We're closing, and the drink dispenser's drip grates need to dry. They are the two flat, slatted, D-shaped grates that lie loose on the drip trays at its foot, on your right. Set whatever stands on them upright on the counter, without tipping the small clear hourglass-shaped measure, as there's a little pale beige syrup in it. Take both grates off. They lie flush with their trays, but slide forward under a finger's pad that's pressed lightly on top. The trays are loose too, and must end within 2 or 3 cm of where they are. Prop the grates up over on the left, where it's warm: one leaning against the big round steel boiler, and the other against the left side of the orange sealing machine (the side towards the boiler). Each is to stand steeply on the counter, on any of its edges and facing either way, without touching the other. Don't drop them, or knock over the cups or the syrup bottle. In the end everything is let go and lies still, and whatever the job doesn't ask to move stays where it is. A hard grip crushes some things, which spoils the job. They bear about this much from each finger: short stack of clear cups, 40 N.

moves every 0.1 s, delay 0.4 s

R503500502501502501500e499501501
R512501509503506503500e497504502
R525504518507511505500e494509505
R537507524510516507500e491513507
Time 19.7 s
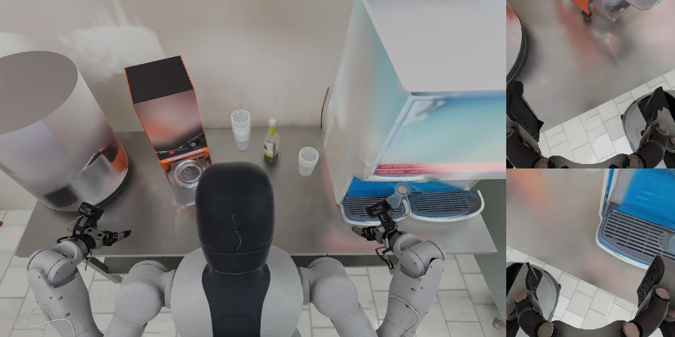C555 R600750375466558574590498543121e591754267 L381745368530556577593503462121e394751263

R546511526511519507500e488516509
R551516526512521506500e487518512
R552521524513521505500e485519513
R549526521512520504500e485519514
R543528519510518502500e486517515
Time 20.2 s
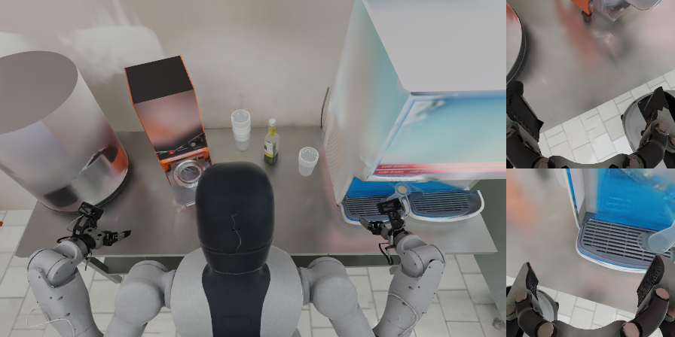C555 R612752382478547586597500525121e588758269 L381745368530556577593503462121e394751263

R534527516509514500500e487515515
R524524513507511498500e488513513
R516520510505508498500e490510510
R506512507503504500500e494506507
R502505503e498503503
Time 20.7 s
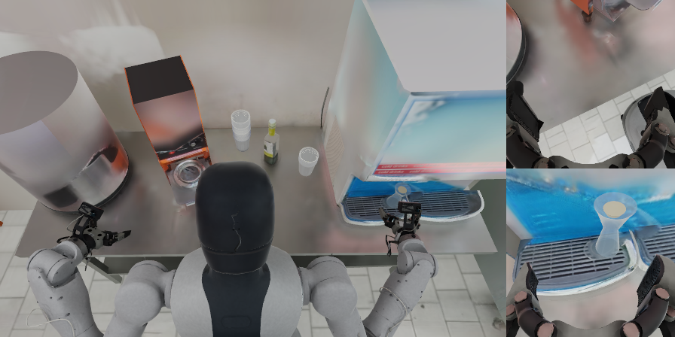C555 R637763394509527596599502490121e582766275 L381745368530556577593503462121e394751263

hold
hold
hold
hold
R503504511e505502509
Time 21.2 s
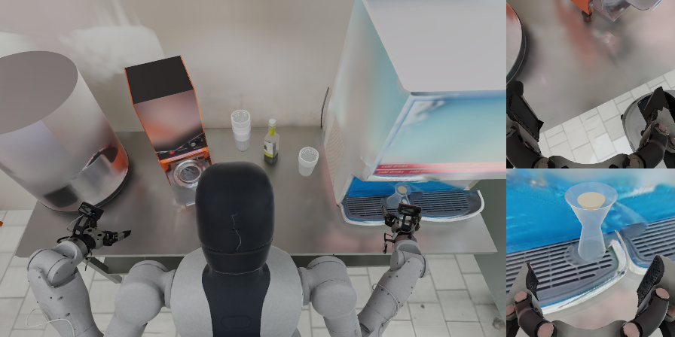C555 R643769397519521596598501480121e579769279 L381745368530556577593503462121e394751263

R508510536e515505529
R511511556e523504545
R509505551e521502540
R505499526e511500521
R502498507
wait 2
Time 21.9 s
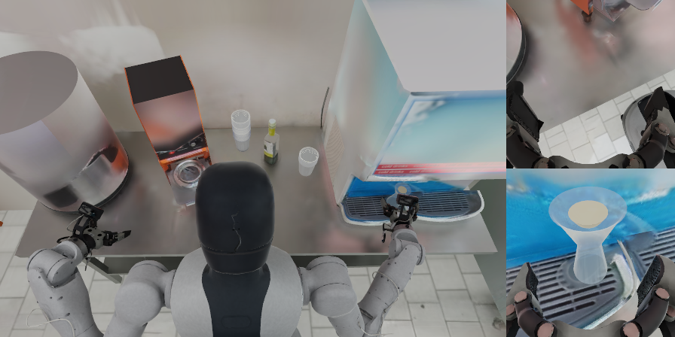C555 R647774411520521596598501480121e583771288 L381745368530556577593503462121e394751263

hold
R500500500500500499492
R500500500500500499492
R499500500500500500484
R499500500500500500484
R500500500500500500484
R500500500500500500484
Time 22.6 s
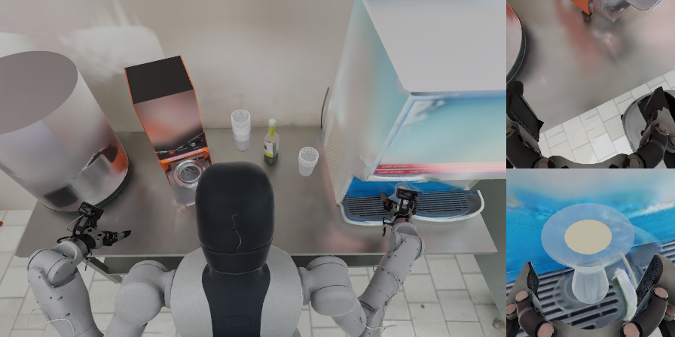C555 R648773415520521596598500480117e586771293 L381745368530556577593503462121e394751263

R500500500500500500484
R500500500500500500484
R500500500500500500484
R500500500500500500484
R500500500500500500484
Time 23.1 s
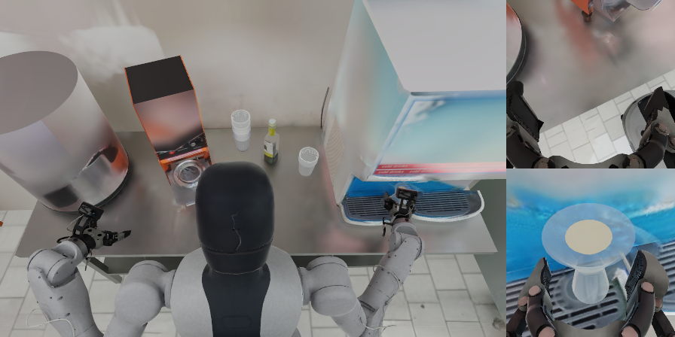C555 R648773415519521596598500480089e586771293 L381745368530556577593503462121e394751263

R500500500500500500484
R500500500500500500484
R500500500500500500484
R500500500500500500484
R500500500500500500484
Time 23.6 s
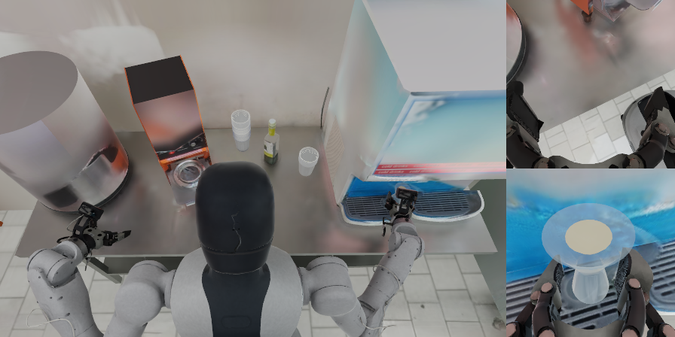C555 R648773415519521596598500480061e586771293 L381745368530556577593503462121e394751263

R500500500500500500484
R500500500500500500484
R500500500500500500492
R500500500500500500492
R499494497500500500492
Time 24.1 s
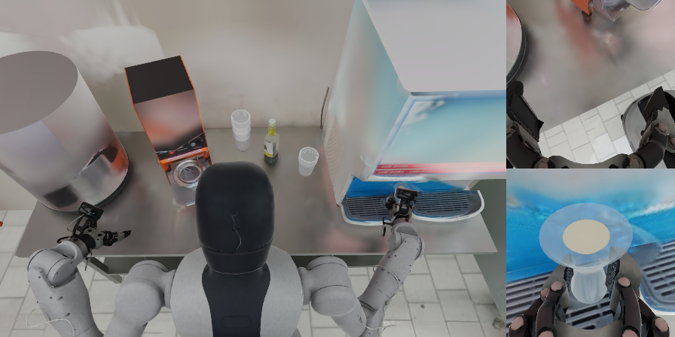C555 R648773415519521596598500480040e586771293 L381745368530556577593503462121e394751263

R499488494
R498481484
R496480476
R498488483
R500497493
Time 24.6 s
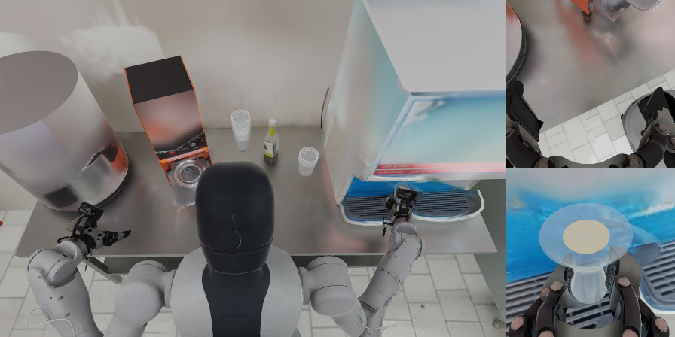C555 R647773415519521596598500480040e586771293 L381745368530556577593503462121e394751263

hold
hold
hold
R485501500500496499490e498499494
R446503499500487497490e493495477
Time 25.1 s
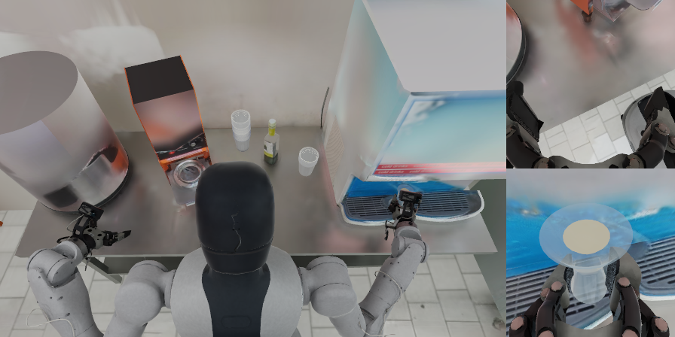C555 R646766408519521596598500480040e584770287 L381745368530556577593503462121e394751263

R399506493500476496490e487489458
R366507480500469498490e483482446
R359503467500468502490e481475444
R378496462501473505490e483474452
R421494471501483505490e489480469
R467498486500493502490e495490486
R493500497
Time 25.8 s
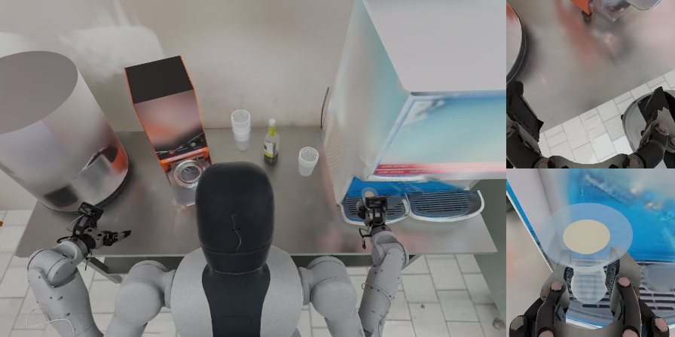C555 R603766404486518597599496515040e579766273 L381745368530556577593503462121e394751263

hold
hold
hold
R499504504499501501490e501501502
R497514513499504503490e503504507
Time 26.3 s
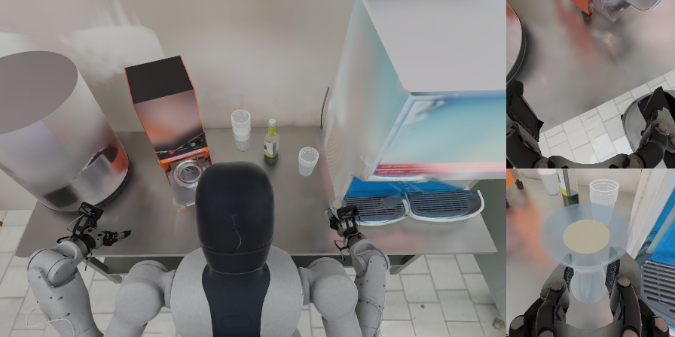C555 R576764395465516592594500535039e575759261 L381745368530556577593503462121e394751263

R493528524498506504490e506509514
R487540531497507504490e509512520
R480545533497507502490e511513523
R473546529498506499490e511512524
R471542523499505497490e510510522
R474533516499503496490e508507519
R481520509499500497490e505505513
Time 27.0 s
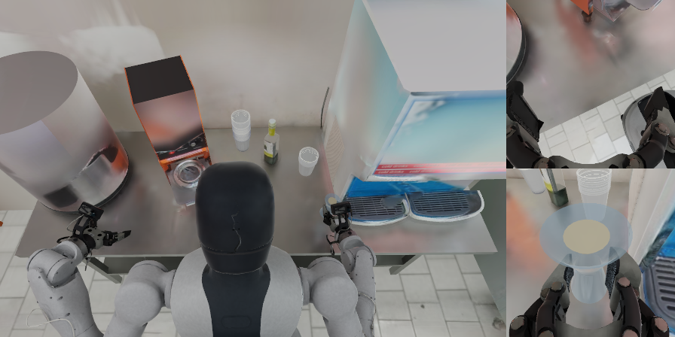C555 R575774403473518595596505526039e577762265 L381745368530556577593503462121e394751263

R491507504e502502506
R498502502
R501500501
hold
hold
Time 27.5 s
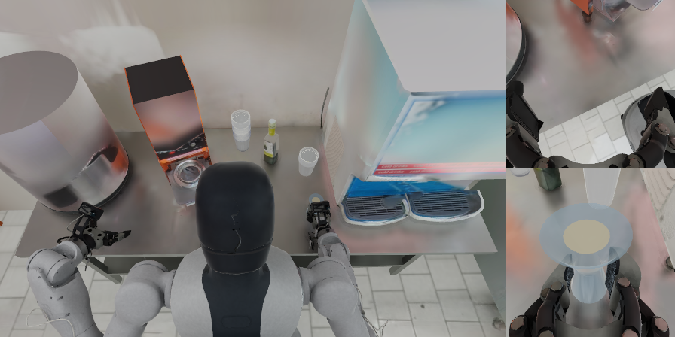C555 R564793414482521596598501518039e581766274 L381745368530556577593503462121e394751263

R500502500
R500503500
R500505500
R500503501
R500503500
R499503500
R499505500
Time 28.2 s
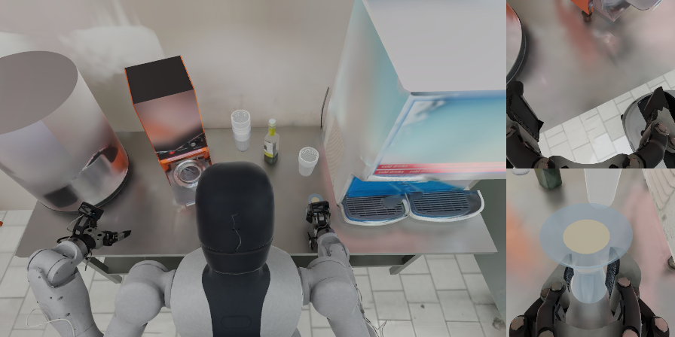C555 R564793414482521596598501518039e581766275 L381745368530556577593503462121e394751263

R499503500
R500504500
R500505500
R500507500
R500500500
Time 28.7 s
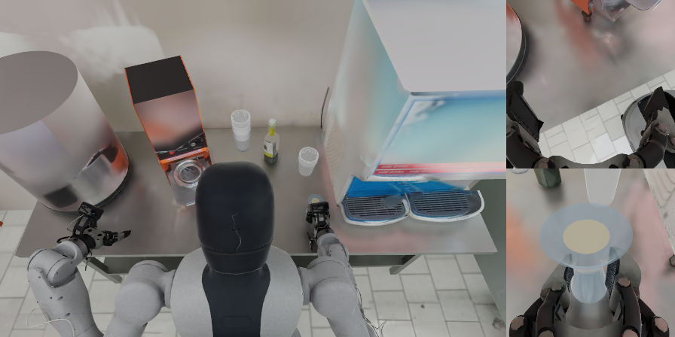C555 R564795414482521596598501518039e581766275 L381745368530556577593503462121e394751263

R500500500500500500490
hold
hold
hold
hold
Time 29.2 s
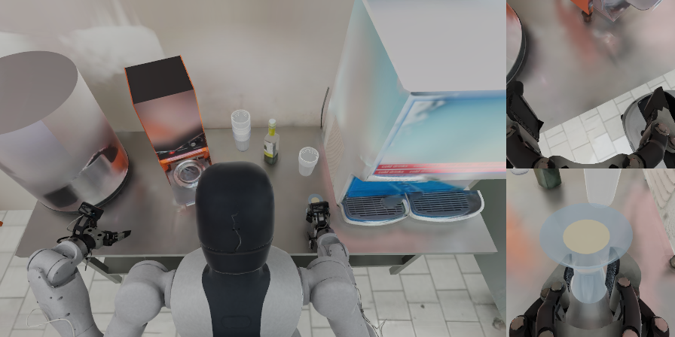C555 R564794414482520596598501518039e581766276 L381745368530556577593503462121e394751263

R499501500500500500540
R500501500500500500540
R500500500500500500539
R500500500500500500520
R500500500500500500508
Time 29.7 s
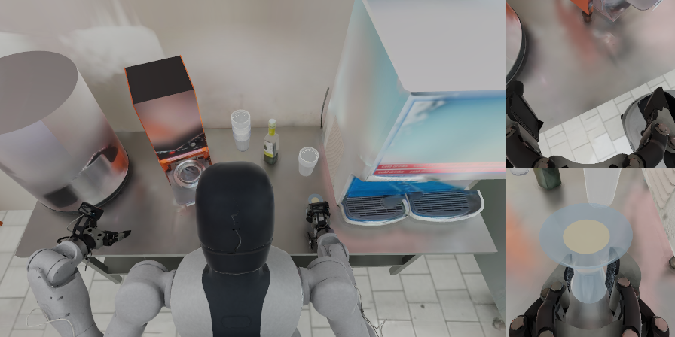C555 R564795414482520596598500518044e581766276 L381745368530556577593503462121e394751263

hold
hold
hold
hold
R504486481
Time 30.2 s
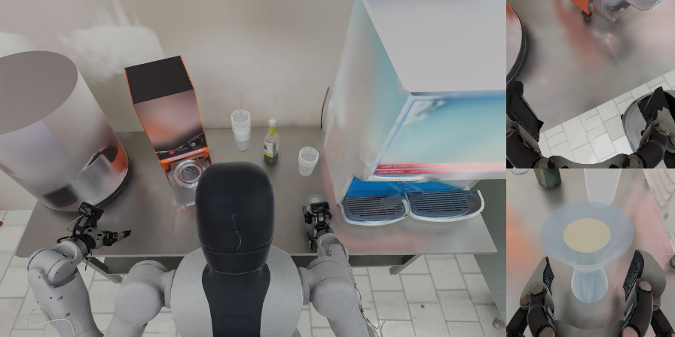C555 R564795414482520596598500518088e581766275 L381745368530556577593503462121e394751263

R507472463
R507466456500496502500
R507466457499493504500
R509464461500489506506
R508463464500486508506
R510464466500485508508
R509463467500484509505
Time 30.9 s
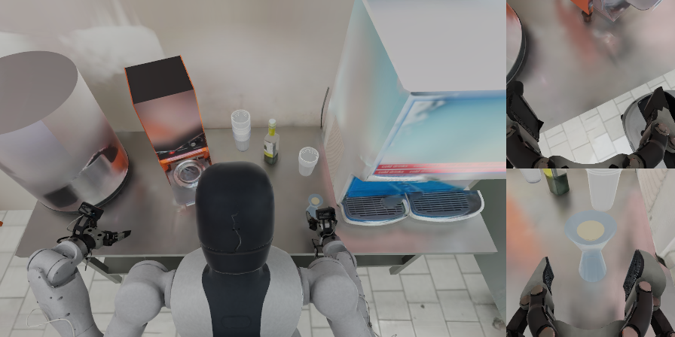C555 R566784401478518596598504522088e583756263 L381745368530556577593503462121e394751263

R507480481500492504500
R505497494
hold
hold
hold
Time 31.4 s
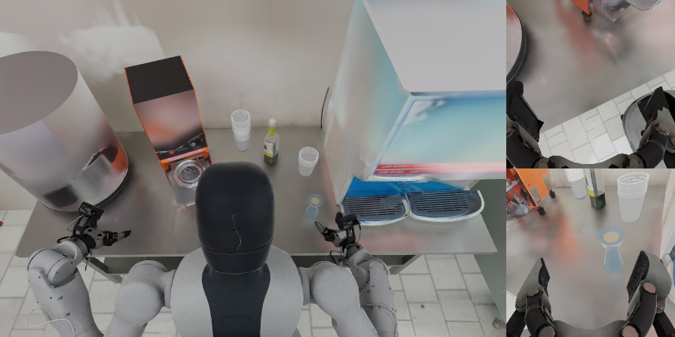C555 R568765384452511587587519545097e589739253 L381745368530556577593503462121e394751263

hold
R504501502e502501502
R514505508499503498500e503505505
R530510516499507495500e503512509
R545513524499511492500e504518514
R562515530498515491500e506523519
R576513534498518491500e507526524
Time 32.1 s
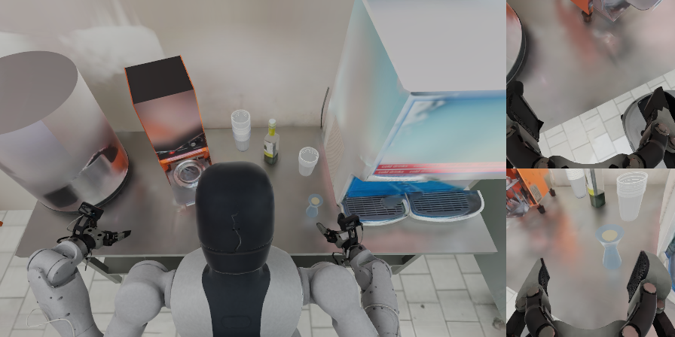C555 R570765384453513587588518544097e589738253 L381745368530556577593503462121e394751263

R590510535497522492500e508528530
R602506533497526493500e508528535
R612501529498529495500e509528540
R618497522498531499500e510526545
R620493513498533503500e510522549
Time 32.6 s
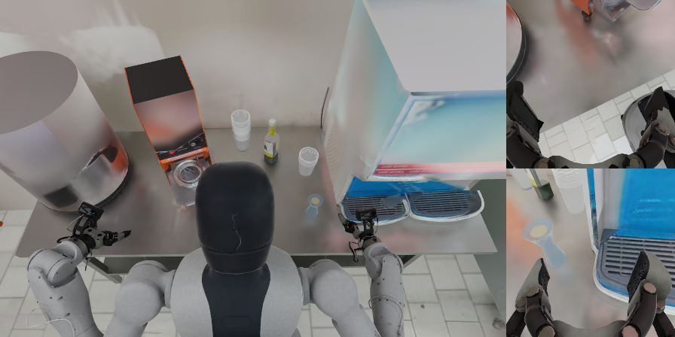C555 R595772395475521594597508524097e591746259 L381745368530556577593503462121e394751263

R618491502499534507500e510518552
R611493492500534512500e510513554
R601498484502534517500e511507555
R586503480504533521500e511501554
R568510478505530525500e510496553
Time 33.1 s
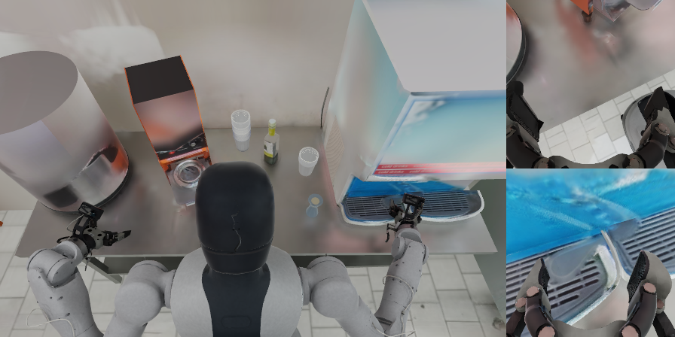C555 R658775406532530590594504465097e596759282 L381745368530556577593503462121e394751263

R550515480506527529500e510491551
R533519485508524531500e510486547
R517519493510520532500e510483542
R503519501511516532500e509481538
R492516508511513531500e508479533
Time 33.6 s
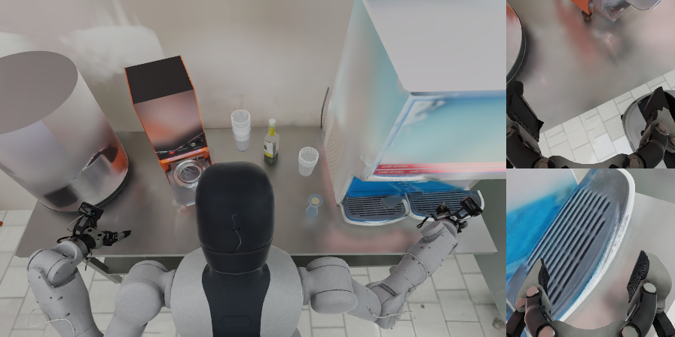C555 R700779396562545564558528423097e601762305 L381745368530556577593503462121e394751263

R485512514511510529500e508479528
R481507518511508526500e507480523
R480502519510506523500e506482518
R482499518508503518500e505484514
R487497514506502513500e504488509
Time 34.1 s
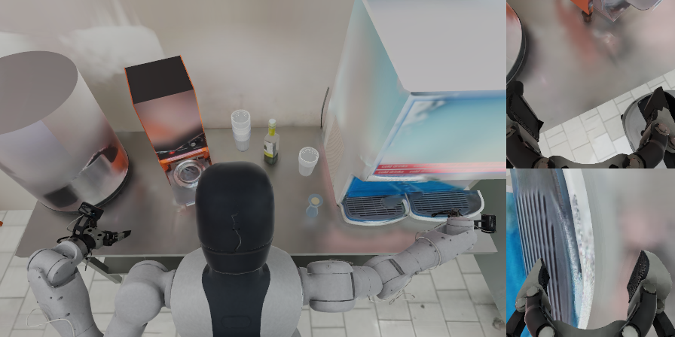C555 R706791392549570552503558418097e605754325 L381745368530556577593503462121e394751263

R492497509504501508500e502493505
R497498504502501503500e501497502
R499498502
hold
hold
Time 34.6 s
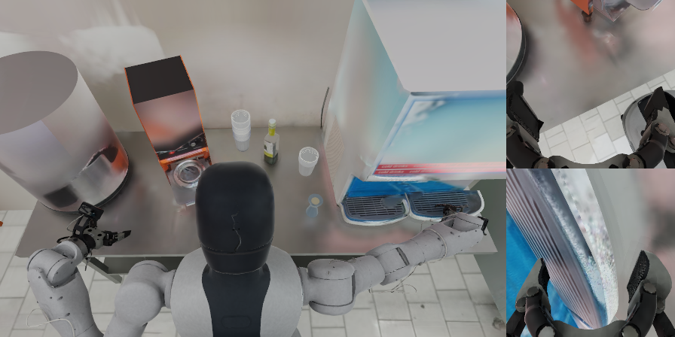C555 R697793400526576559473564429097e608746333 L381745368530556577593503462121e394751263

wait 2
R500502500
R500504500
R500504500
R500503500
R500503500
R500503500
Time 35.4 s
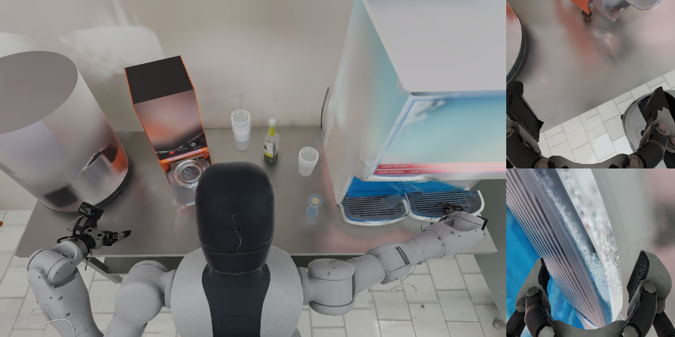C555 R696793400525576560471565430097e608745334 L381745368530556577593503462121e394751263

R500503500
R499504500
R499504500
R500504500
R500505500
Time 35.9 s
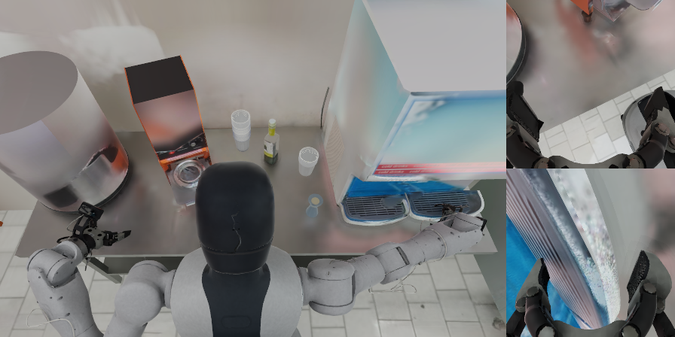C555 R696795400525576560471565430097e608745333 L381745368530556577593503462121e394751263

R500504500500499501500
R500500500500500500500
R500500500
hold
hold
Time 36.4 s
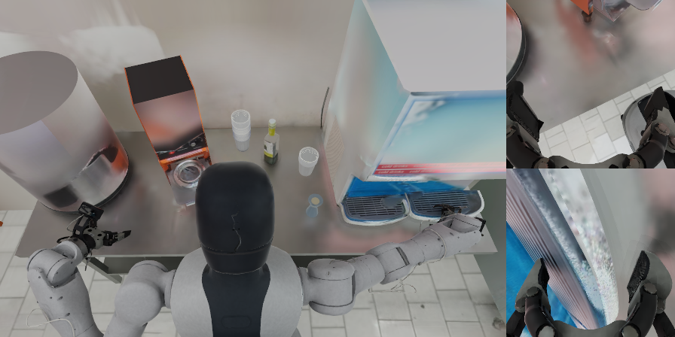C555 R697796401525576560472565430098e608746333 L381745368530556577593503462121e394751263

hold
R500502500
R500504500
R500504495
R499504490
R500504486
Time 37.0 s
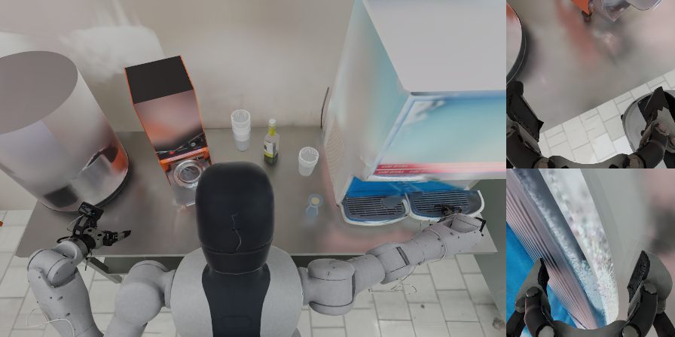C555 R697796401525576560472565430098e608746333 L381745368530556577593503462121e394751263

R500504486
R500504486
R499503486
R499503486
R499504486
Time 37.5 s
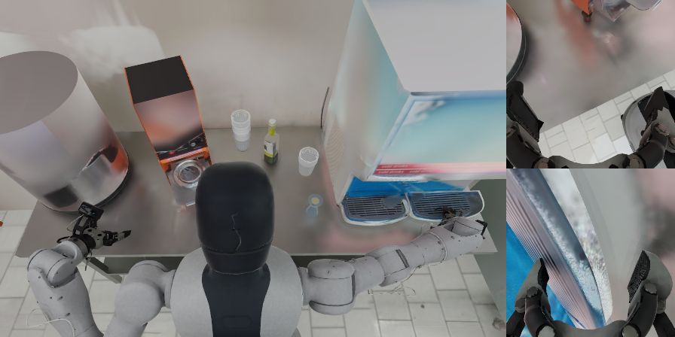C555 R697796398525575561472566430098e607747332 L381745368530556577593503462121e394751263

R500504486
R500504486
R499503486
R499503486
R499504491
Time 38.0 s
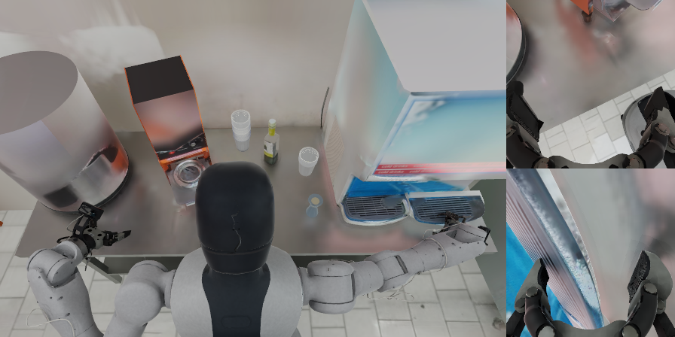C555 R697796391526575561472566430099e607750328 L381745368530556577593503462121e394751263

R500497498507499498492
R500490503515499495492e492514488
R500490504518499494484e489518487
R499496502516499493484
R497497504518499494484
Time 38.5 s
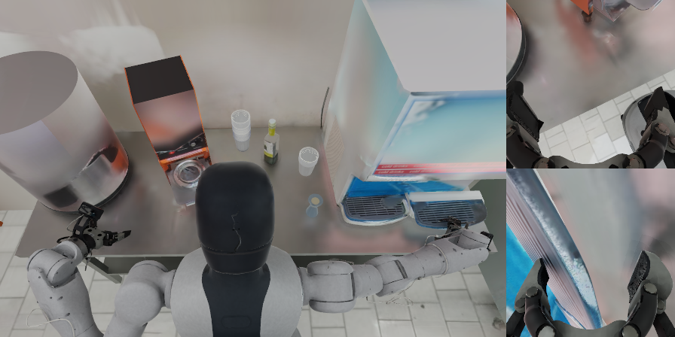C555 R697796386526574562472567431097e606753325 L381745368530556577593503462121e394751263

R496496505518499494484
R497497504518499494484e492511489
R496498503518499494484e495508486
R495503498516499494484
R495502498517499495484
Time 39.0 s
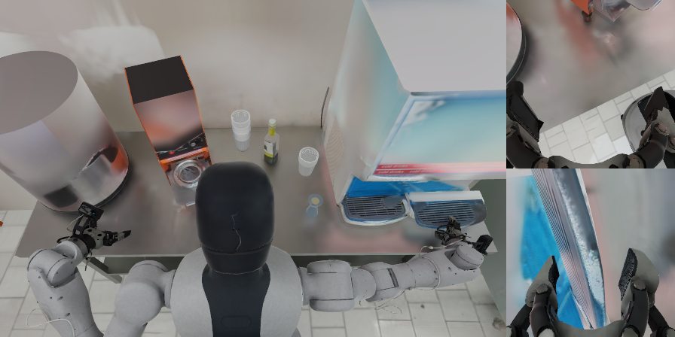C555 R697791389531550581483586453075e601759322 L381745368530556577593503462121e394751263

R495500499518499496484
R496498499518499495487e511491493
R499498499511499497493e510493492
R500506498
hold
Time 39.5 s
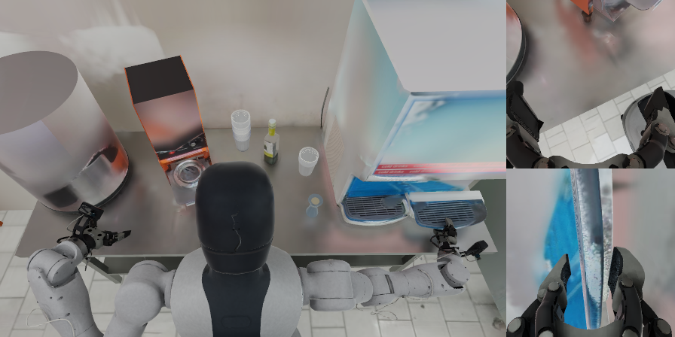C555 R695788390533514593497599487044e599762319 L381745368530556577593503462121e394751263

hold
hold
hold
hold
hold
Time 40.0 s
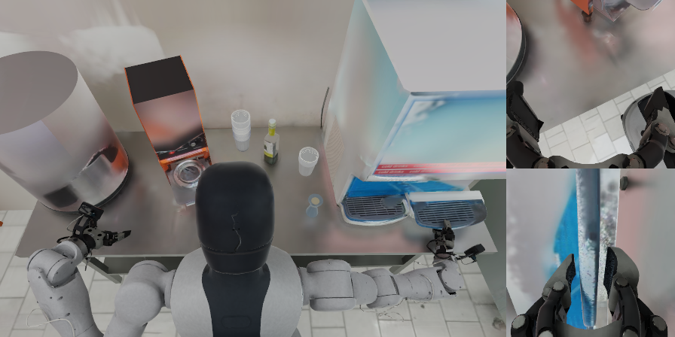C555 R694788390532501595500600499035e602760317 L381745368530556577593503462121e394751263

hold
R500500500500500500465
R500500500500500500465
R500500500500500500478
R499501500499500501486
R499501500499500501486
R500500500500500500486
R500492496
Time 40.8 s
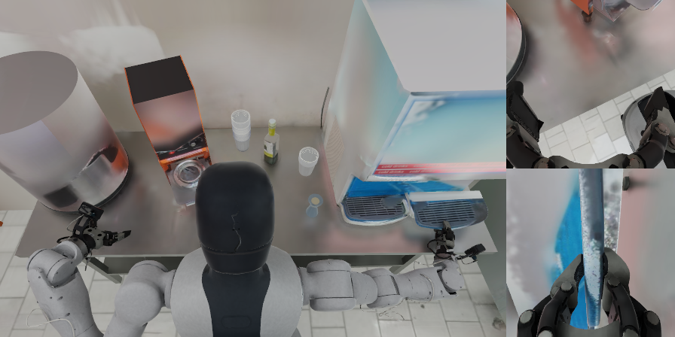C555 R695788390532500595500600500014e602760317 L381745368530556577593503462121e394751263

R500484492
R497475482502501499490
R493472475503501499490e483517475
R489473468503500499490e482517467
R485477466502499499490
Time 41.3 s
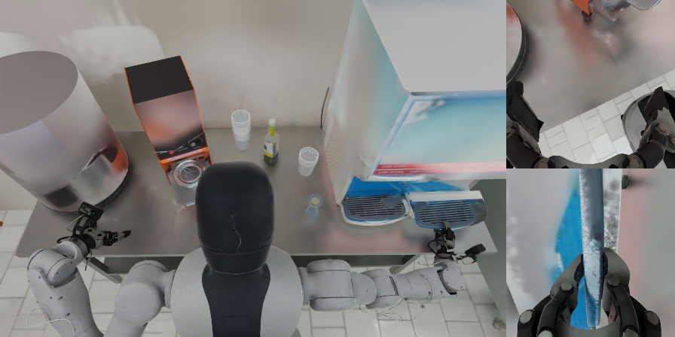C555 R694786389532502595499600499014e600761316 L381745368530556577593503462121e394751263

R491486478
R497494491
R499498499
R500497500
R500497500
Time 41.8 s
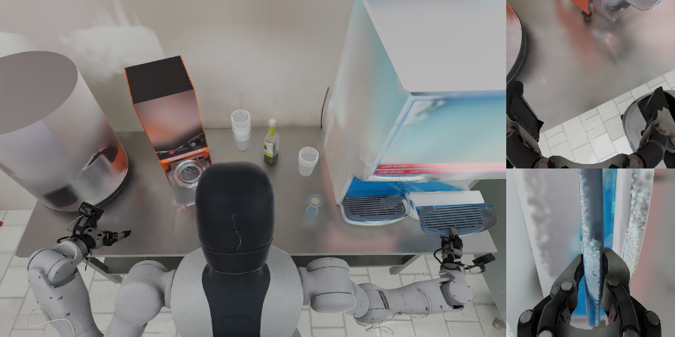C555 R690774377532496595499600504014e593768307 L381745368530556577593503462121e394751263

R500497500
R500497500
R500498500
hold
hold
hold
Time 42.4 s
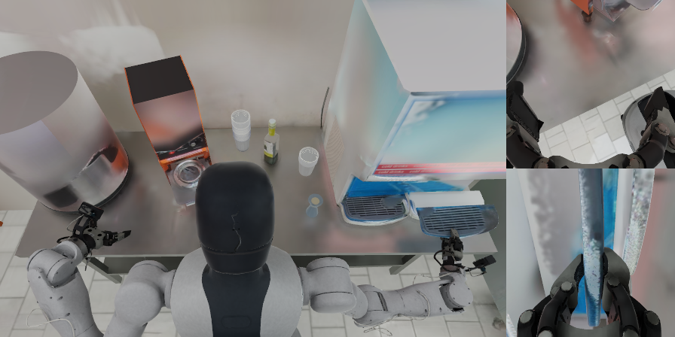C555 R690774376532496594499600504014e592769305 L381745368530556577593503462121e394751263

R499499500499500498490e499501497
R494497502496500493490e495503487
R485496507493500487490e491504474
R470496513493498482490e486504462
R450498520495495482490e483501451
R430502522498492486490e480496443
R412507520502490492490e478489439
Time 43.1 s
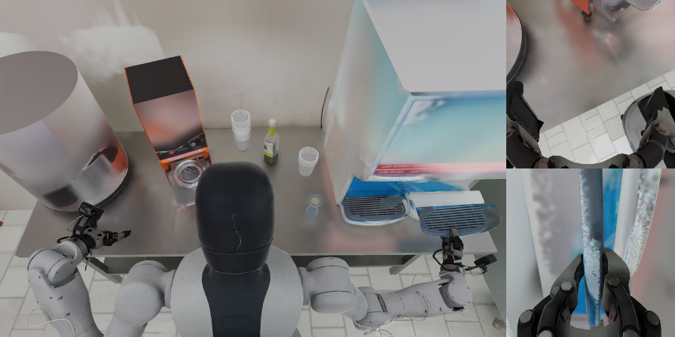C555 R689772376533496594504600503014e591769304 L381745368530556577593503462121e394751263

R403510511506491500490e477482439
R403512499508493508490e477476441
R415511488508495514490e479473448
R432510481507498517490e482473457
R452507481505501515490e486476468
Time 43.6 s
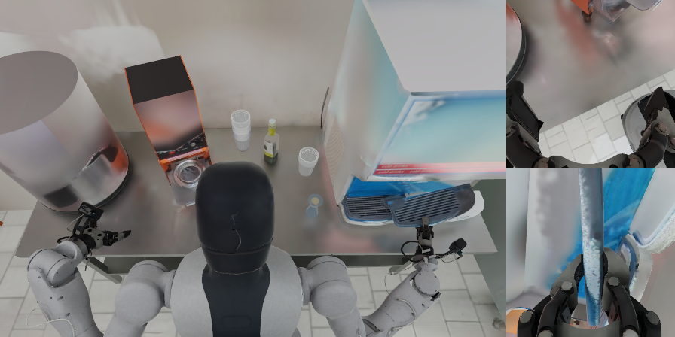C555 R659767386524486596530595506014e582767278 L381745368530556577593503462121e394751263

R472505486503502510490e491484480
R488503493501501505490e496493491
R497502498
hold
hold
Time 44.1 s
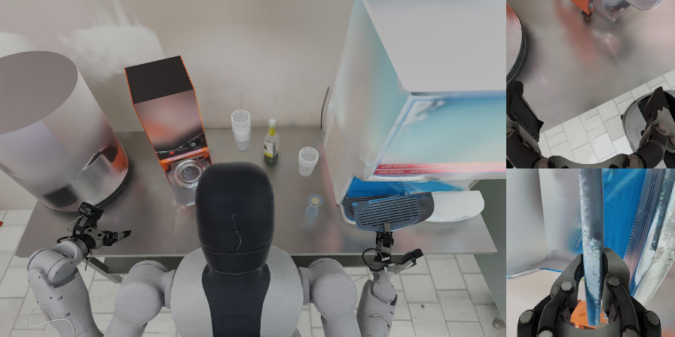C555 R626770380525478594508597521014e573756257 L381745368530556577593503462121e394751263

hold
R493504499499500500490e499497498
R477513499496499499490e497493493
R455522498493498499490e495488488
R437525493493498501490e492482483
R426521487494497502490e490478481
R424513481495498504490e490475480
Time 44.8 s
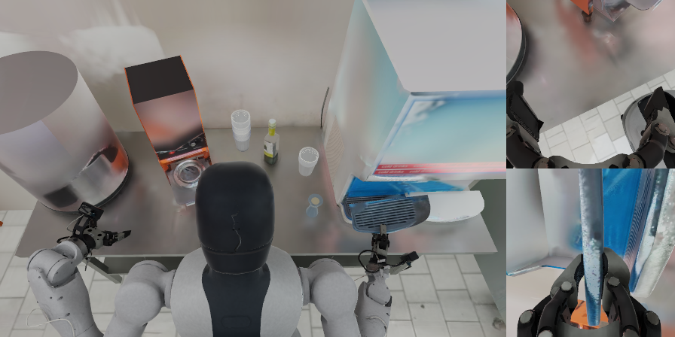C555 R622771379526479594506598520014e572754254 L381745368530556577593503462121e394751263

R430502478497500505490e490474481
R440494478499501505490e490475484
R456490481501501505490e492480488
R474492487501501504490e495487493
R490497494e498494497
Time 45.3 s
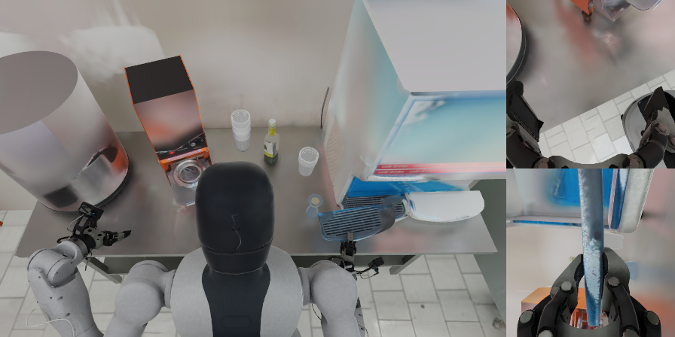C555 R591780374525488596504599511014e568745247 L381745368530556577593503462121e394751263

R497499498
hold
hold
hold
hold
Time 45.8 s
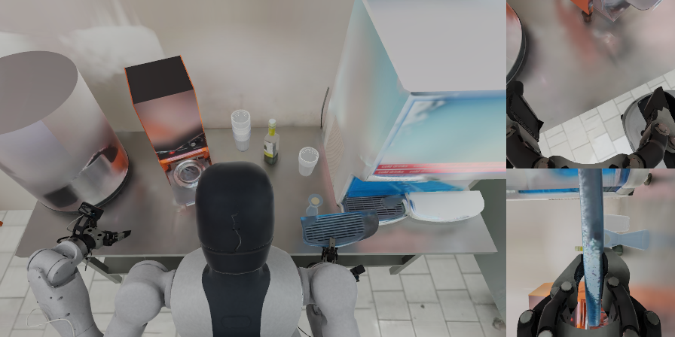C555 R575777368527489596499599511014e565738242 L381745368530556577593503462121e394751263

L501500501e500500501
L502501506e499502503
L505503512502501499500e498504507
L509504518503502499500e498506510
L511506524503502499500e496507513
L514505529503502499500e495508517
L518505533504503499500e494509520
L523504538506504500500e494510522
L527503541506504501500e494510524
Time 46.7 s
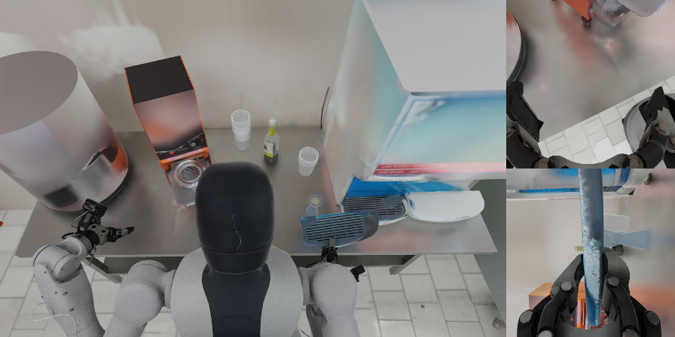C555 R575776368527489596499599511014e565738242 L382746373531554578592503462121e394753265

L532501542507505502500e494509527
L537499543508506503500e493509529
L542497543509507504500e493507531
L547493543510508506500e493506533
L551491541511509507500e493504534
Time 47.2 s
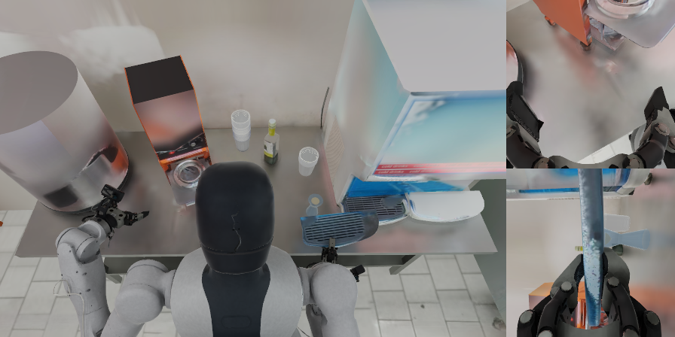C555 R575776368527489596499599512014e565738242 L391748390534548581591506458121e391757275

L555488537513510508500e493502534
L559486532514510510500e494501533
L563485527515511511500e494499534
L566483520516513511500e494497533
L567484514517514512500e494495532
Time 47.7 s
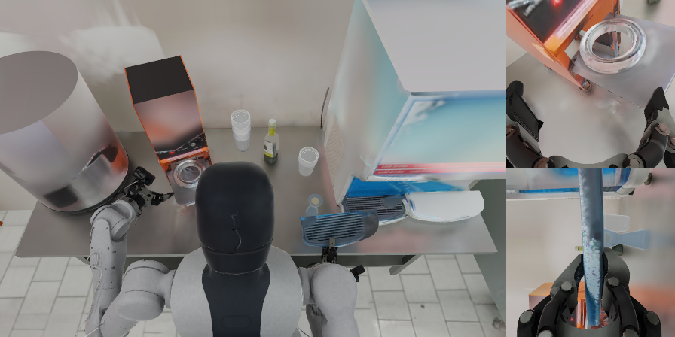C555 R575776368527489596499599512014e565738242 L415746414540535585583526450121e388761292

L567485507517514513500e494493531
L567488500517515513500e494492529
L566490493518515513500e494490527
L563494487518516513500e495490525
L560498481517516513500e495489523
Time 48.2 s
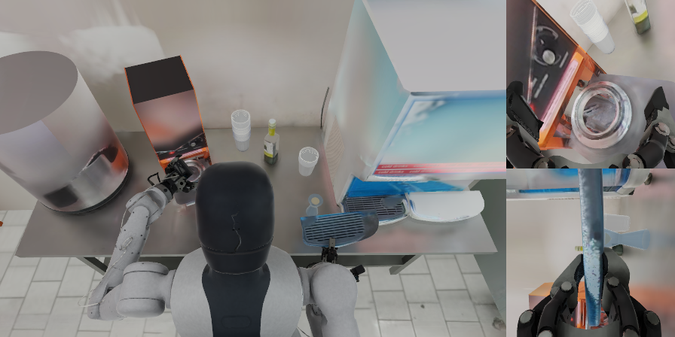C555 R575776368527489596499599512014e565738242 L446738425551520583564556447121e385760307

L553502479515515512500e495489521
L549506475514516512500e496489519
L542509474513515511500e496489516
L536511475512513510500e496490514
L529512477510512509500e497491512
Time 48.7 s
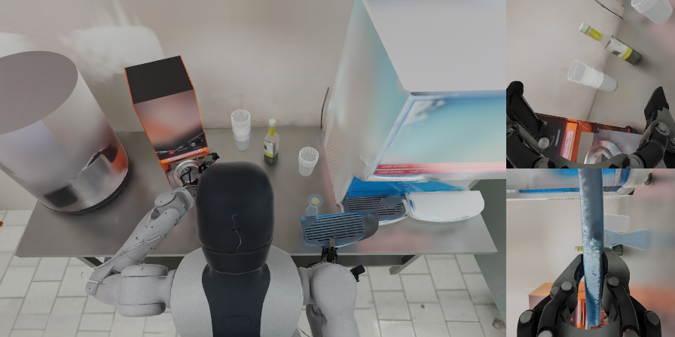C555 R575776368527489596499599512014e565738242 L475733421567509573537582456121e383755319

L523512479508510508500e497492510
L517510483507508506500e497493507
L513508486505506505500e498495505
L506505493503503503500e499497503
L502502497e499498501
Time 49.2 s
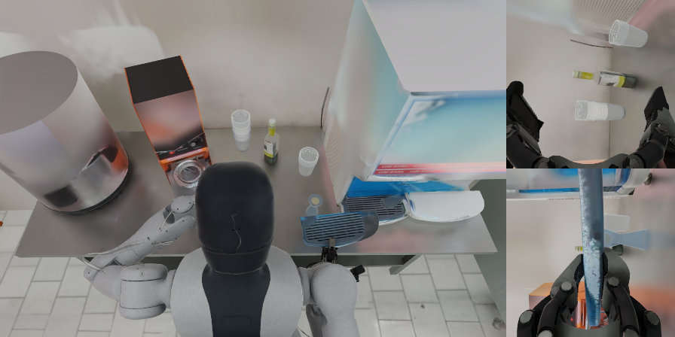C555 R575776368527489596499599512014e565738242 L496737408583508556511595470121e381750327

hold
hold
hold
hold
L505504502e503502502
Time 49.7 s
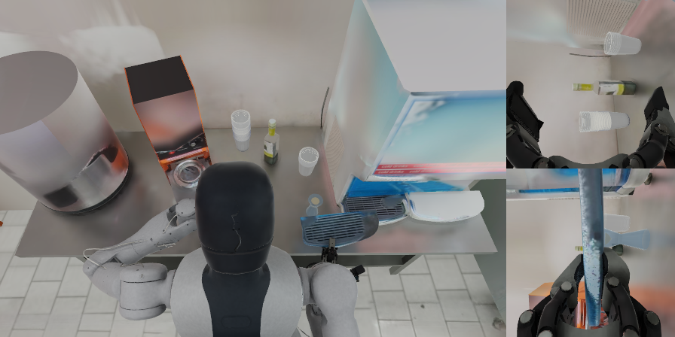C555 R575776368527489596499599512014e565738242 L501740402586509549502597477121e380748329

L517517506502500499500e513510508
L535534506504500499500e526518514
L556550497506503501500e539524518
L574557480509506502500e548525521
L585557460512511502500e554522521
L586552441515515503500e554517518
L577543433517517503500e550512515
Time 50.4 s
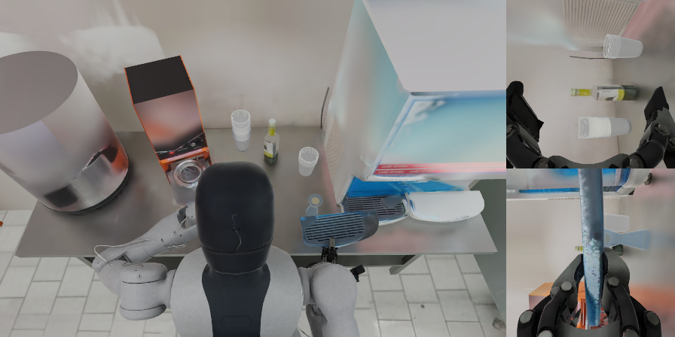C555 R575776368527489596499599512014e565738242 L511749404587506550503599483121e388753333

L560532438515515503500e541507510
L536520459509510502500e526504506
L514508483503504501500e511501502
L503502498
hold
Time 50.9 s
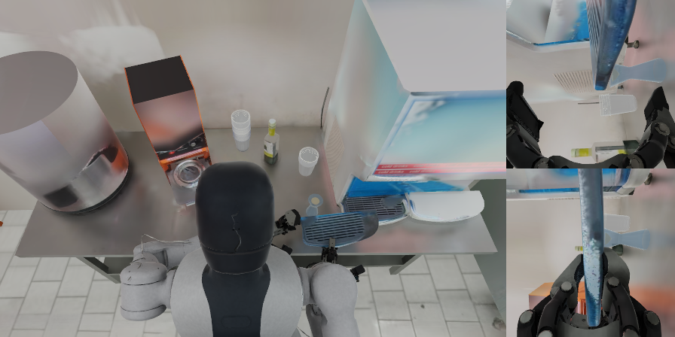C555 R575776368527489596499599512014e565738242 L546771383594498533500600508121e411762341

hold
hold
L500500500500500500460
L500500500500500499460
L500500500500500499460
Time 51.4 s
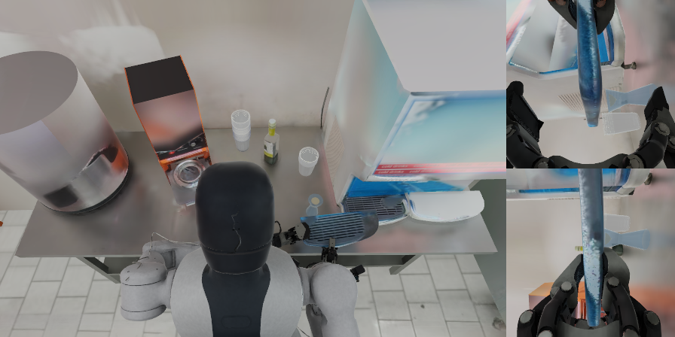C555 R575776368527489596499599512014e565738242 L555776373597497524499599515121e417763343

L500501500500500500460
L500500500500500500460
L500500500500500500460
L500500500500500500460
L500500500500500500466
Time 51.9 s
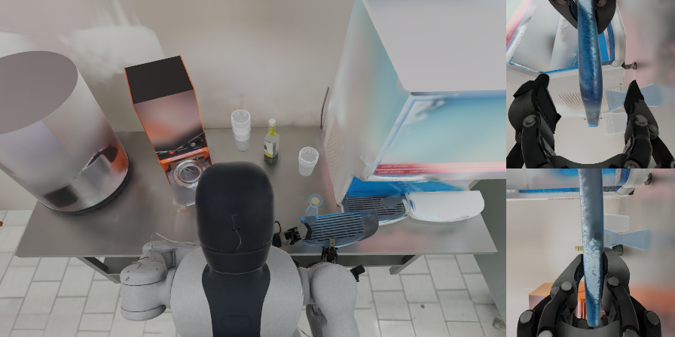C555 R575776368527489596499599512014e565738242 L555776373597497524499599515070e417763343

L500500500500500500481
L500501500500500500488
L500501500500500500488
L500501500500500500488
hold
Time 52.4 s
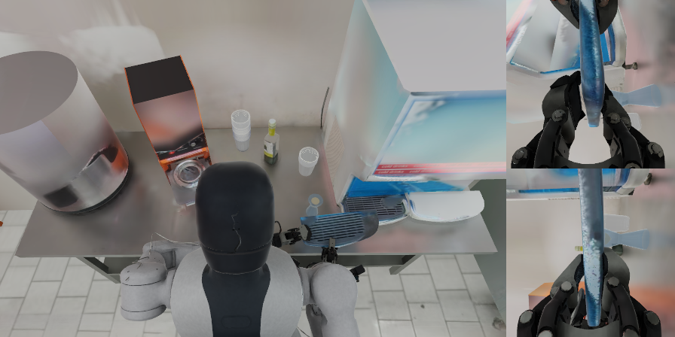C555 R575776368527489596499599511014e565738242 L555776373597497524499599515013e417763343

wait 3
R500500500500500500540
R500500500500500500540
R500501500499500500540
R500502500499500500525 L500497499
R500501500500500500512 L500497499
L500498500
hold
hold
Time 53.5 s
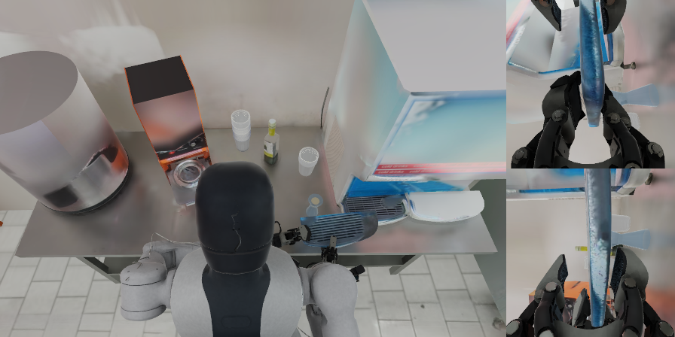C555 R575776368527489596499599511058e565738242 L555777373597497524499599515013e417763343

hold
R499496494500500500532
R497491487500500500532
R495485480502500500521
R494483478503500499505
R494484476503500499500
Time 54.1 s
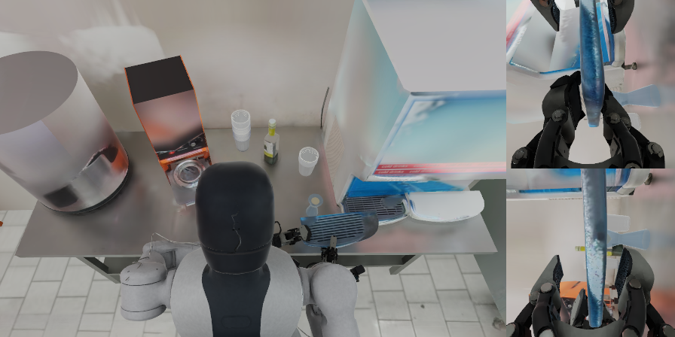C555 R575776368527489596499599512066e565738242 L555776373597497524499599515013e417763343

R494484476504501499500
R496491485
R500498495
hold
hold
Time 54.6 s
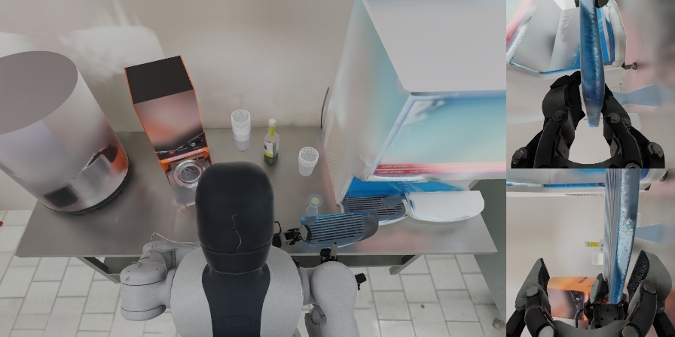C555 R573769359526484595500599517097e562728238 L555776373597497524500599515013e417763343

hold
L500499500499500500490e499501499
L499497499495500498490e498503495
L496493498490500495490e497506489
L494488497485501492490e495509483
L490484499481501489490e494511478
L485479501479500485490e493513472
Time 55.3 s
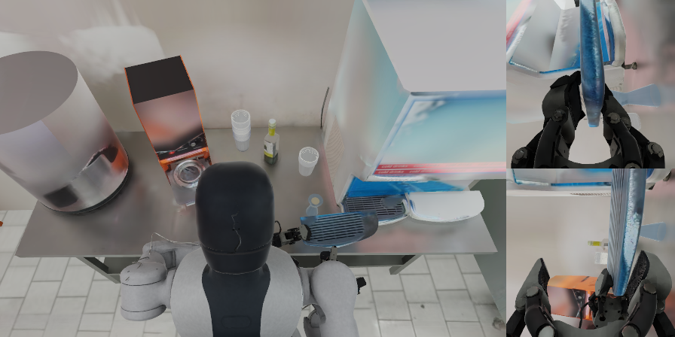C555 R572767356527482595501598518097e560724237 L555776373597497524499599515013e417763343

L479475504477500482490e492513467
L471471508476499480490e491513463
L461468514477498477490e490511459
L450466518478496474490e489509455
L437468523479494472490e489506452
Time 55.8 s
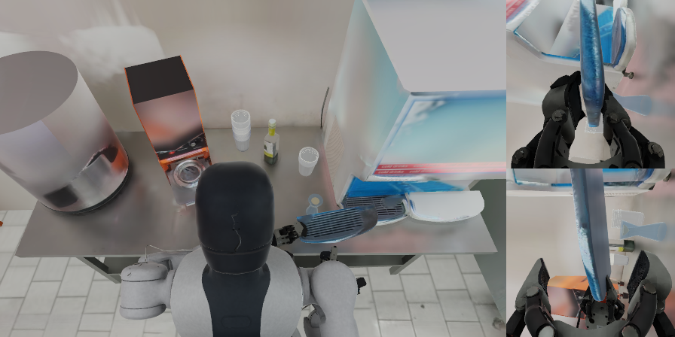C555 R572767355527482595501598518097e560724237 L551769373596488525516598487013e415767334

L425469524482492470490e488503450
L413473524485489470490e488499449
L404478520489487472490e488495448
L395482515492484473490e488490448
L390485508495482475490e488487450
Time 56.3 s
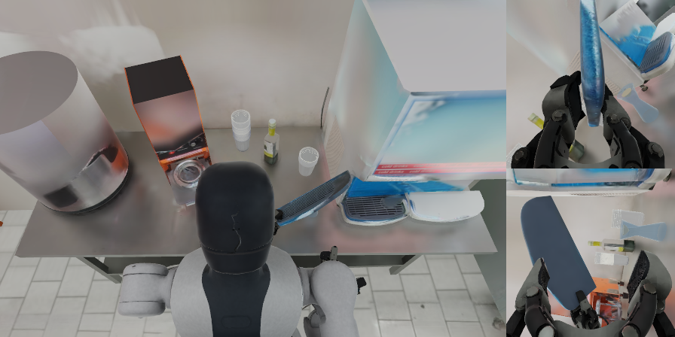C555 R572767355527482595501598518097e560724237 L525751381581457540559565452013e409772311

L389487498498482478490e488483452
L392489490500481481490e488480456
L398489482502481484490e489478459
L407488476503482487490e490477463
L416487472504483490490e490476467
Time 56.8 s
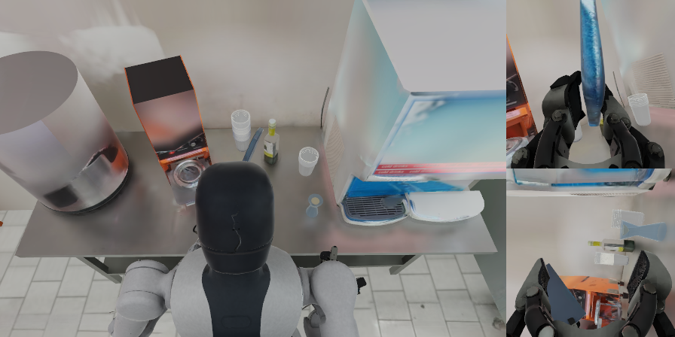C555 R572767355527482595501598518097e560724237 L473740390538433564592519465013e403768286

L428486470505484492490e491477472
L440486471505486494490e492478477
L452487474504489496490e494480481
L463489478503491498490e495483485
L475491483503494499490e496488489
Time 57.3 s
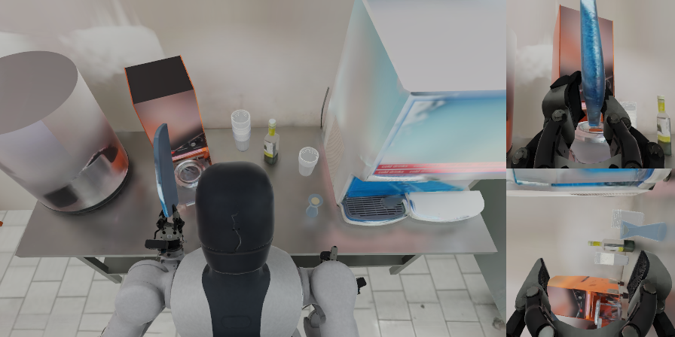C555 R572767355527482595501598518097e560724237 L424733380497425566600493497013e398758268

L486494490502497499490e498493494
L495497496e499497497
L500499498
hold
hold
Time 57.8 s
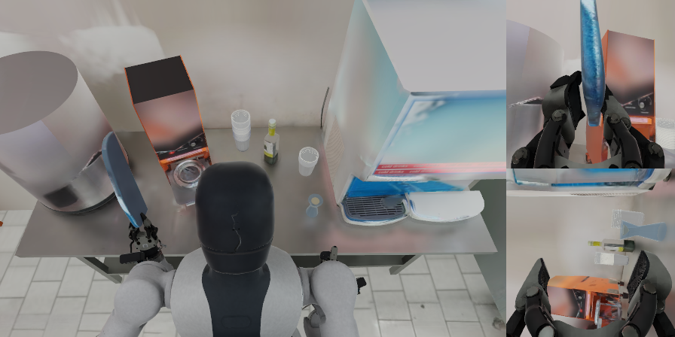C555 R572767355527482595501598518097e560724237 L404728369481421559598487514013e395750260

hold
L499502503499501500490e499500500
L495511513495503499490e497501503
L489525527490506499490e494503508
L484537539486508499490e491504512
L478547547482509500490e489505516
L472553551479510500490e488504518
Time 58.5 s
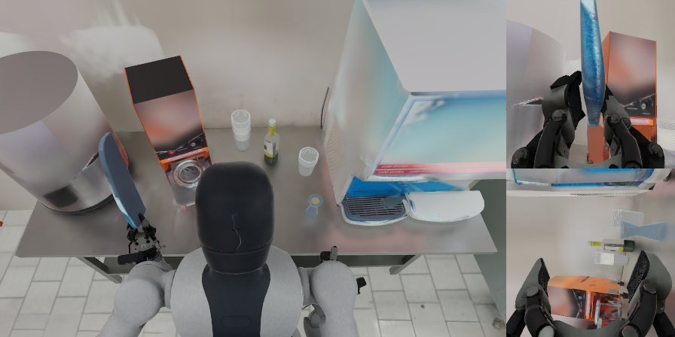C555 R572767355527482595501598518097e560724237 L403728370481422560598487513013e394749261

L466558552476510500490e486504521
L461558549476510500490e485503523
L456557544476510499490e485502524
L452552537476509500490e485501524
L451545529477508500490e485499524
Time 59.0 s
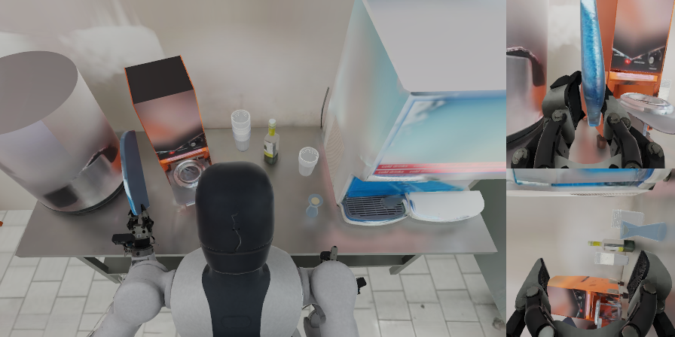C555 R572767355527482595501598518097e560724237 L393751392492446584599486500013e389751268

L451537521479507500490e486498523
L454529514482506500490e487497522
L457521508485505499490e488496520
L463514503487504499490e490496517
L469508500490503500490e492496513
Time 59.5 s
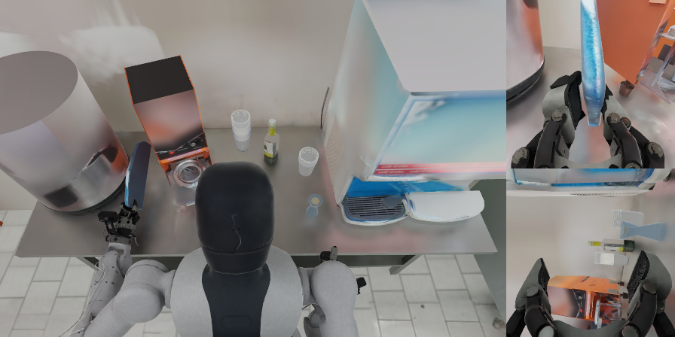C555 R572767355527482595501598518097e560724237 L375778409508484598598482489013e383752278

L477504499494503500490e494497510
L486501499496501500490e497498507
L493500500e499499502
L498498500
hold
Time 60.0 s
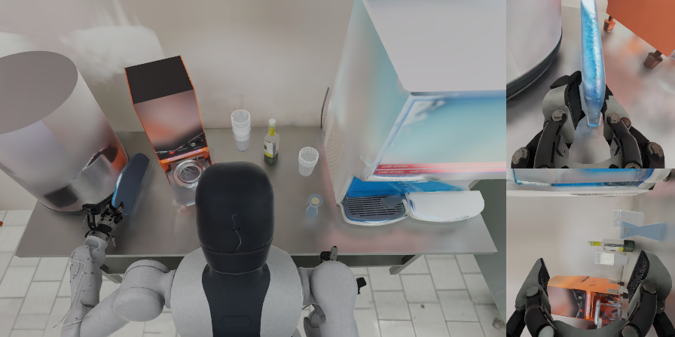C555 R572767355527482595501598518097e560724237 L356790412520512597596477484013e377750287

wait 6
L499501501
L498503501
L497504501501501500490
L498503500
L498503500e495495503
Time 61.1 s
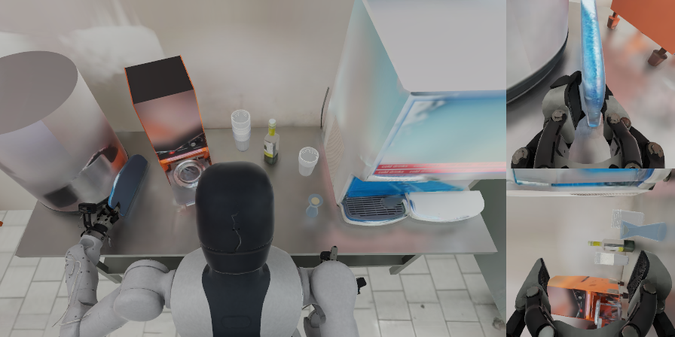C555 R572767355527482595501598518097e560724237 L353790412520515597596476484013e377749289

L499503501e495494503
L497505500
L498503500
L498503500
L499504501
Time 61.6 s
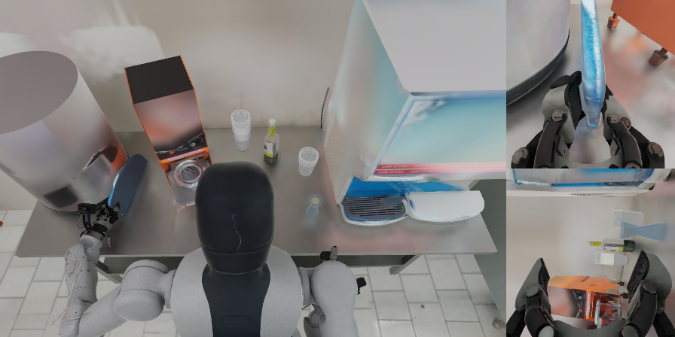C555 R572767355527482595501598518097e560724237 L352790413521513597596476483013e376749290

L499504500
L500504500e496495503
L500505500e495495503
L500505500
L500504500
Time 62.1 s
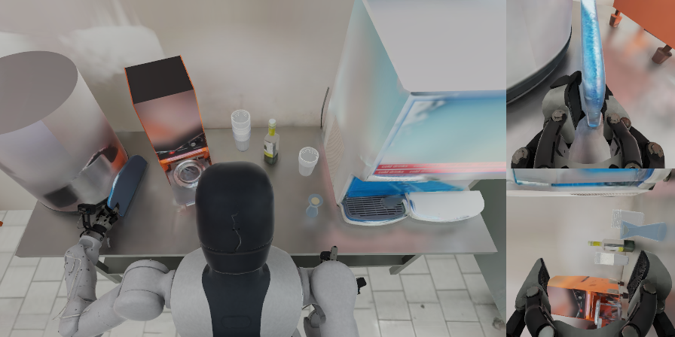C555 R572767355527482595501598518097e560724237 L351792413521514597596477483013e375748292

L499504500
L500505500
L501505500
L501505500e497497503
L500506499e496496503
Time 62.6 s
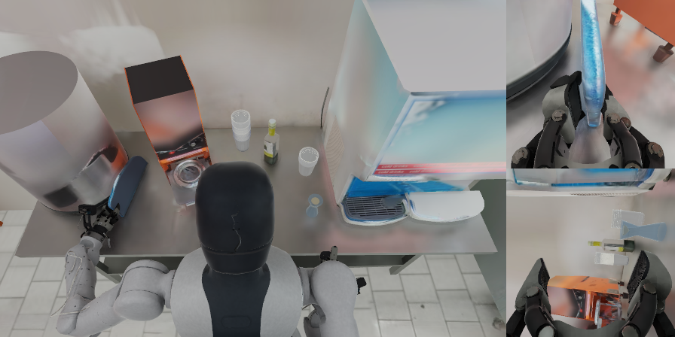C555 R572767355527482595501598518097e560724237 L351794413521514597596477483013e374747293

L500500500500500500490
hold
hold
hold
hold
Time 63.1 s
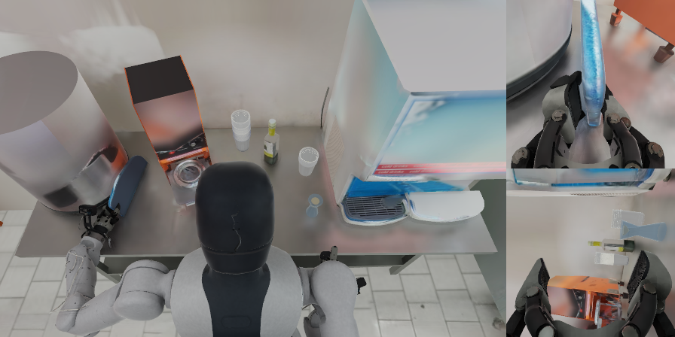C555 R572767355527482595501598518097e560724237 L351794413521513597596476483013e374747294

L500500500500500500540
L500500500500500500540
L500501500500500500538
L500501500500500500518
L500501500500500500506
hold
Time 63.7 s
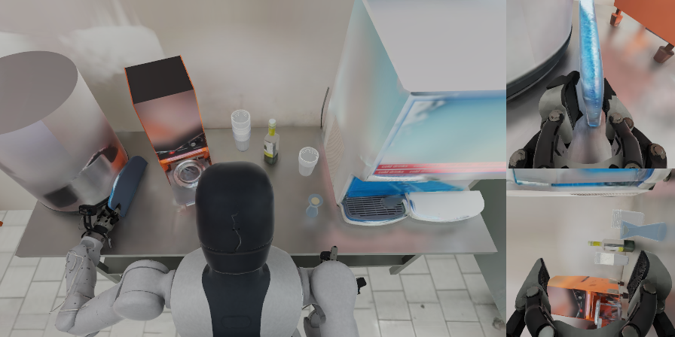C555 R572767355527482595501598518097e560724237 L351794413521513597596476483020e373747294

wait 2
L499491486500500500507
L498480473500500500507
L496475466500500501512
L497476466499501501508
L498487479499501500505
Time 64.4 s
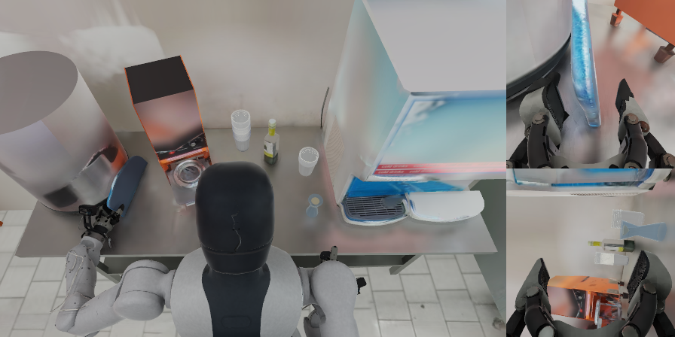C555 R572767355527482595501598518097e560724237 L351794412520513597596476483059e373746293

L500496493
hold
hold
hold
hold
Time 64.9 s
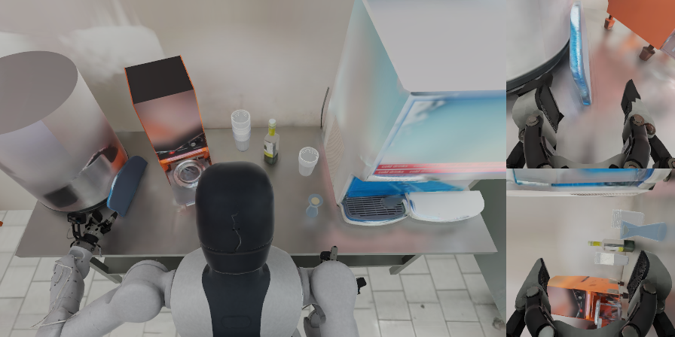C555 R572767355527482595501598518097e560724237 L349784400521513597596476483071e370736281

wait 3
R503503502498499500500e503500500
R513509508495499498500e508503502
R526515515492499496500e514508504
R538519522489499496500e520512507
R546518527488499496500e524514509
R551513532488499497500e526516511
R551505534489498499500e527516513
R547496534491498501500e527514514
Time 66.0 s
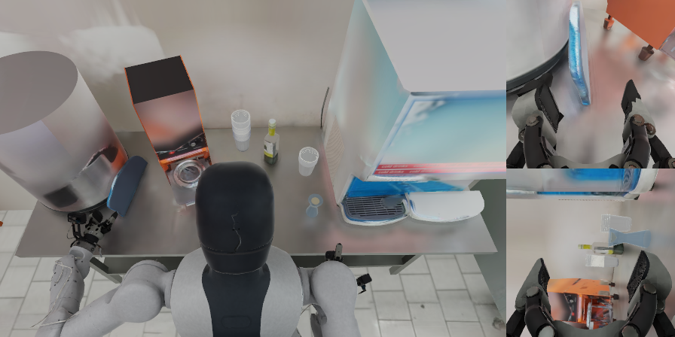C555 R580772359526491596503600508097e564726238 L349784400521513597596476482071e370736280

R540489531493498503500e525512514
R530484528495497503500e521510513
R521483521497497502500e516508510
R512487513499498501500e510505507
R505494506e504502503
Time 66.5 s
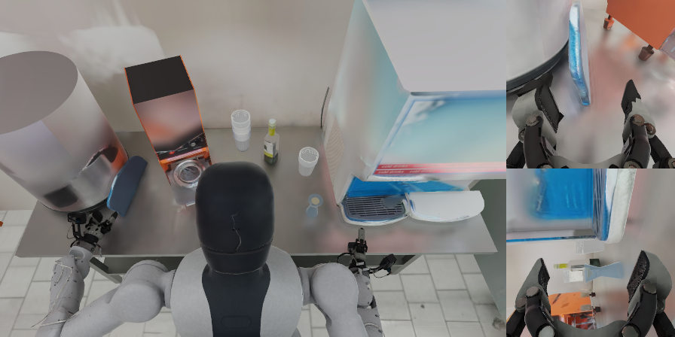C555 R604778374524513596501599486097e576733244 L349784400521513597596476482071e370736280

R501499502
hold
hold
hold
R503504501498500501500e504500502
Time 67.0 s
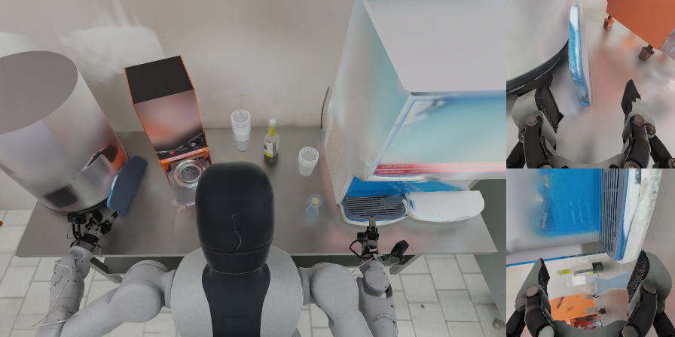C555 R611773382521518596498598482097e583735247 L349784400521513597596476482071e370736280

R509513504494499502500e514498506
R517523507488498502500e526495513
R523530510483498502500e537491521
R526530514480498503500e543488528
R526528517478497503500e546486535
R523521520478496502500e545484541
R518514521479496502500e541483543
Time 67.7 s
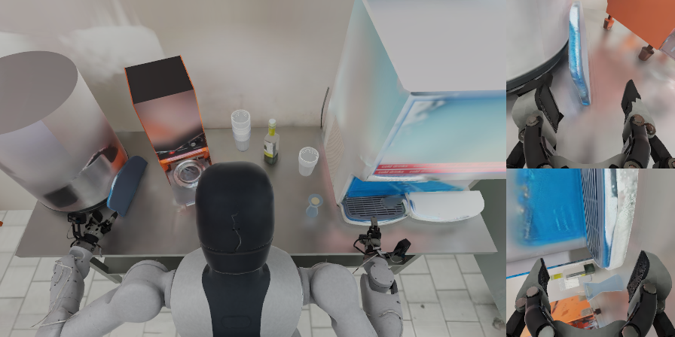C555 R616781383519531593494595469097e589734251 L349784400521513597596476482071e370736280

R512506522481496501500e535483543
R507501521485496501500e527485540
R502498518489496501500e519488532
R501498511493497500500e511492520
R501498505e505496509
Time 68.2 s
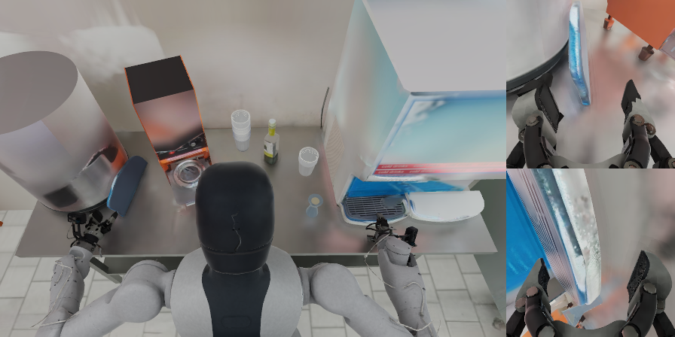C555 R627793391511566574490575435097e609727268 L349784400521513597596476482071e370736280

R501500501
hold
hold
hold
hold
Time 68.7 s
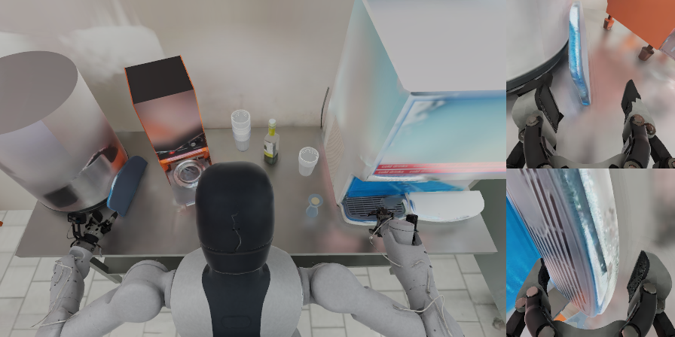C555 R628793396507576565492565424097e617723280 L349784400521513597596476482071e370736280

R500502499
R500504499
R500504499
R500504499
R499504500
R499504500
R500504500
R501504500
R501504499500501500500
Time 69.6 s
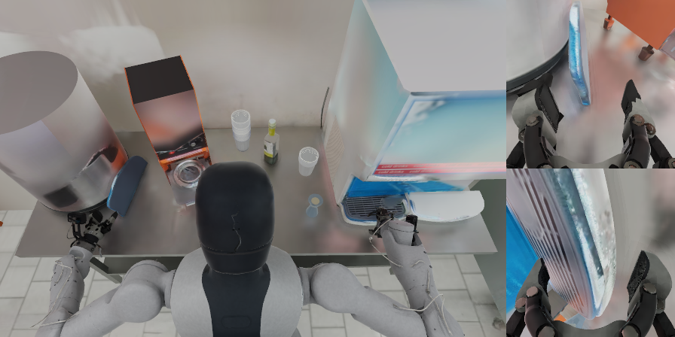C555 R628794396507576565492565424097e617723280 L349784400521513597596476482071e370736280

R500504500
R500504500
R500500500
R500500500
hold
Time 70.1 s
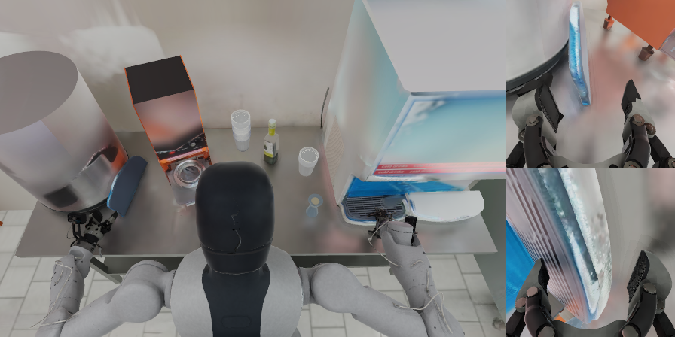C555 R628796396507576564492565424097e617723281 L349784400521513597596476482071e370736280

hold
hold
hold
R500502500
R500504500
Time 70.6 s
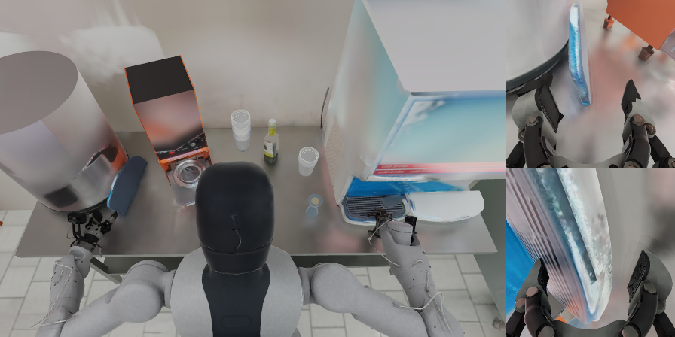C555 R628796396507576565492565424098e617723281 L349784400521513597596476482071e370736280

R500504495
R500504488
R500503484
R501503484
R501503484
R500503484
R500503484
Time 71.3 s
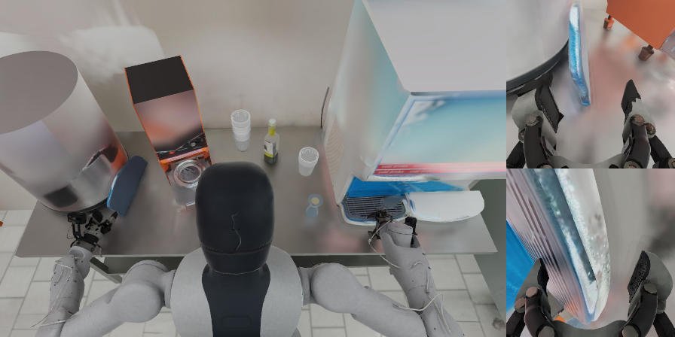C555 R628796395508575565492566425099e617723279 L349784400521513597596476482071e370736280

R500503484e490506485
R501503483e490507484
R500503484
R500503485
R500503485
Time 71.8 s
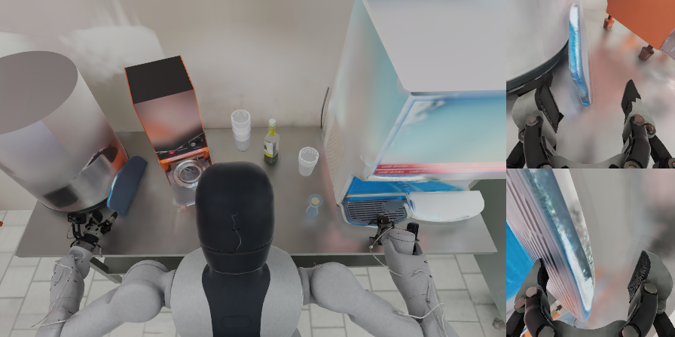C555 R628796389508575565492566425099e614723273 L349784400521513597596476482071e370736280

R500503488
R501497495508500499487e487508485
R501490500516500499487e481512480
R500490504519500500479
R500493506519500499486
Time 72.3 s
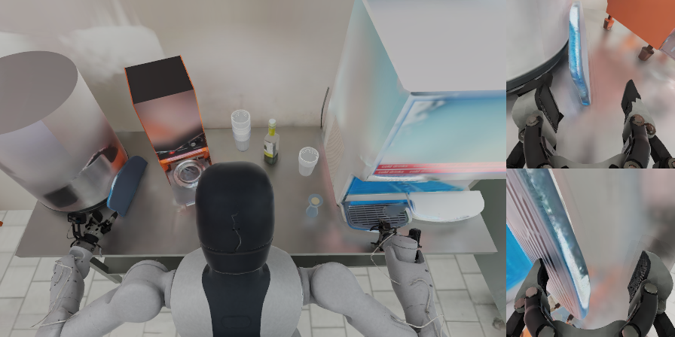C555 R628796383508575565492566425099e610725267 L349784400521513597596476482071e370736280

R501496504518501498479
R501496504518501499485
R501497503519501499481
R501498502519501499488
R500499501518500499485
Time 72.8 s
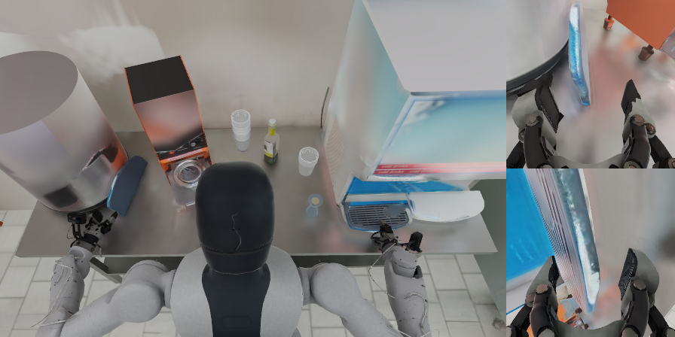C555 R629792385509553584495585447073e603730261 L349784400521513597596476482071e370736280

R501498500519500499490
R502499499519501499486
R502500499518501499490
R501501500511501499494
R501502500503501500500
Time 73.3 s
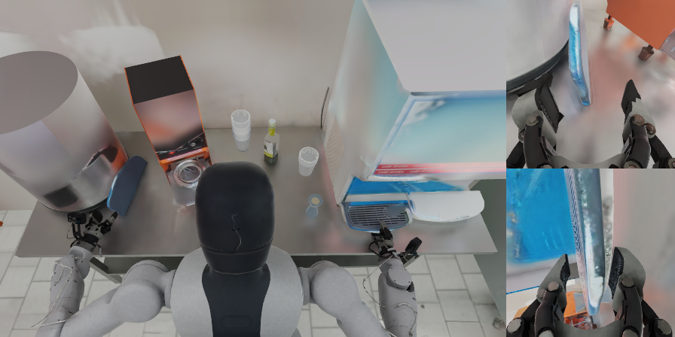C555 R629789387510520597498598480046e597739260 L349784400521513597596476482071e370736280

hold
hold
hold
R500499500500500500466
R500499500500500500466
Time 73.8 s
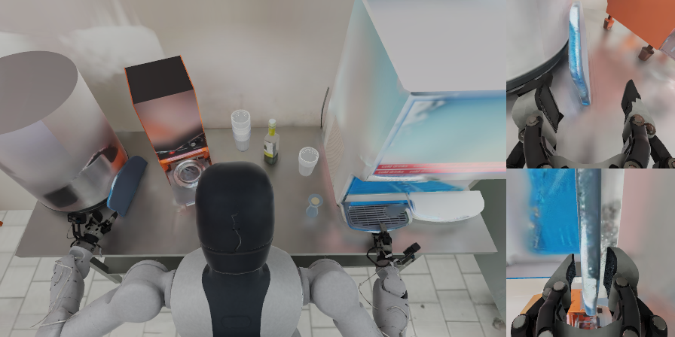C555 R629788387511500599500600500034e593748262 L349784400521513597596476482071e370736280

R500499500500500500479
R500501499500500500486
R500501500500500500486
R500500500500500500486
R500492496
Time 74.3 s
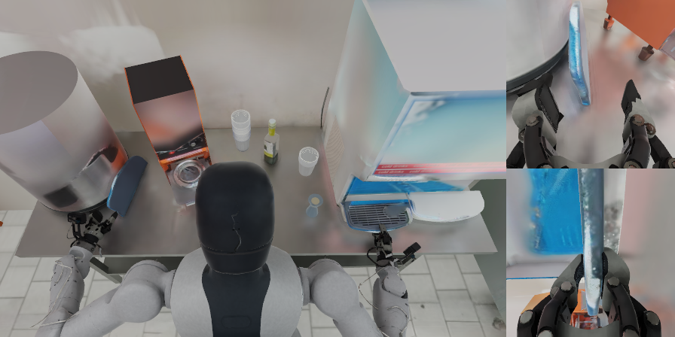C555 R629788387511500599500600500015e593747262 L349784400521513597596476482071e370736280

R500483492
R496476483502500500490
R492474476
R489475468503500500490
R488473465504500500490
R493485477
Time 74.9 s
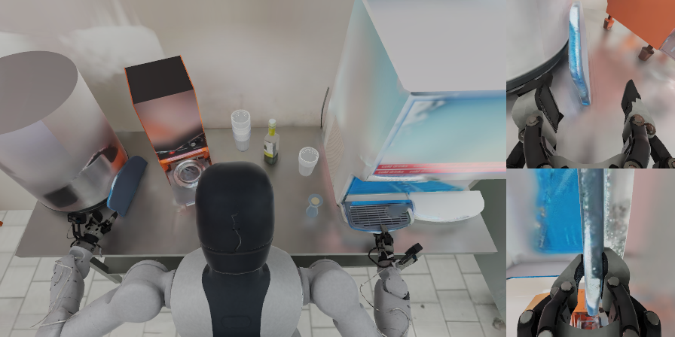C555 R629784385511500599500600500014e592745259 L349784400521513597596476482071e370736280

R499495492
R500498500
R500497500
R500498500
R499498500
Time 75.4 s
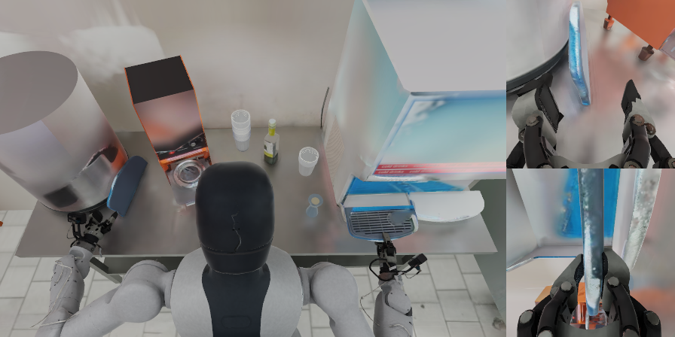C555 R625774372511496599499600504014e584737249 L349784400521513597596476482071e370736280

hold
hold
hold
R494503499e498500499
R476512497498499499490e493499496
R451522494496497499490e485497491
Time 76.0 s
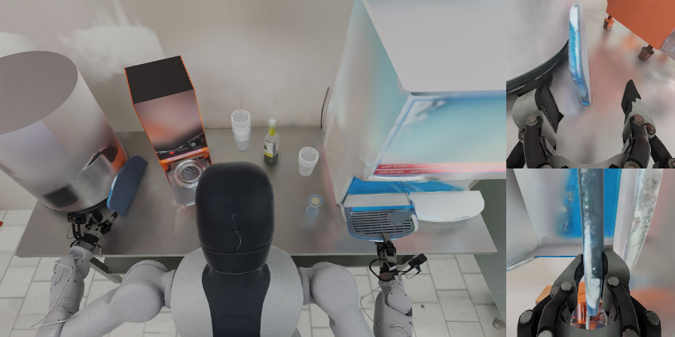C555 R624774372511496599499600504014e584737249 L349784400521513597596476482071e370736280

R432522491497496500490e479495488
R424514489499497502490e475493486
R424502490501498502490e474492486
R432492491503498503490e475491488
R447486494504499503490e480493491
R469489496503501502490e487495495
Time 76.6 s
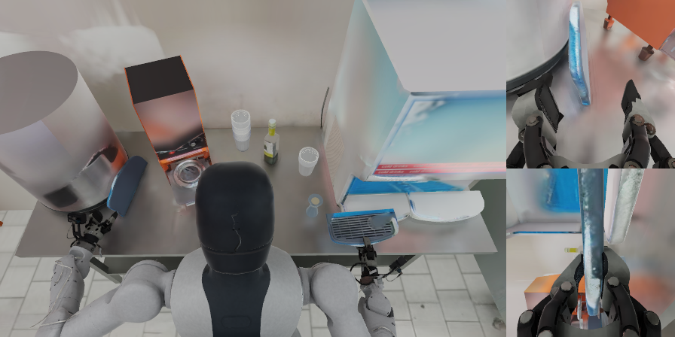C555 R604780370507499600502600501014e578735246 L349784400521513597596476482071e370736280

R487495498e494498498
R497500499
hold
hold
hold
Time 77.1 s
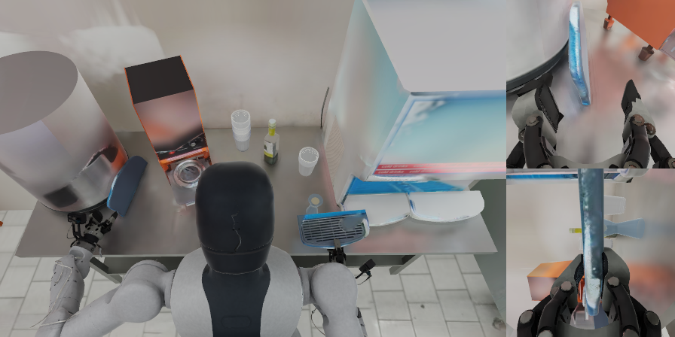C555 R578777367505494600500600506014e569732241 L349784400521513597596476482071e370736280

L506503498e502501497
L522512493499502501500e506505490
L544522484499504502500e513509481
L562524477501505503500e520512473
L575519471503506503500e527512466
L582508468505506504500e532509461
L582492468508504505500e536505459
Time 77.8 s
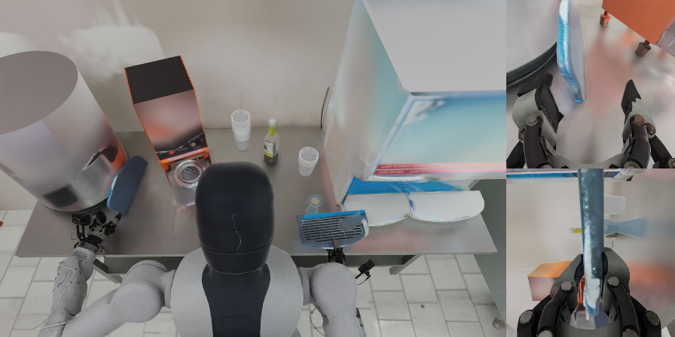C555 R578777367506494600500600506014e568732241 L355787398523514596596478481071e372737277

L578476470512503506500e539500459
L568464473513501507500e539496462
L555458477513499507500e538493467
L542456482513499506500e533492473
L529463487511498505500e526493481
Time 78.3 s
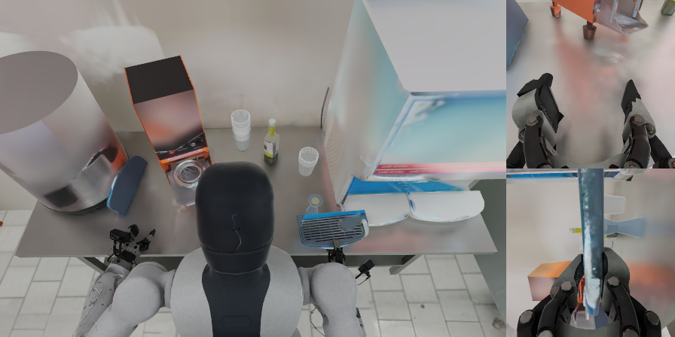C555 R578777367506494600500600506014e568732241 L393790384530507595595491471071e386741260

L516477492507498504500e516495488
L507491496e507497495
L501498499
hold
hold
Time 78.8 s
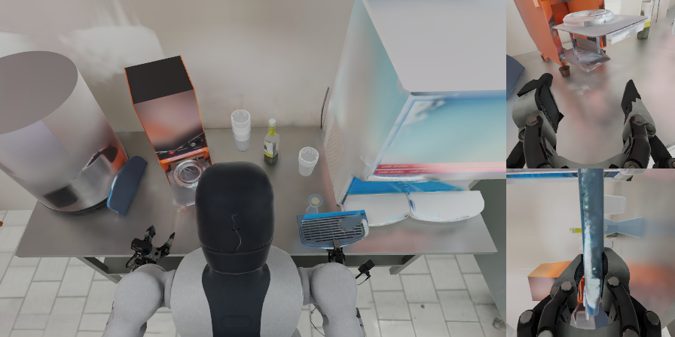C555 R578777367506494600500600506014e568732241 L416771375529490595595509472071e402738247

hold
L502502501e500502501
L510506504500502501500e501507503
L521512508499504502500e502514508
L532517513500505502500e504521512
L544519518501506503500e505528517
L556520522502508505500e507532523
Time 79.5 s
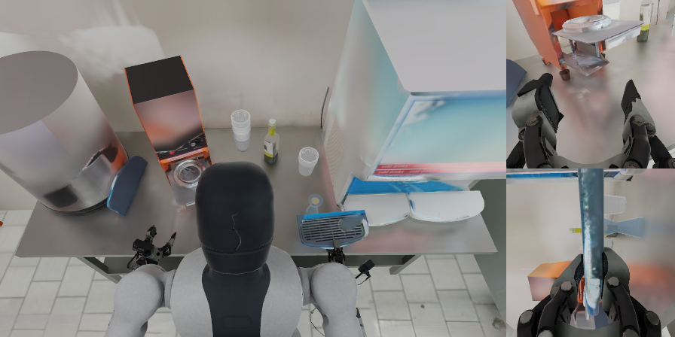C555 R578777367506494600500600506014e568732241 L417770374529489595596510472071e403738246

L568517524503511507500e507535528
L578513524505513508500e508536534
L587507523507515510500e509536540
L595502521510516512500e509535546
L599495517513517514500e509533551
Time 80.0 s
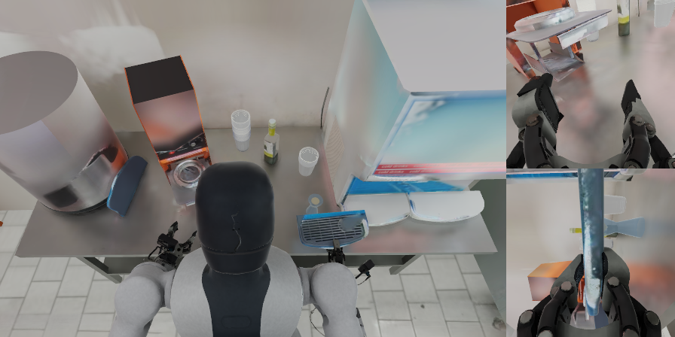C555 R578777367506494600500600506014e568732241 L439779382541491591590519461071e406750255

L601491510516518516500e510528555
L600487504520518518500e510524558
L596486496522517519500e510518559
L590485489525517519500e509513560
L581486482527517519500e509507559
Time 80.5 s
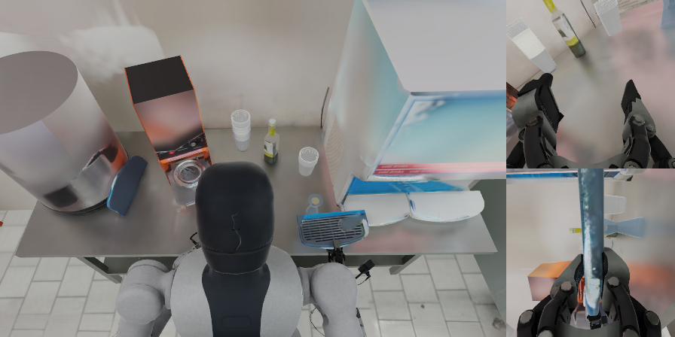C555 R578777367506494600500600506014e568732241 L480783391564490577572542445071e409766273

L571490479528515518500e509502556
L561493477529513516500e508498552
L551498477528512515500e508495548
L540501478526511514500e506493542
L531503481523509512500e505492536
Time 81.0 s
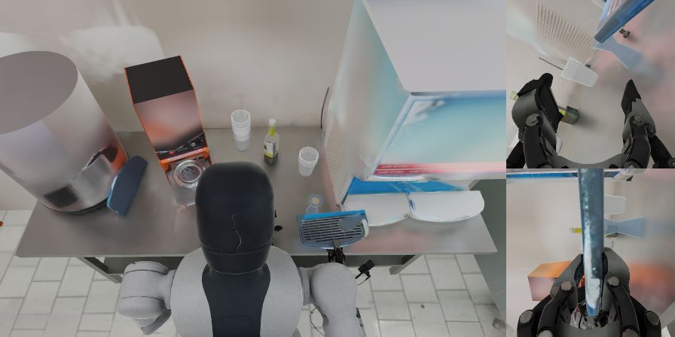C555 R578777367506494600500600506014e568732241 L529776387588491547531586459071e415774304

L523504484519507509500e504492529
L515505489514506506500e503493521
L508504494508504504500e502496512
L503502498503501502500e501498505
L502501499
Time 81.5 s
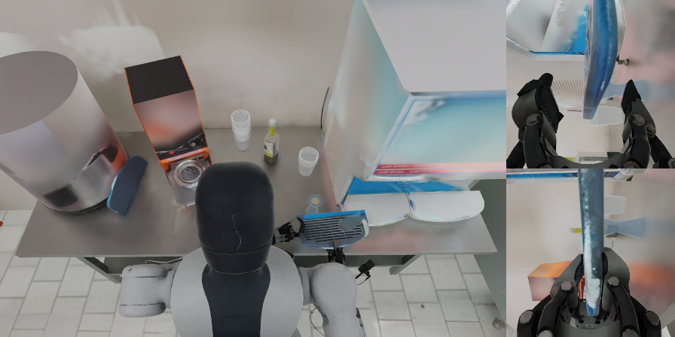C555 R578777367506494600500600506014e568732241 L551775376596496527504600500071e418772324

hold
hold
hold
hold
L500501500500500500460
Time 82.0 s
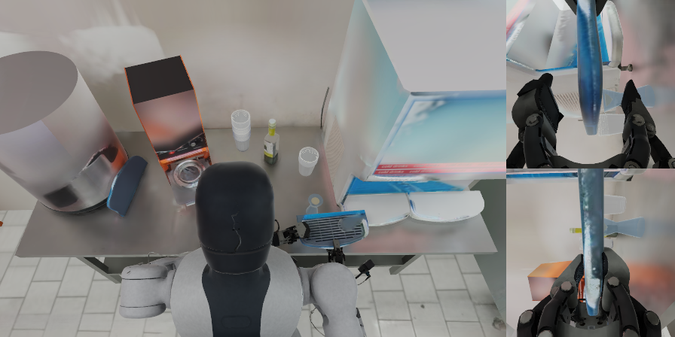C555 R578777367506494600500600506014e568732241 L554776374597498522500600510071e419770329

L500500500500500500460
L500500500500500500460
L500500500500500500460
L500500500500500500471
L499501500500500500487
L499501500500500500487
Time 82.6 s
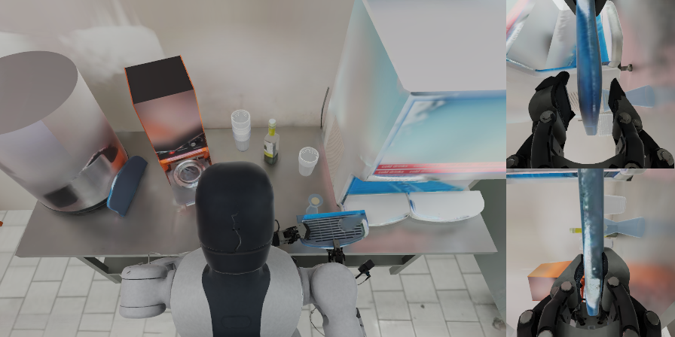C555 R578777367506494600500600506014e568732241 L554777374597498522500600510034e419770329

L499501500500500500487
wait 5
R500500501500500500540
R500500501500500500540
R500500500500500500540
R500502500500500500525 L502496499
R500502500499500500512 L502497499
R500502499 L502497499
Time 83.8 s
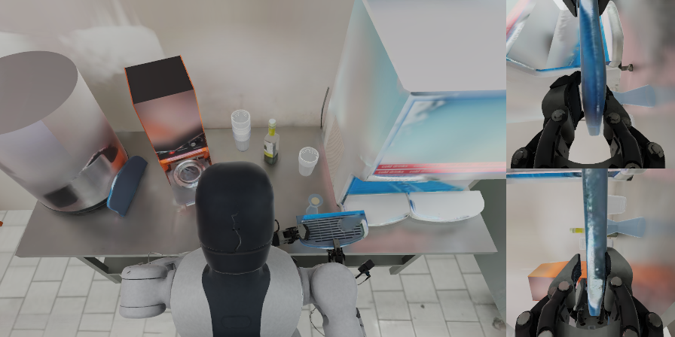C555 R578776367505494600499600506031e568732241 L554777374597498523500600510013e419770329

L501498500
hold
hold
R500495493500500500532
R499490487501500500532
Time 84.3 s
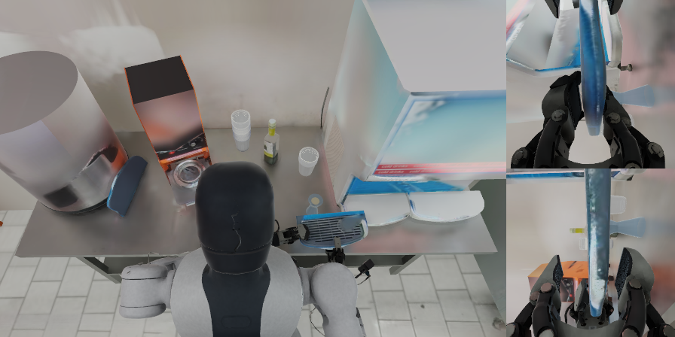C555 R578777367506494600499600506066e568732241 L554777374597498522500600510013e419770329

R499487480502500500521
R499485477503500500505
R499485476503500500500e476480491
R499484475504500499500e471482492
R503491485
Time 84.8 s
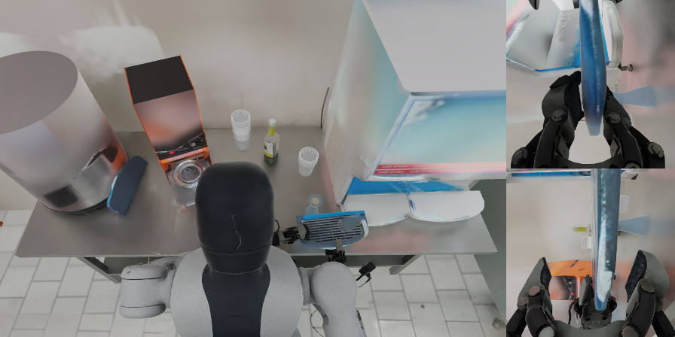C555 R577774365505493600499600507093e568729240 L554777374597498522500599510013e419770329

R502499495
hold
hold
hold
L499498500499500499490e499500498
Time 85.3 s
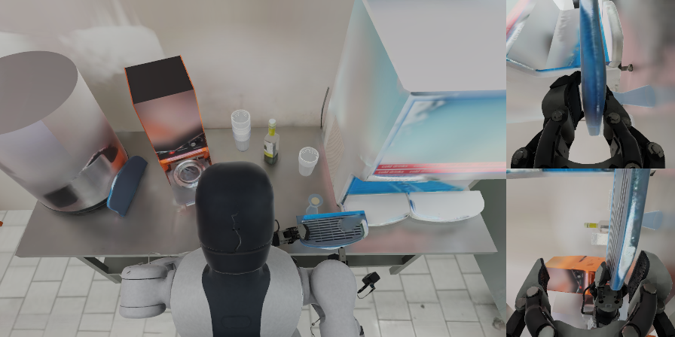C555 R577767354505486599500599514097e560720236 L554776374597498522500599510013e419770329

L495492500495500495490e498502493
L490483501490499490490e497505485
L482474504486499485490e495507477
L472467509484497479490e494508469
L459463516483495475490e493508463
L445462520483493472490e492506457
L429462526484490470490e491504453
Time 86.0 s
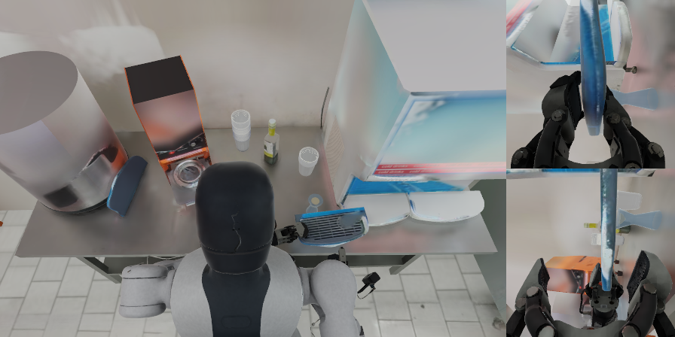C555 R577767354505486599500599514097e560720236 L551771374597490523511599500013e418771325

L413467527487486469490e490501449
L398473526490482470490e490497447
L387481520493480473490e489492446
L380487511497477476490e490488447
L379492500499475480490e490484449
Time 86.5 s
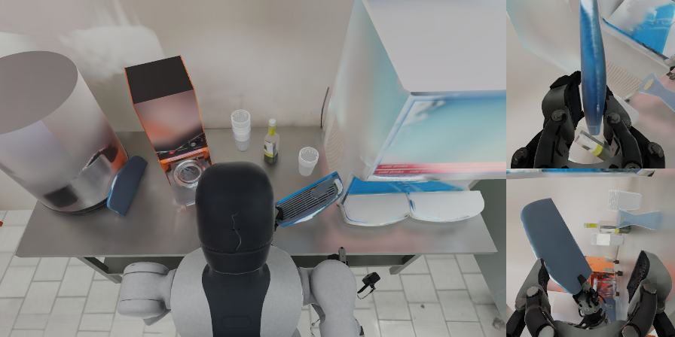C555 R577767354505487599500599513097e560720236 L525750384578453541559578478013e415774306

L383494489501475484490e490481451
L392494479503475489490e491478455
L404493472503476493490e491477460
L418492469503479496490e492477465
L434491470503483498490e493479471
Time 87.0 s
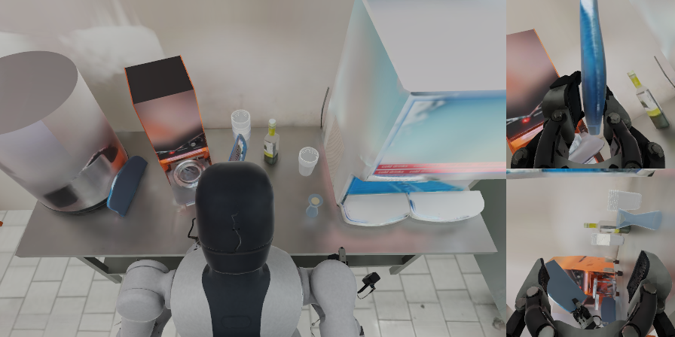C555 R577767354505487599500599513097e560720236 L465740390528429565591541505013e410769281

L449491474503486500490e494482478
L466493480502490501490e495486484
L481495488501494501490e497491490
L494498495e498496496
hold
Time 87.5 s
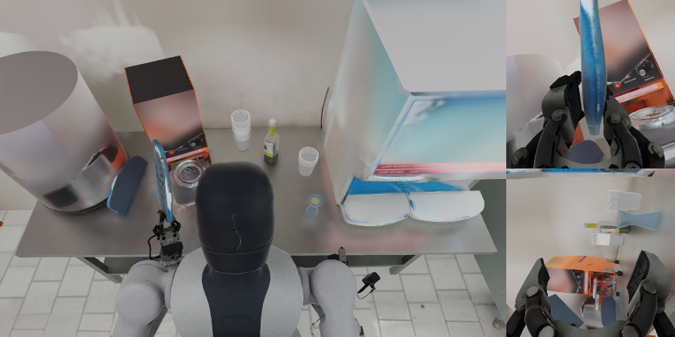C555 R577767354505487599500599513097e560720236 L424736378495424565587529540013e407760264

hold
hold
hold
hold
L499501502499501499490e499500500
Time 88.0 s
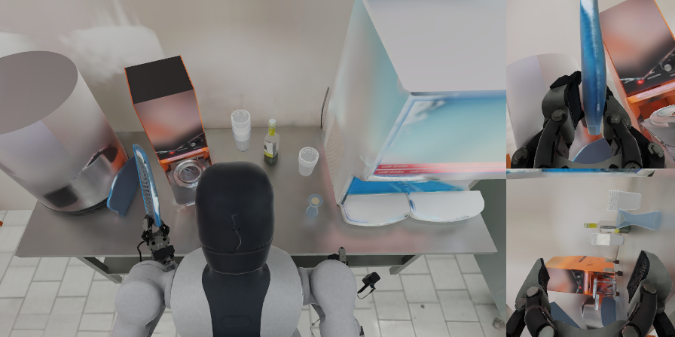C555 R577767354505487599500599513097e560720236 L414734373489423562582529549013e406756260

L495504509497501498490e499502502
L489510519494500496490e500505506
L485516527491500494490e502508509
L483521534489500493490e503510512
L480526539487499492490e504512514
L479530543485499491490e504513517
L480534545483500490490e505513518
L481537546482500490490e505514520
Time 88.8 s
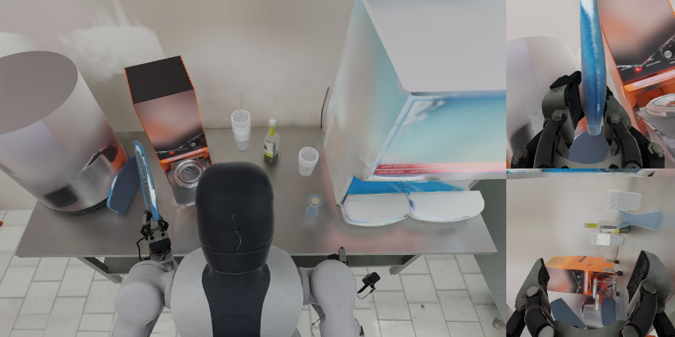C555 R577767354505487599500599513097e560720236 L410740381485431571585527545013e406758262

L482539544481500491490e505513521
L485540542481500491490e505513522
L487541538481500492490e505512522
L490539533481500493490e505511522
L491537528482500494490e504509520
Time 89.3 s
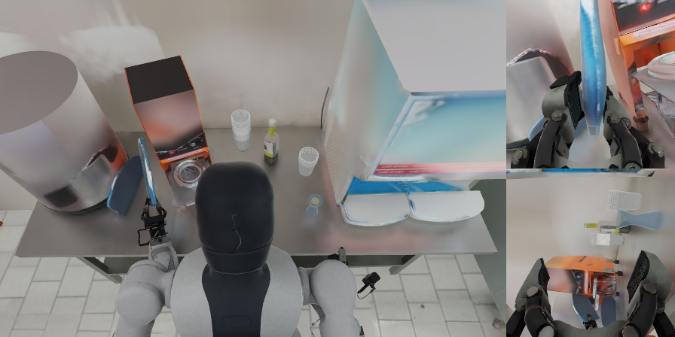C555 R577767354505487599500599513097e560720236 L400758404475460588590525536013e408764271

L493532523484500495490e504508519
L494528519486500496490e504507517
L496522514489500496490e503505514
L497517510492500497490e502504511
L498510506495500499490e502502507
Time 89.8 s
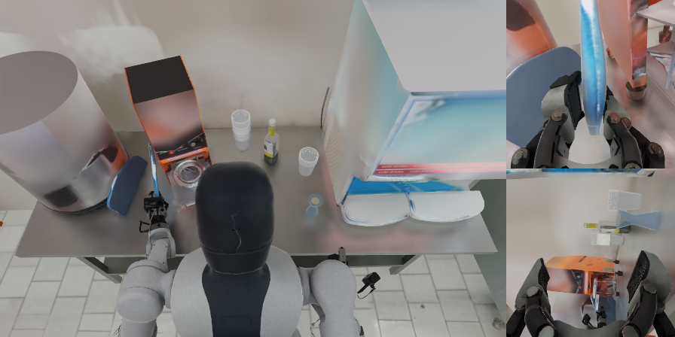C555 R577767354505487599500599513097e560720236 L396780421474497596594524526013e410769281

L499504502e501501503
hold
hold
hold
hold
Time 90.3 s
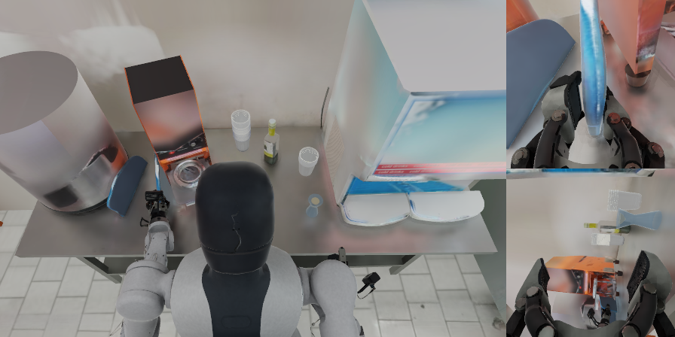C555 R577767354505487599500599513097e560720236 L395789426474514596595523522013e411771286

L500501501
L501503501
L502504501
L502503501
L502502501
L502503501
L503504501
L502503501
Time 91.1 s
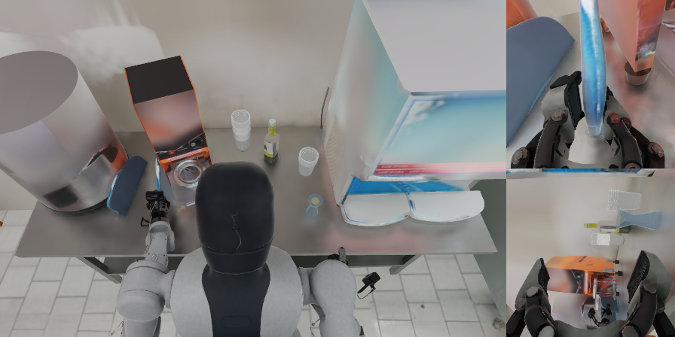C555 R577767354505487599500599513097e560720236 L395790426474514596595523522013e411772287

L501502501
L501503501
L501504500
L501504500
L500504500
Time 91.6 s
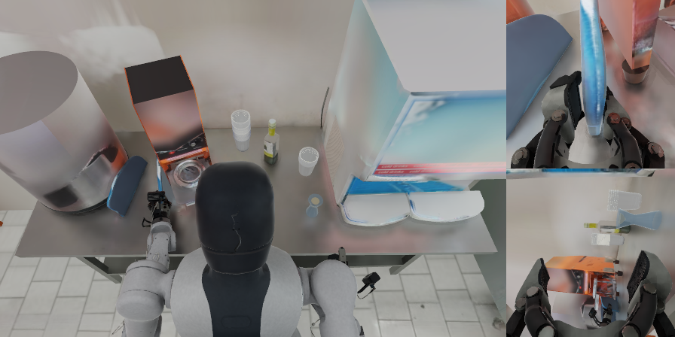C555 R577767354505487599500599513097e560720236 L396792426474514596595523522013e412772287

L500505500
L500506500
L500500500
L500500500500500500490
hold
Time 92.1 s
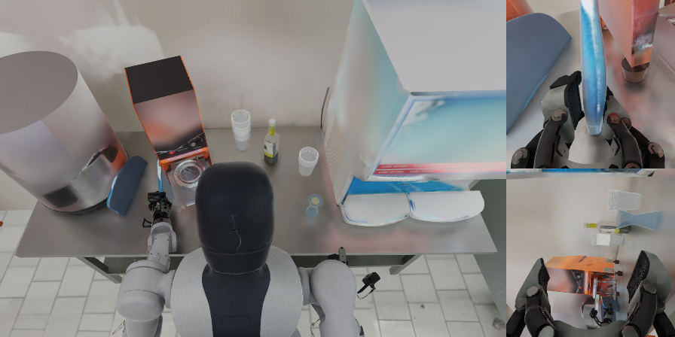C555 R577767354505487599500599513097e560720236 L396793427474513596595523522013e412772287

hold
hold
hold
L500500500500500500540
L500500500500500500540
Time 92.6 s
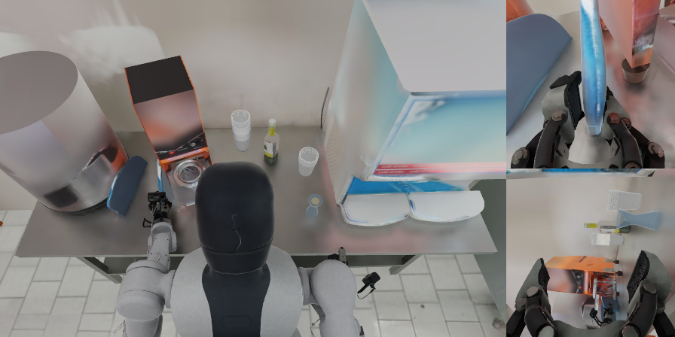C555 R577767354505487599500599513097e560720236 L396793427474513596595523523013e412772288

L500500500500500500537
L500500500500500500518
L500501500500500500505
hold
hold
hold
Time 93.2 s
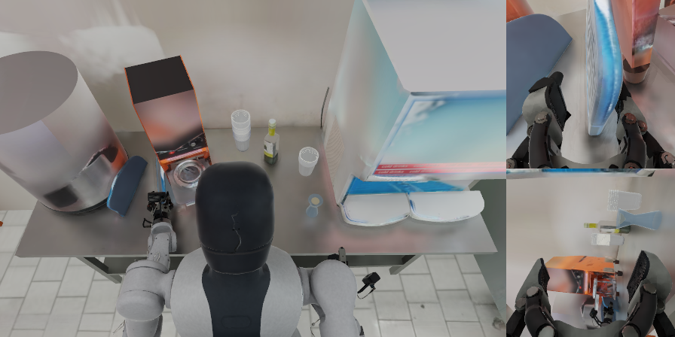C555 R577767354505487599500599513097e560720236 L396793427474513596595523523052e412772288

L503486481
L505472462
L506465453500500500507
L505466452500500500507
L503480471
L500495490
hold
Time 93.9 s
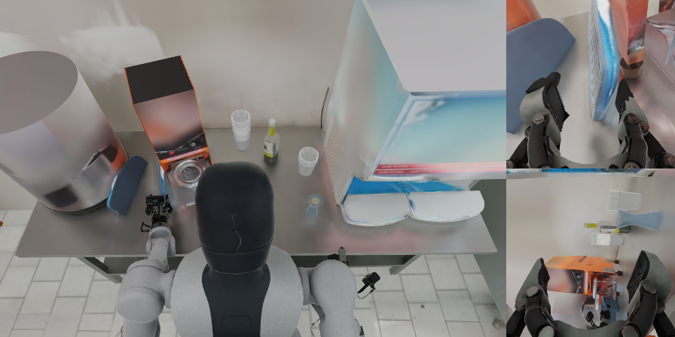C555 R577767354505487599500599513097e560720236 L397786417474513596595523523058e412769279

hold
hold
hold
hold
hold
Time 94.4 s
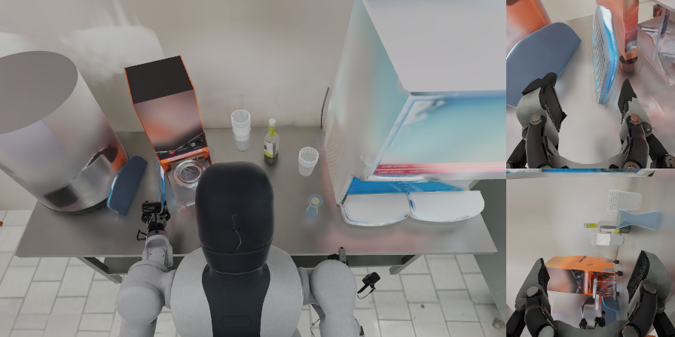C555 R577767354505487599500599513097e560720236 L398779408474513596595523523063e412764268

hold
hold
hold
hold
hold
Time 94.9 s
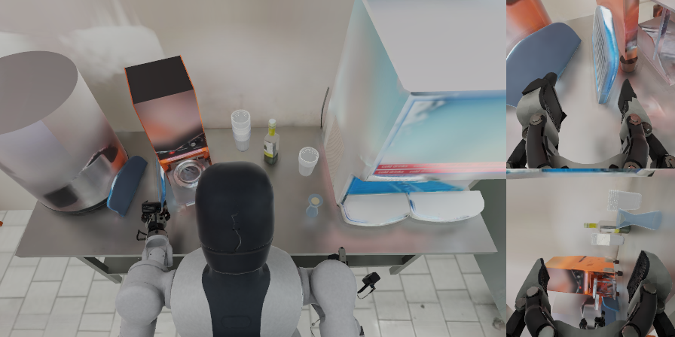C555 R577767354505487599500599513097e560720236 L398779408474513596595523523063e412764268

hold
hold
hold
hold
hold
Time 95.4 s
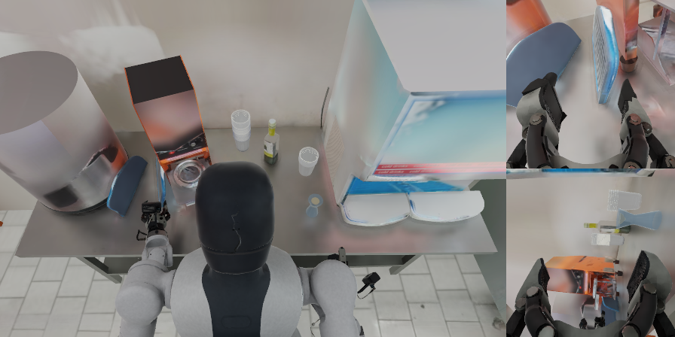C555 R577767354505487599500599513097e560720236 L398779408474513596595523523063e412764268

done
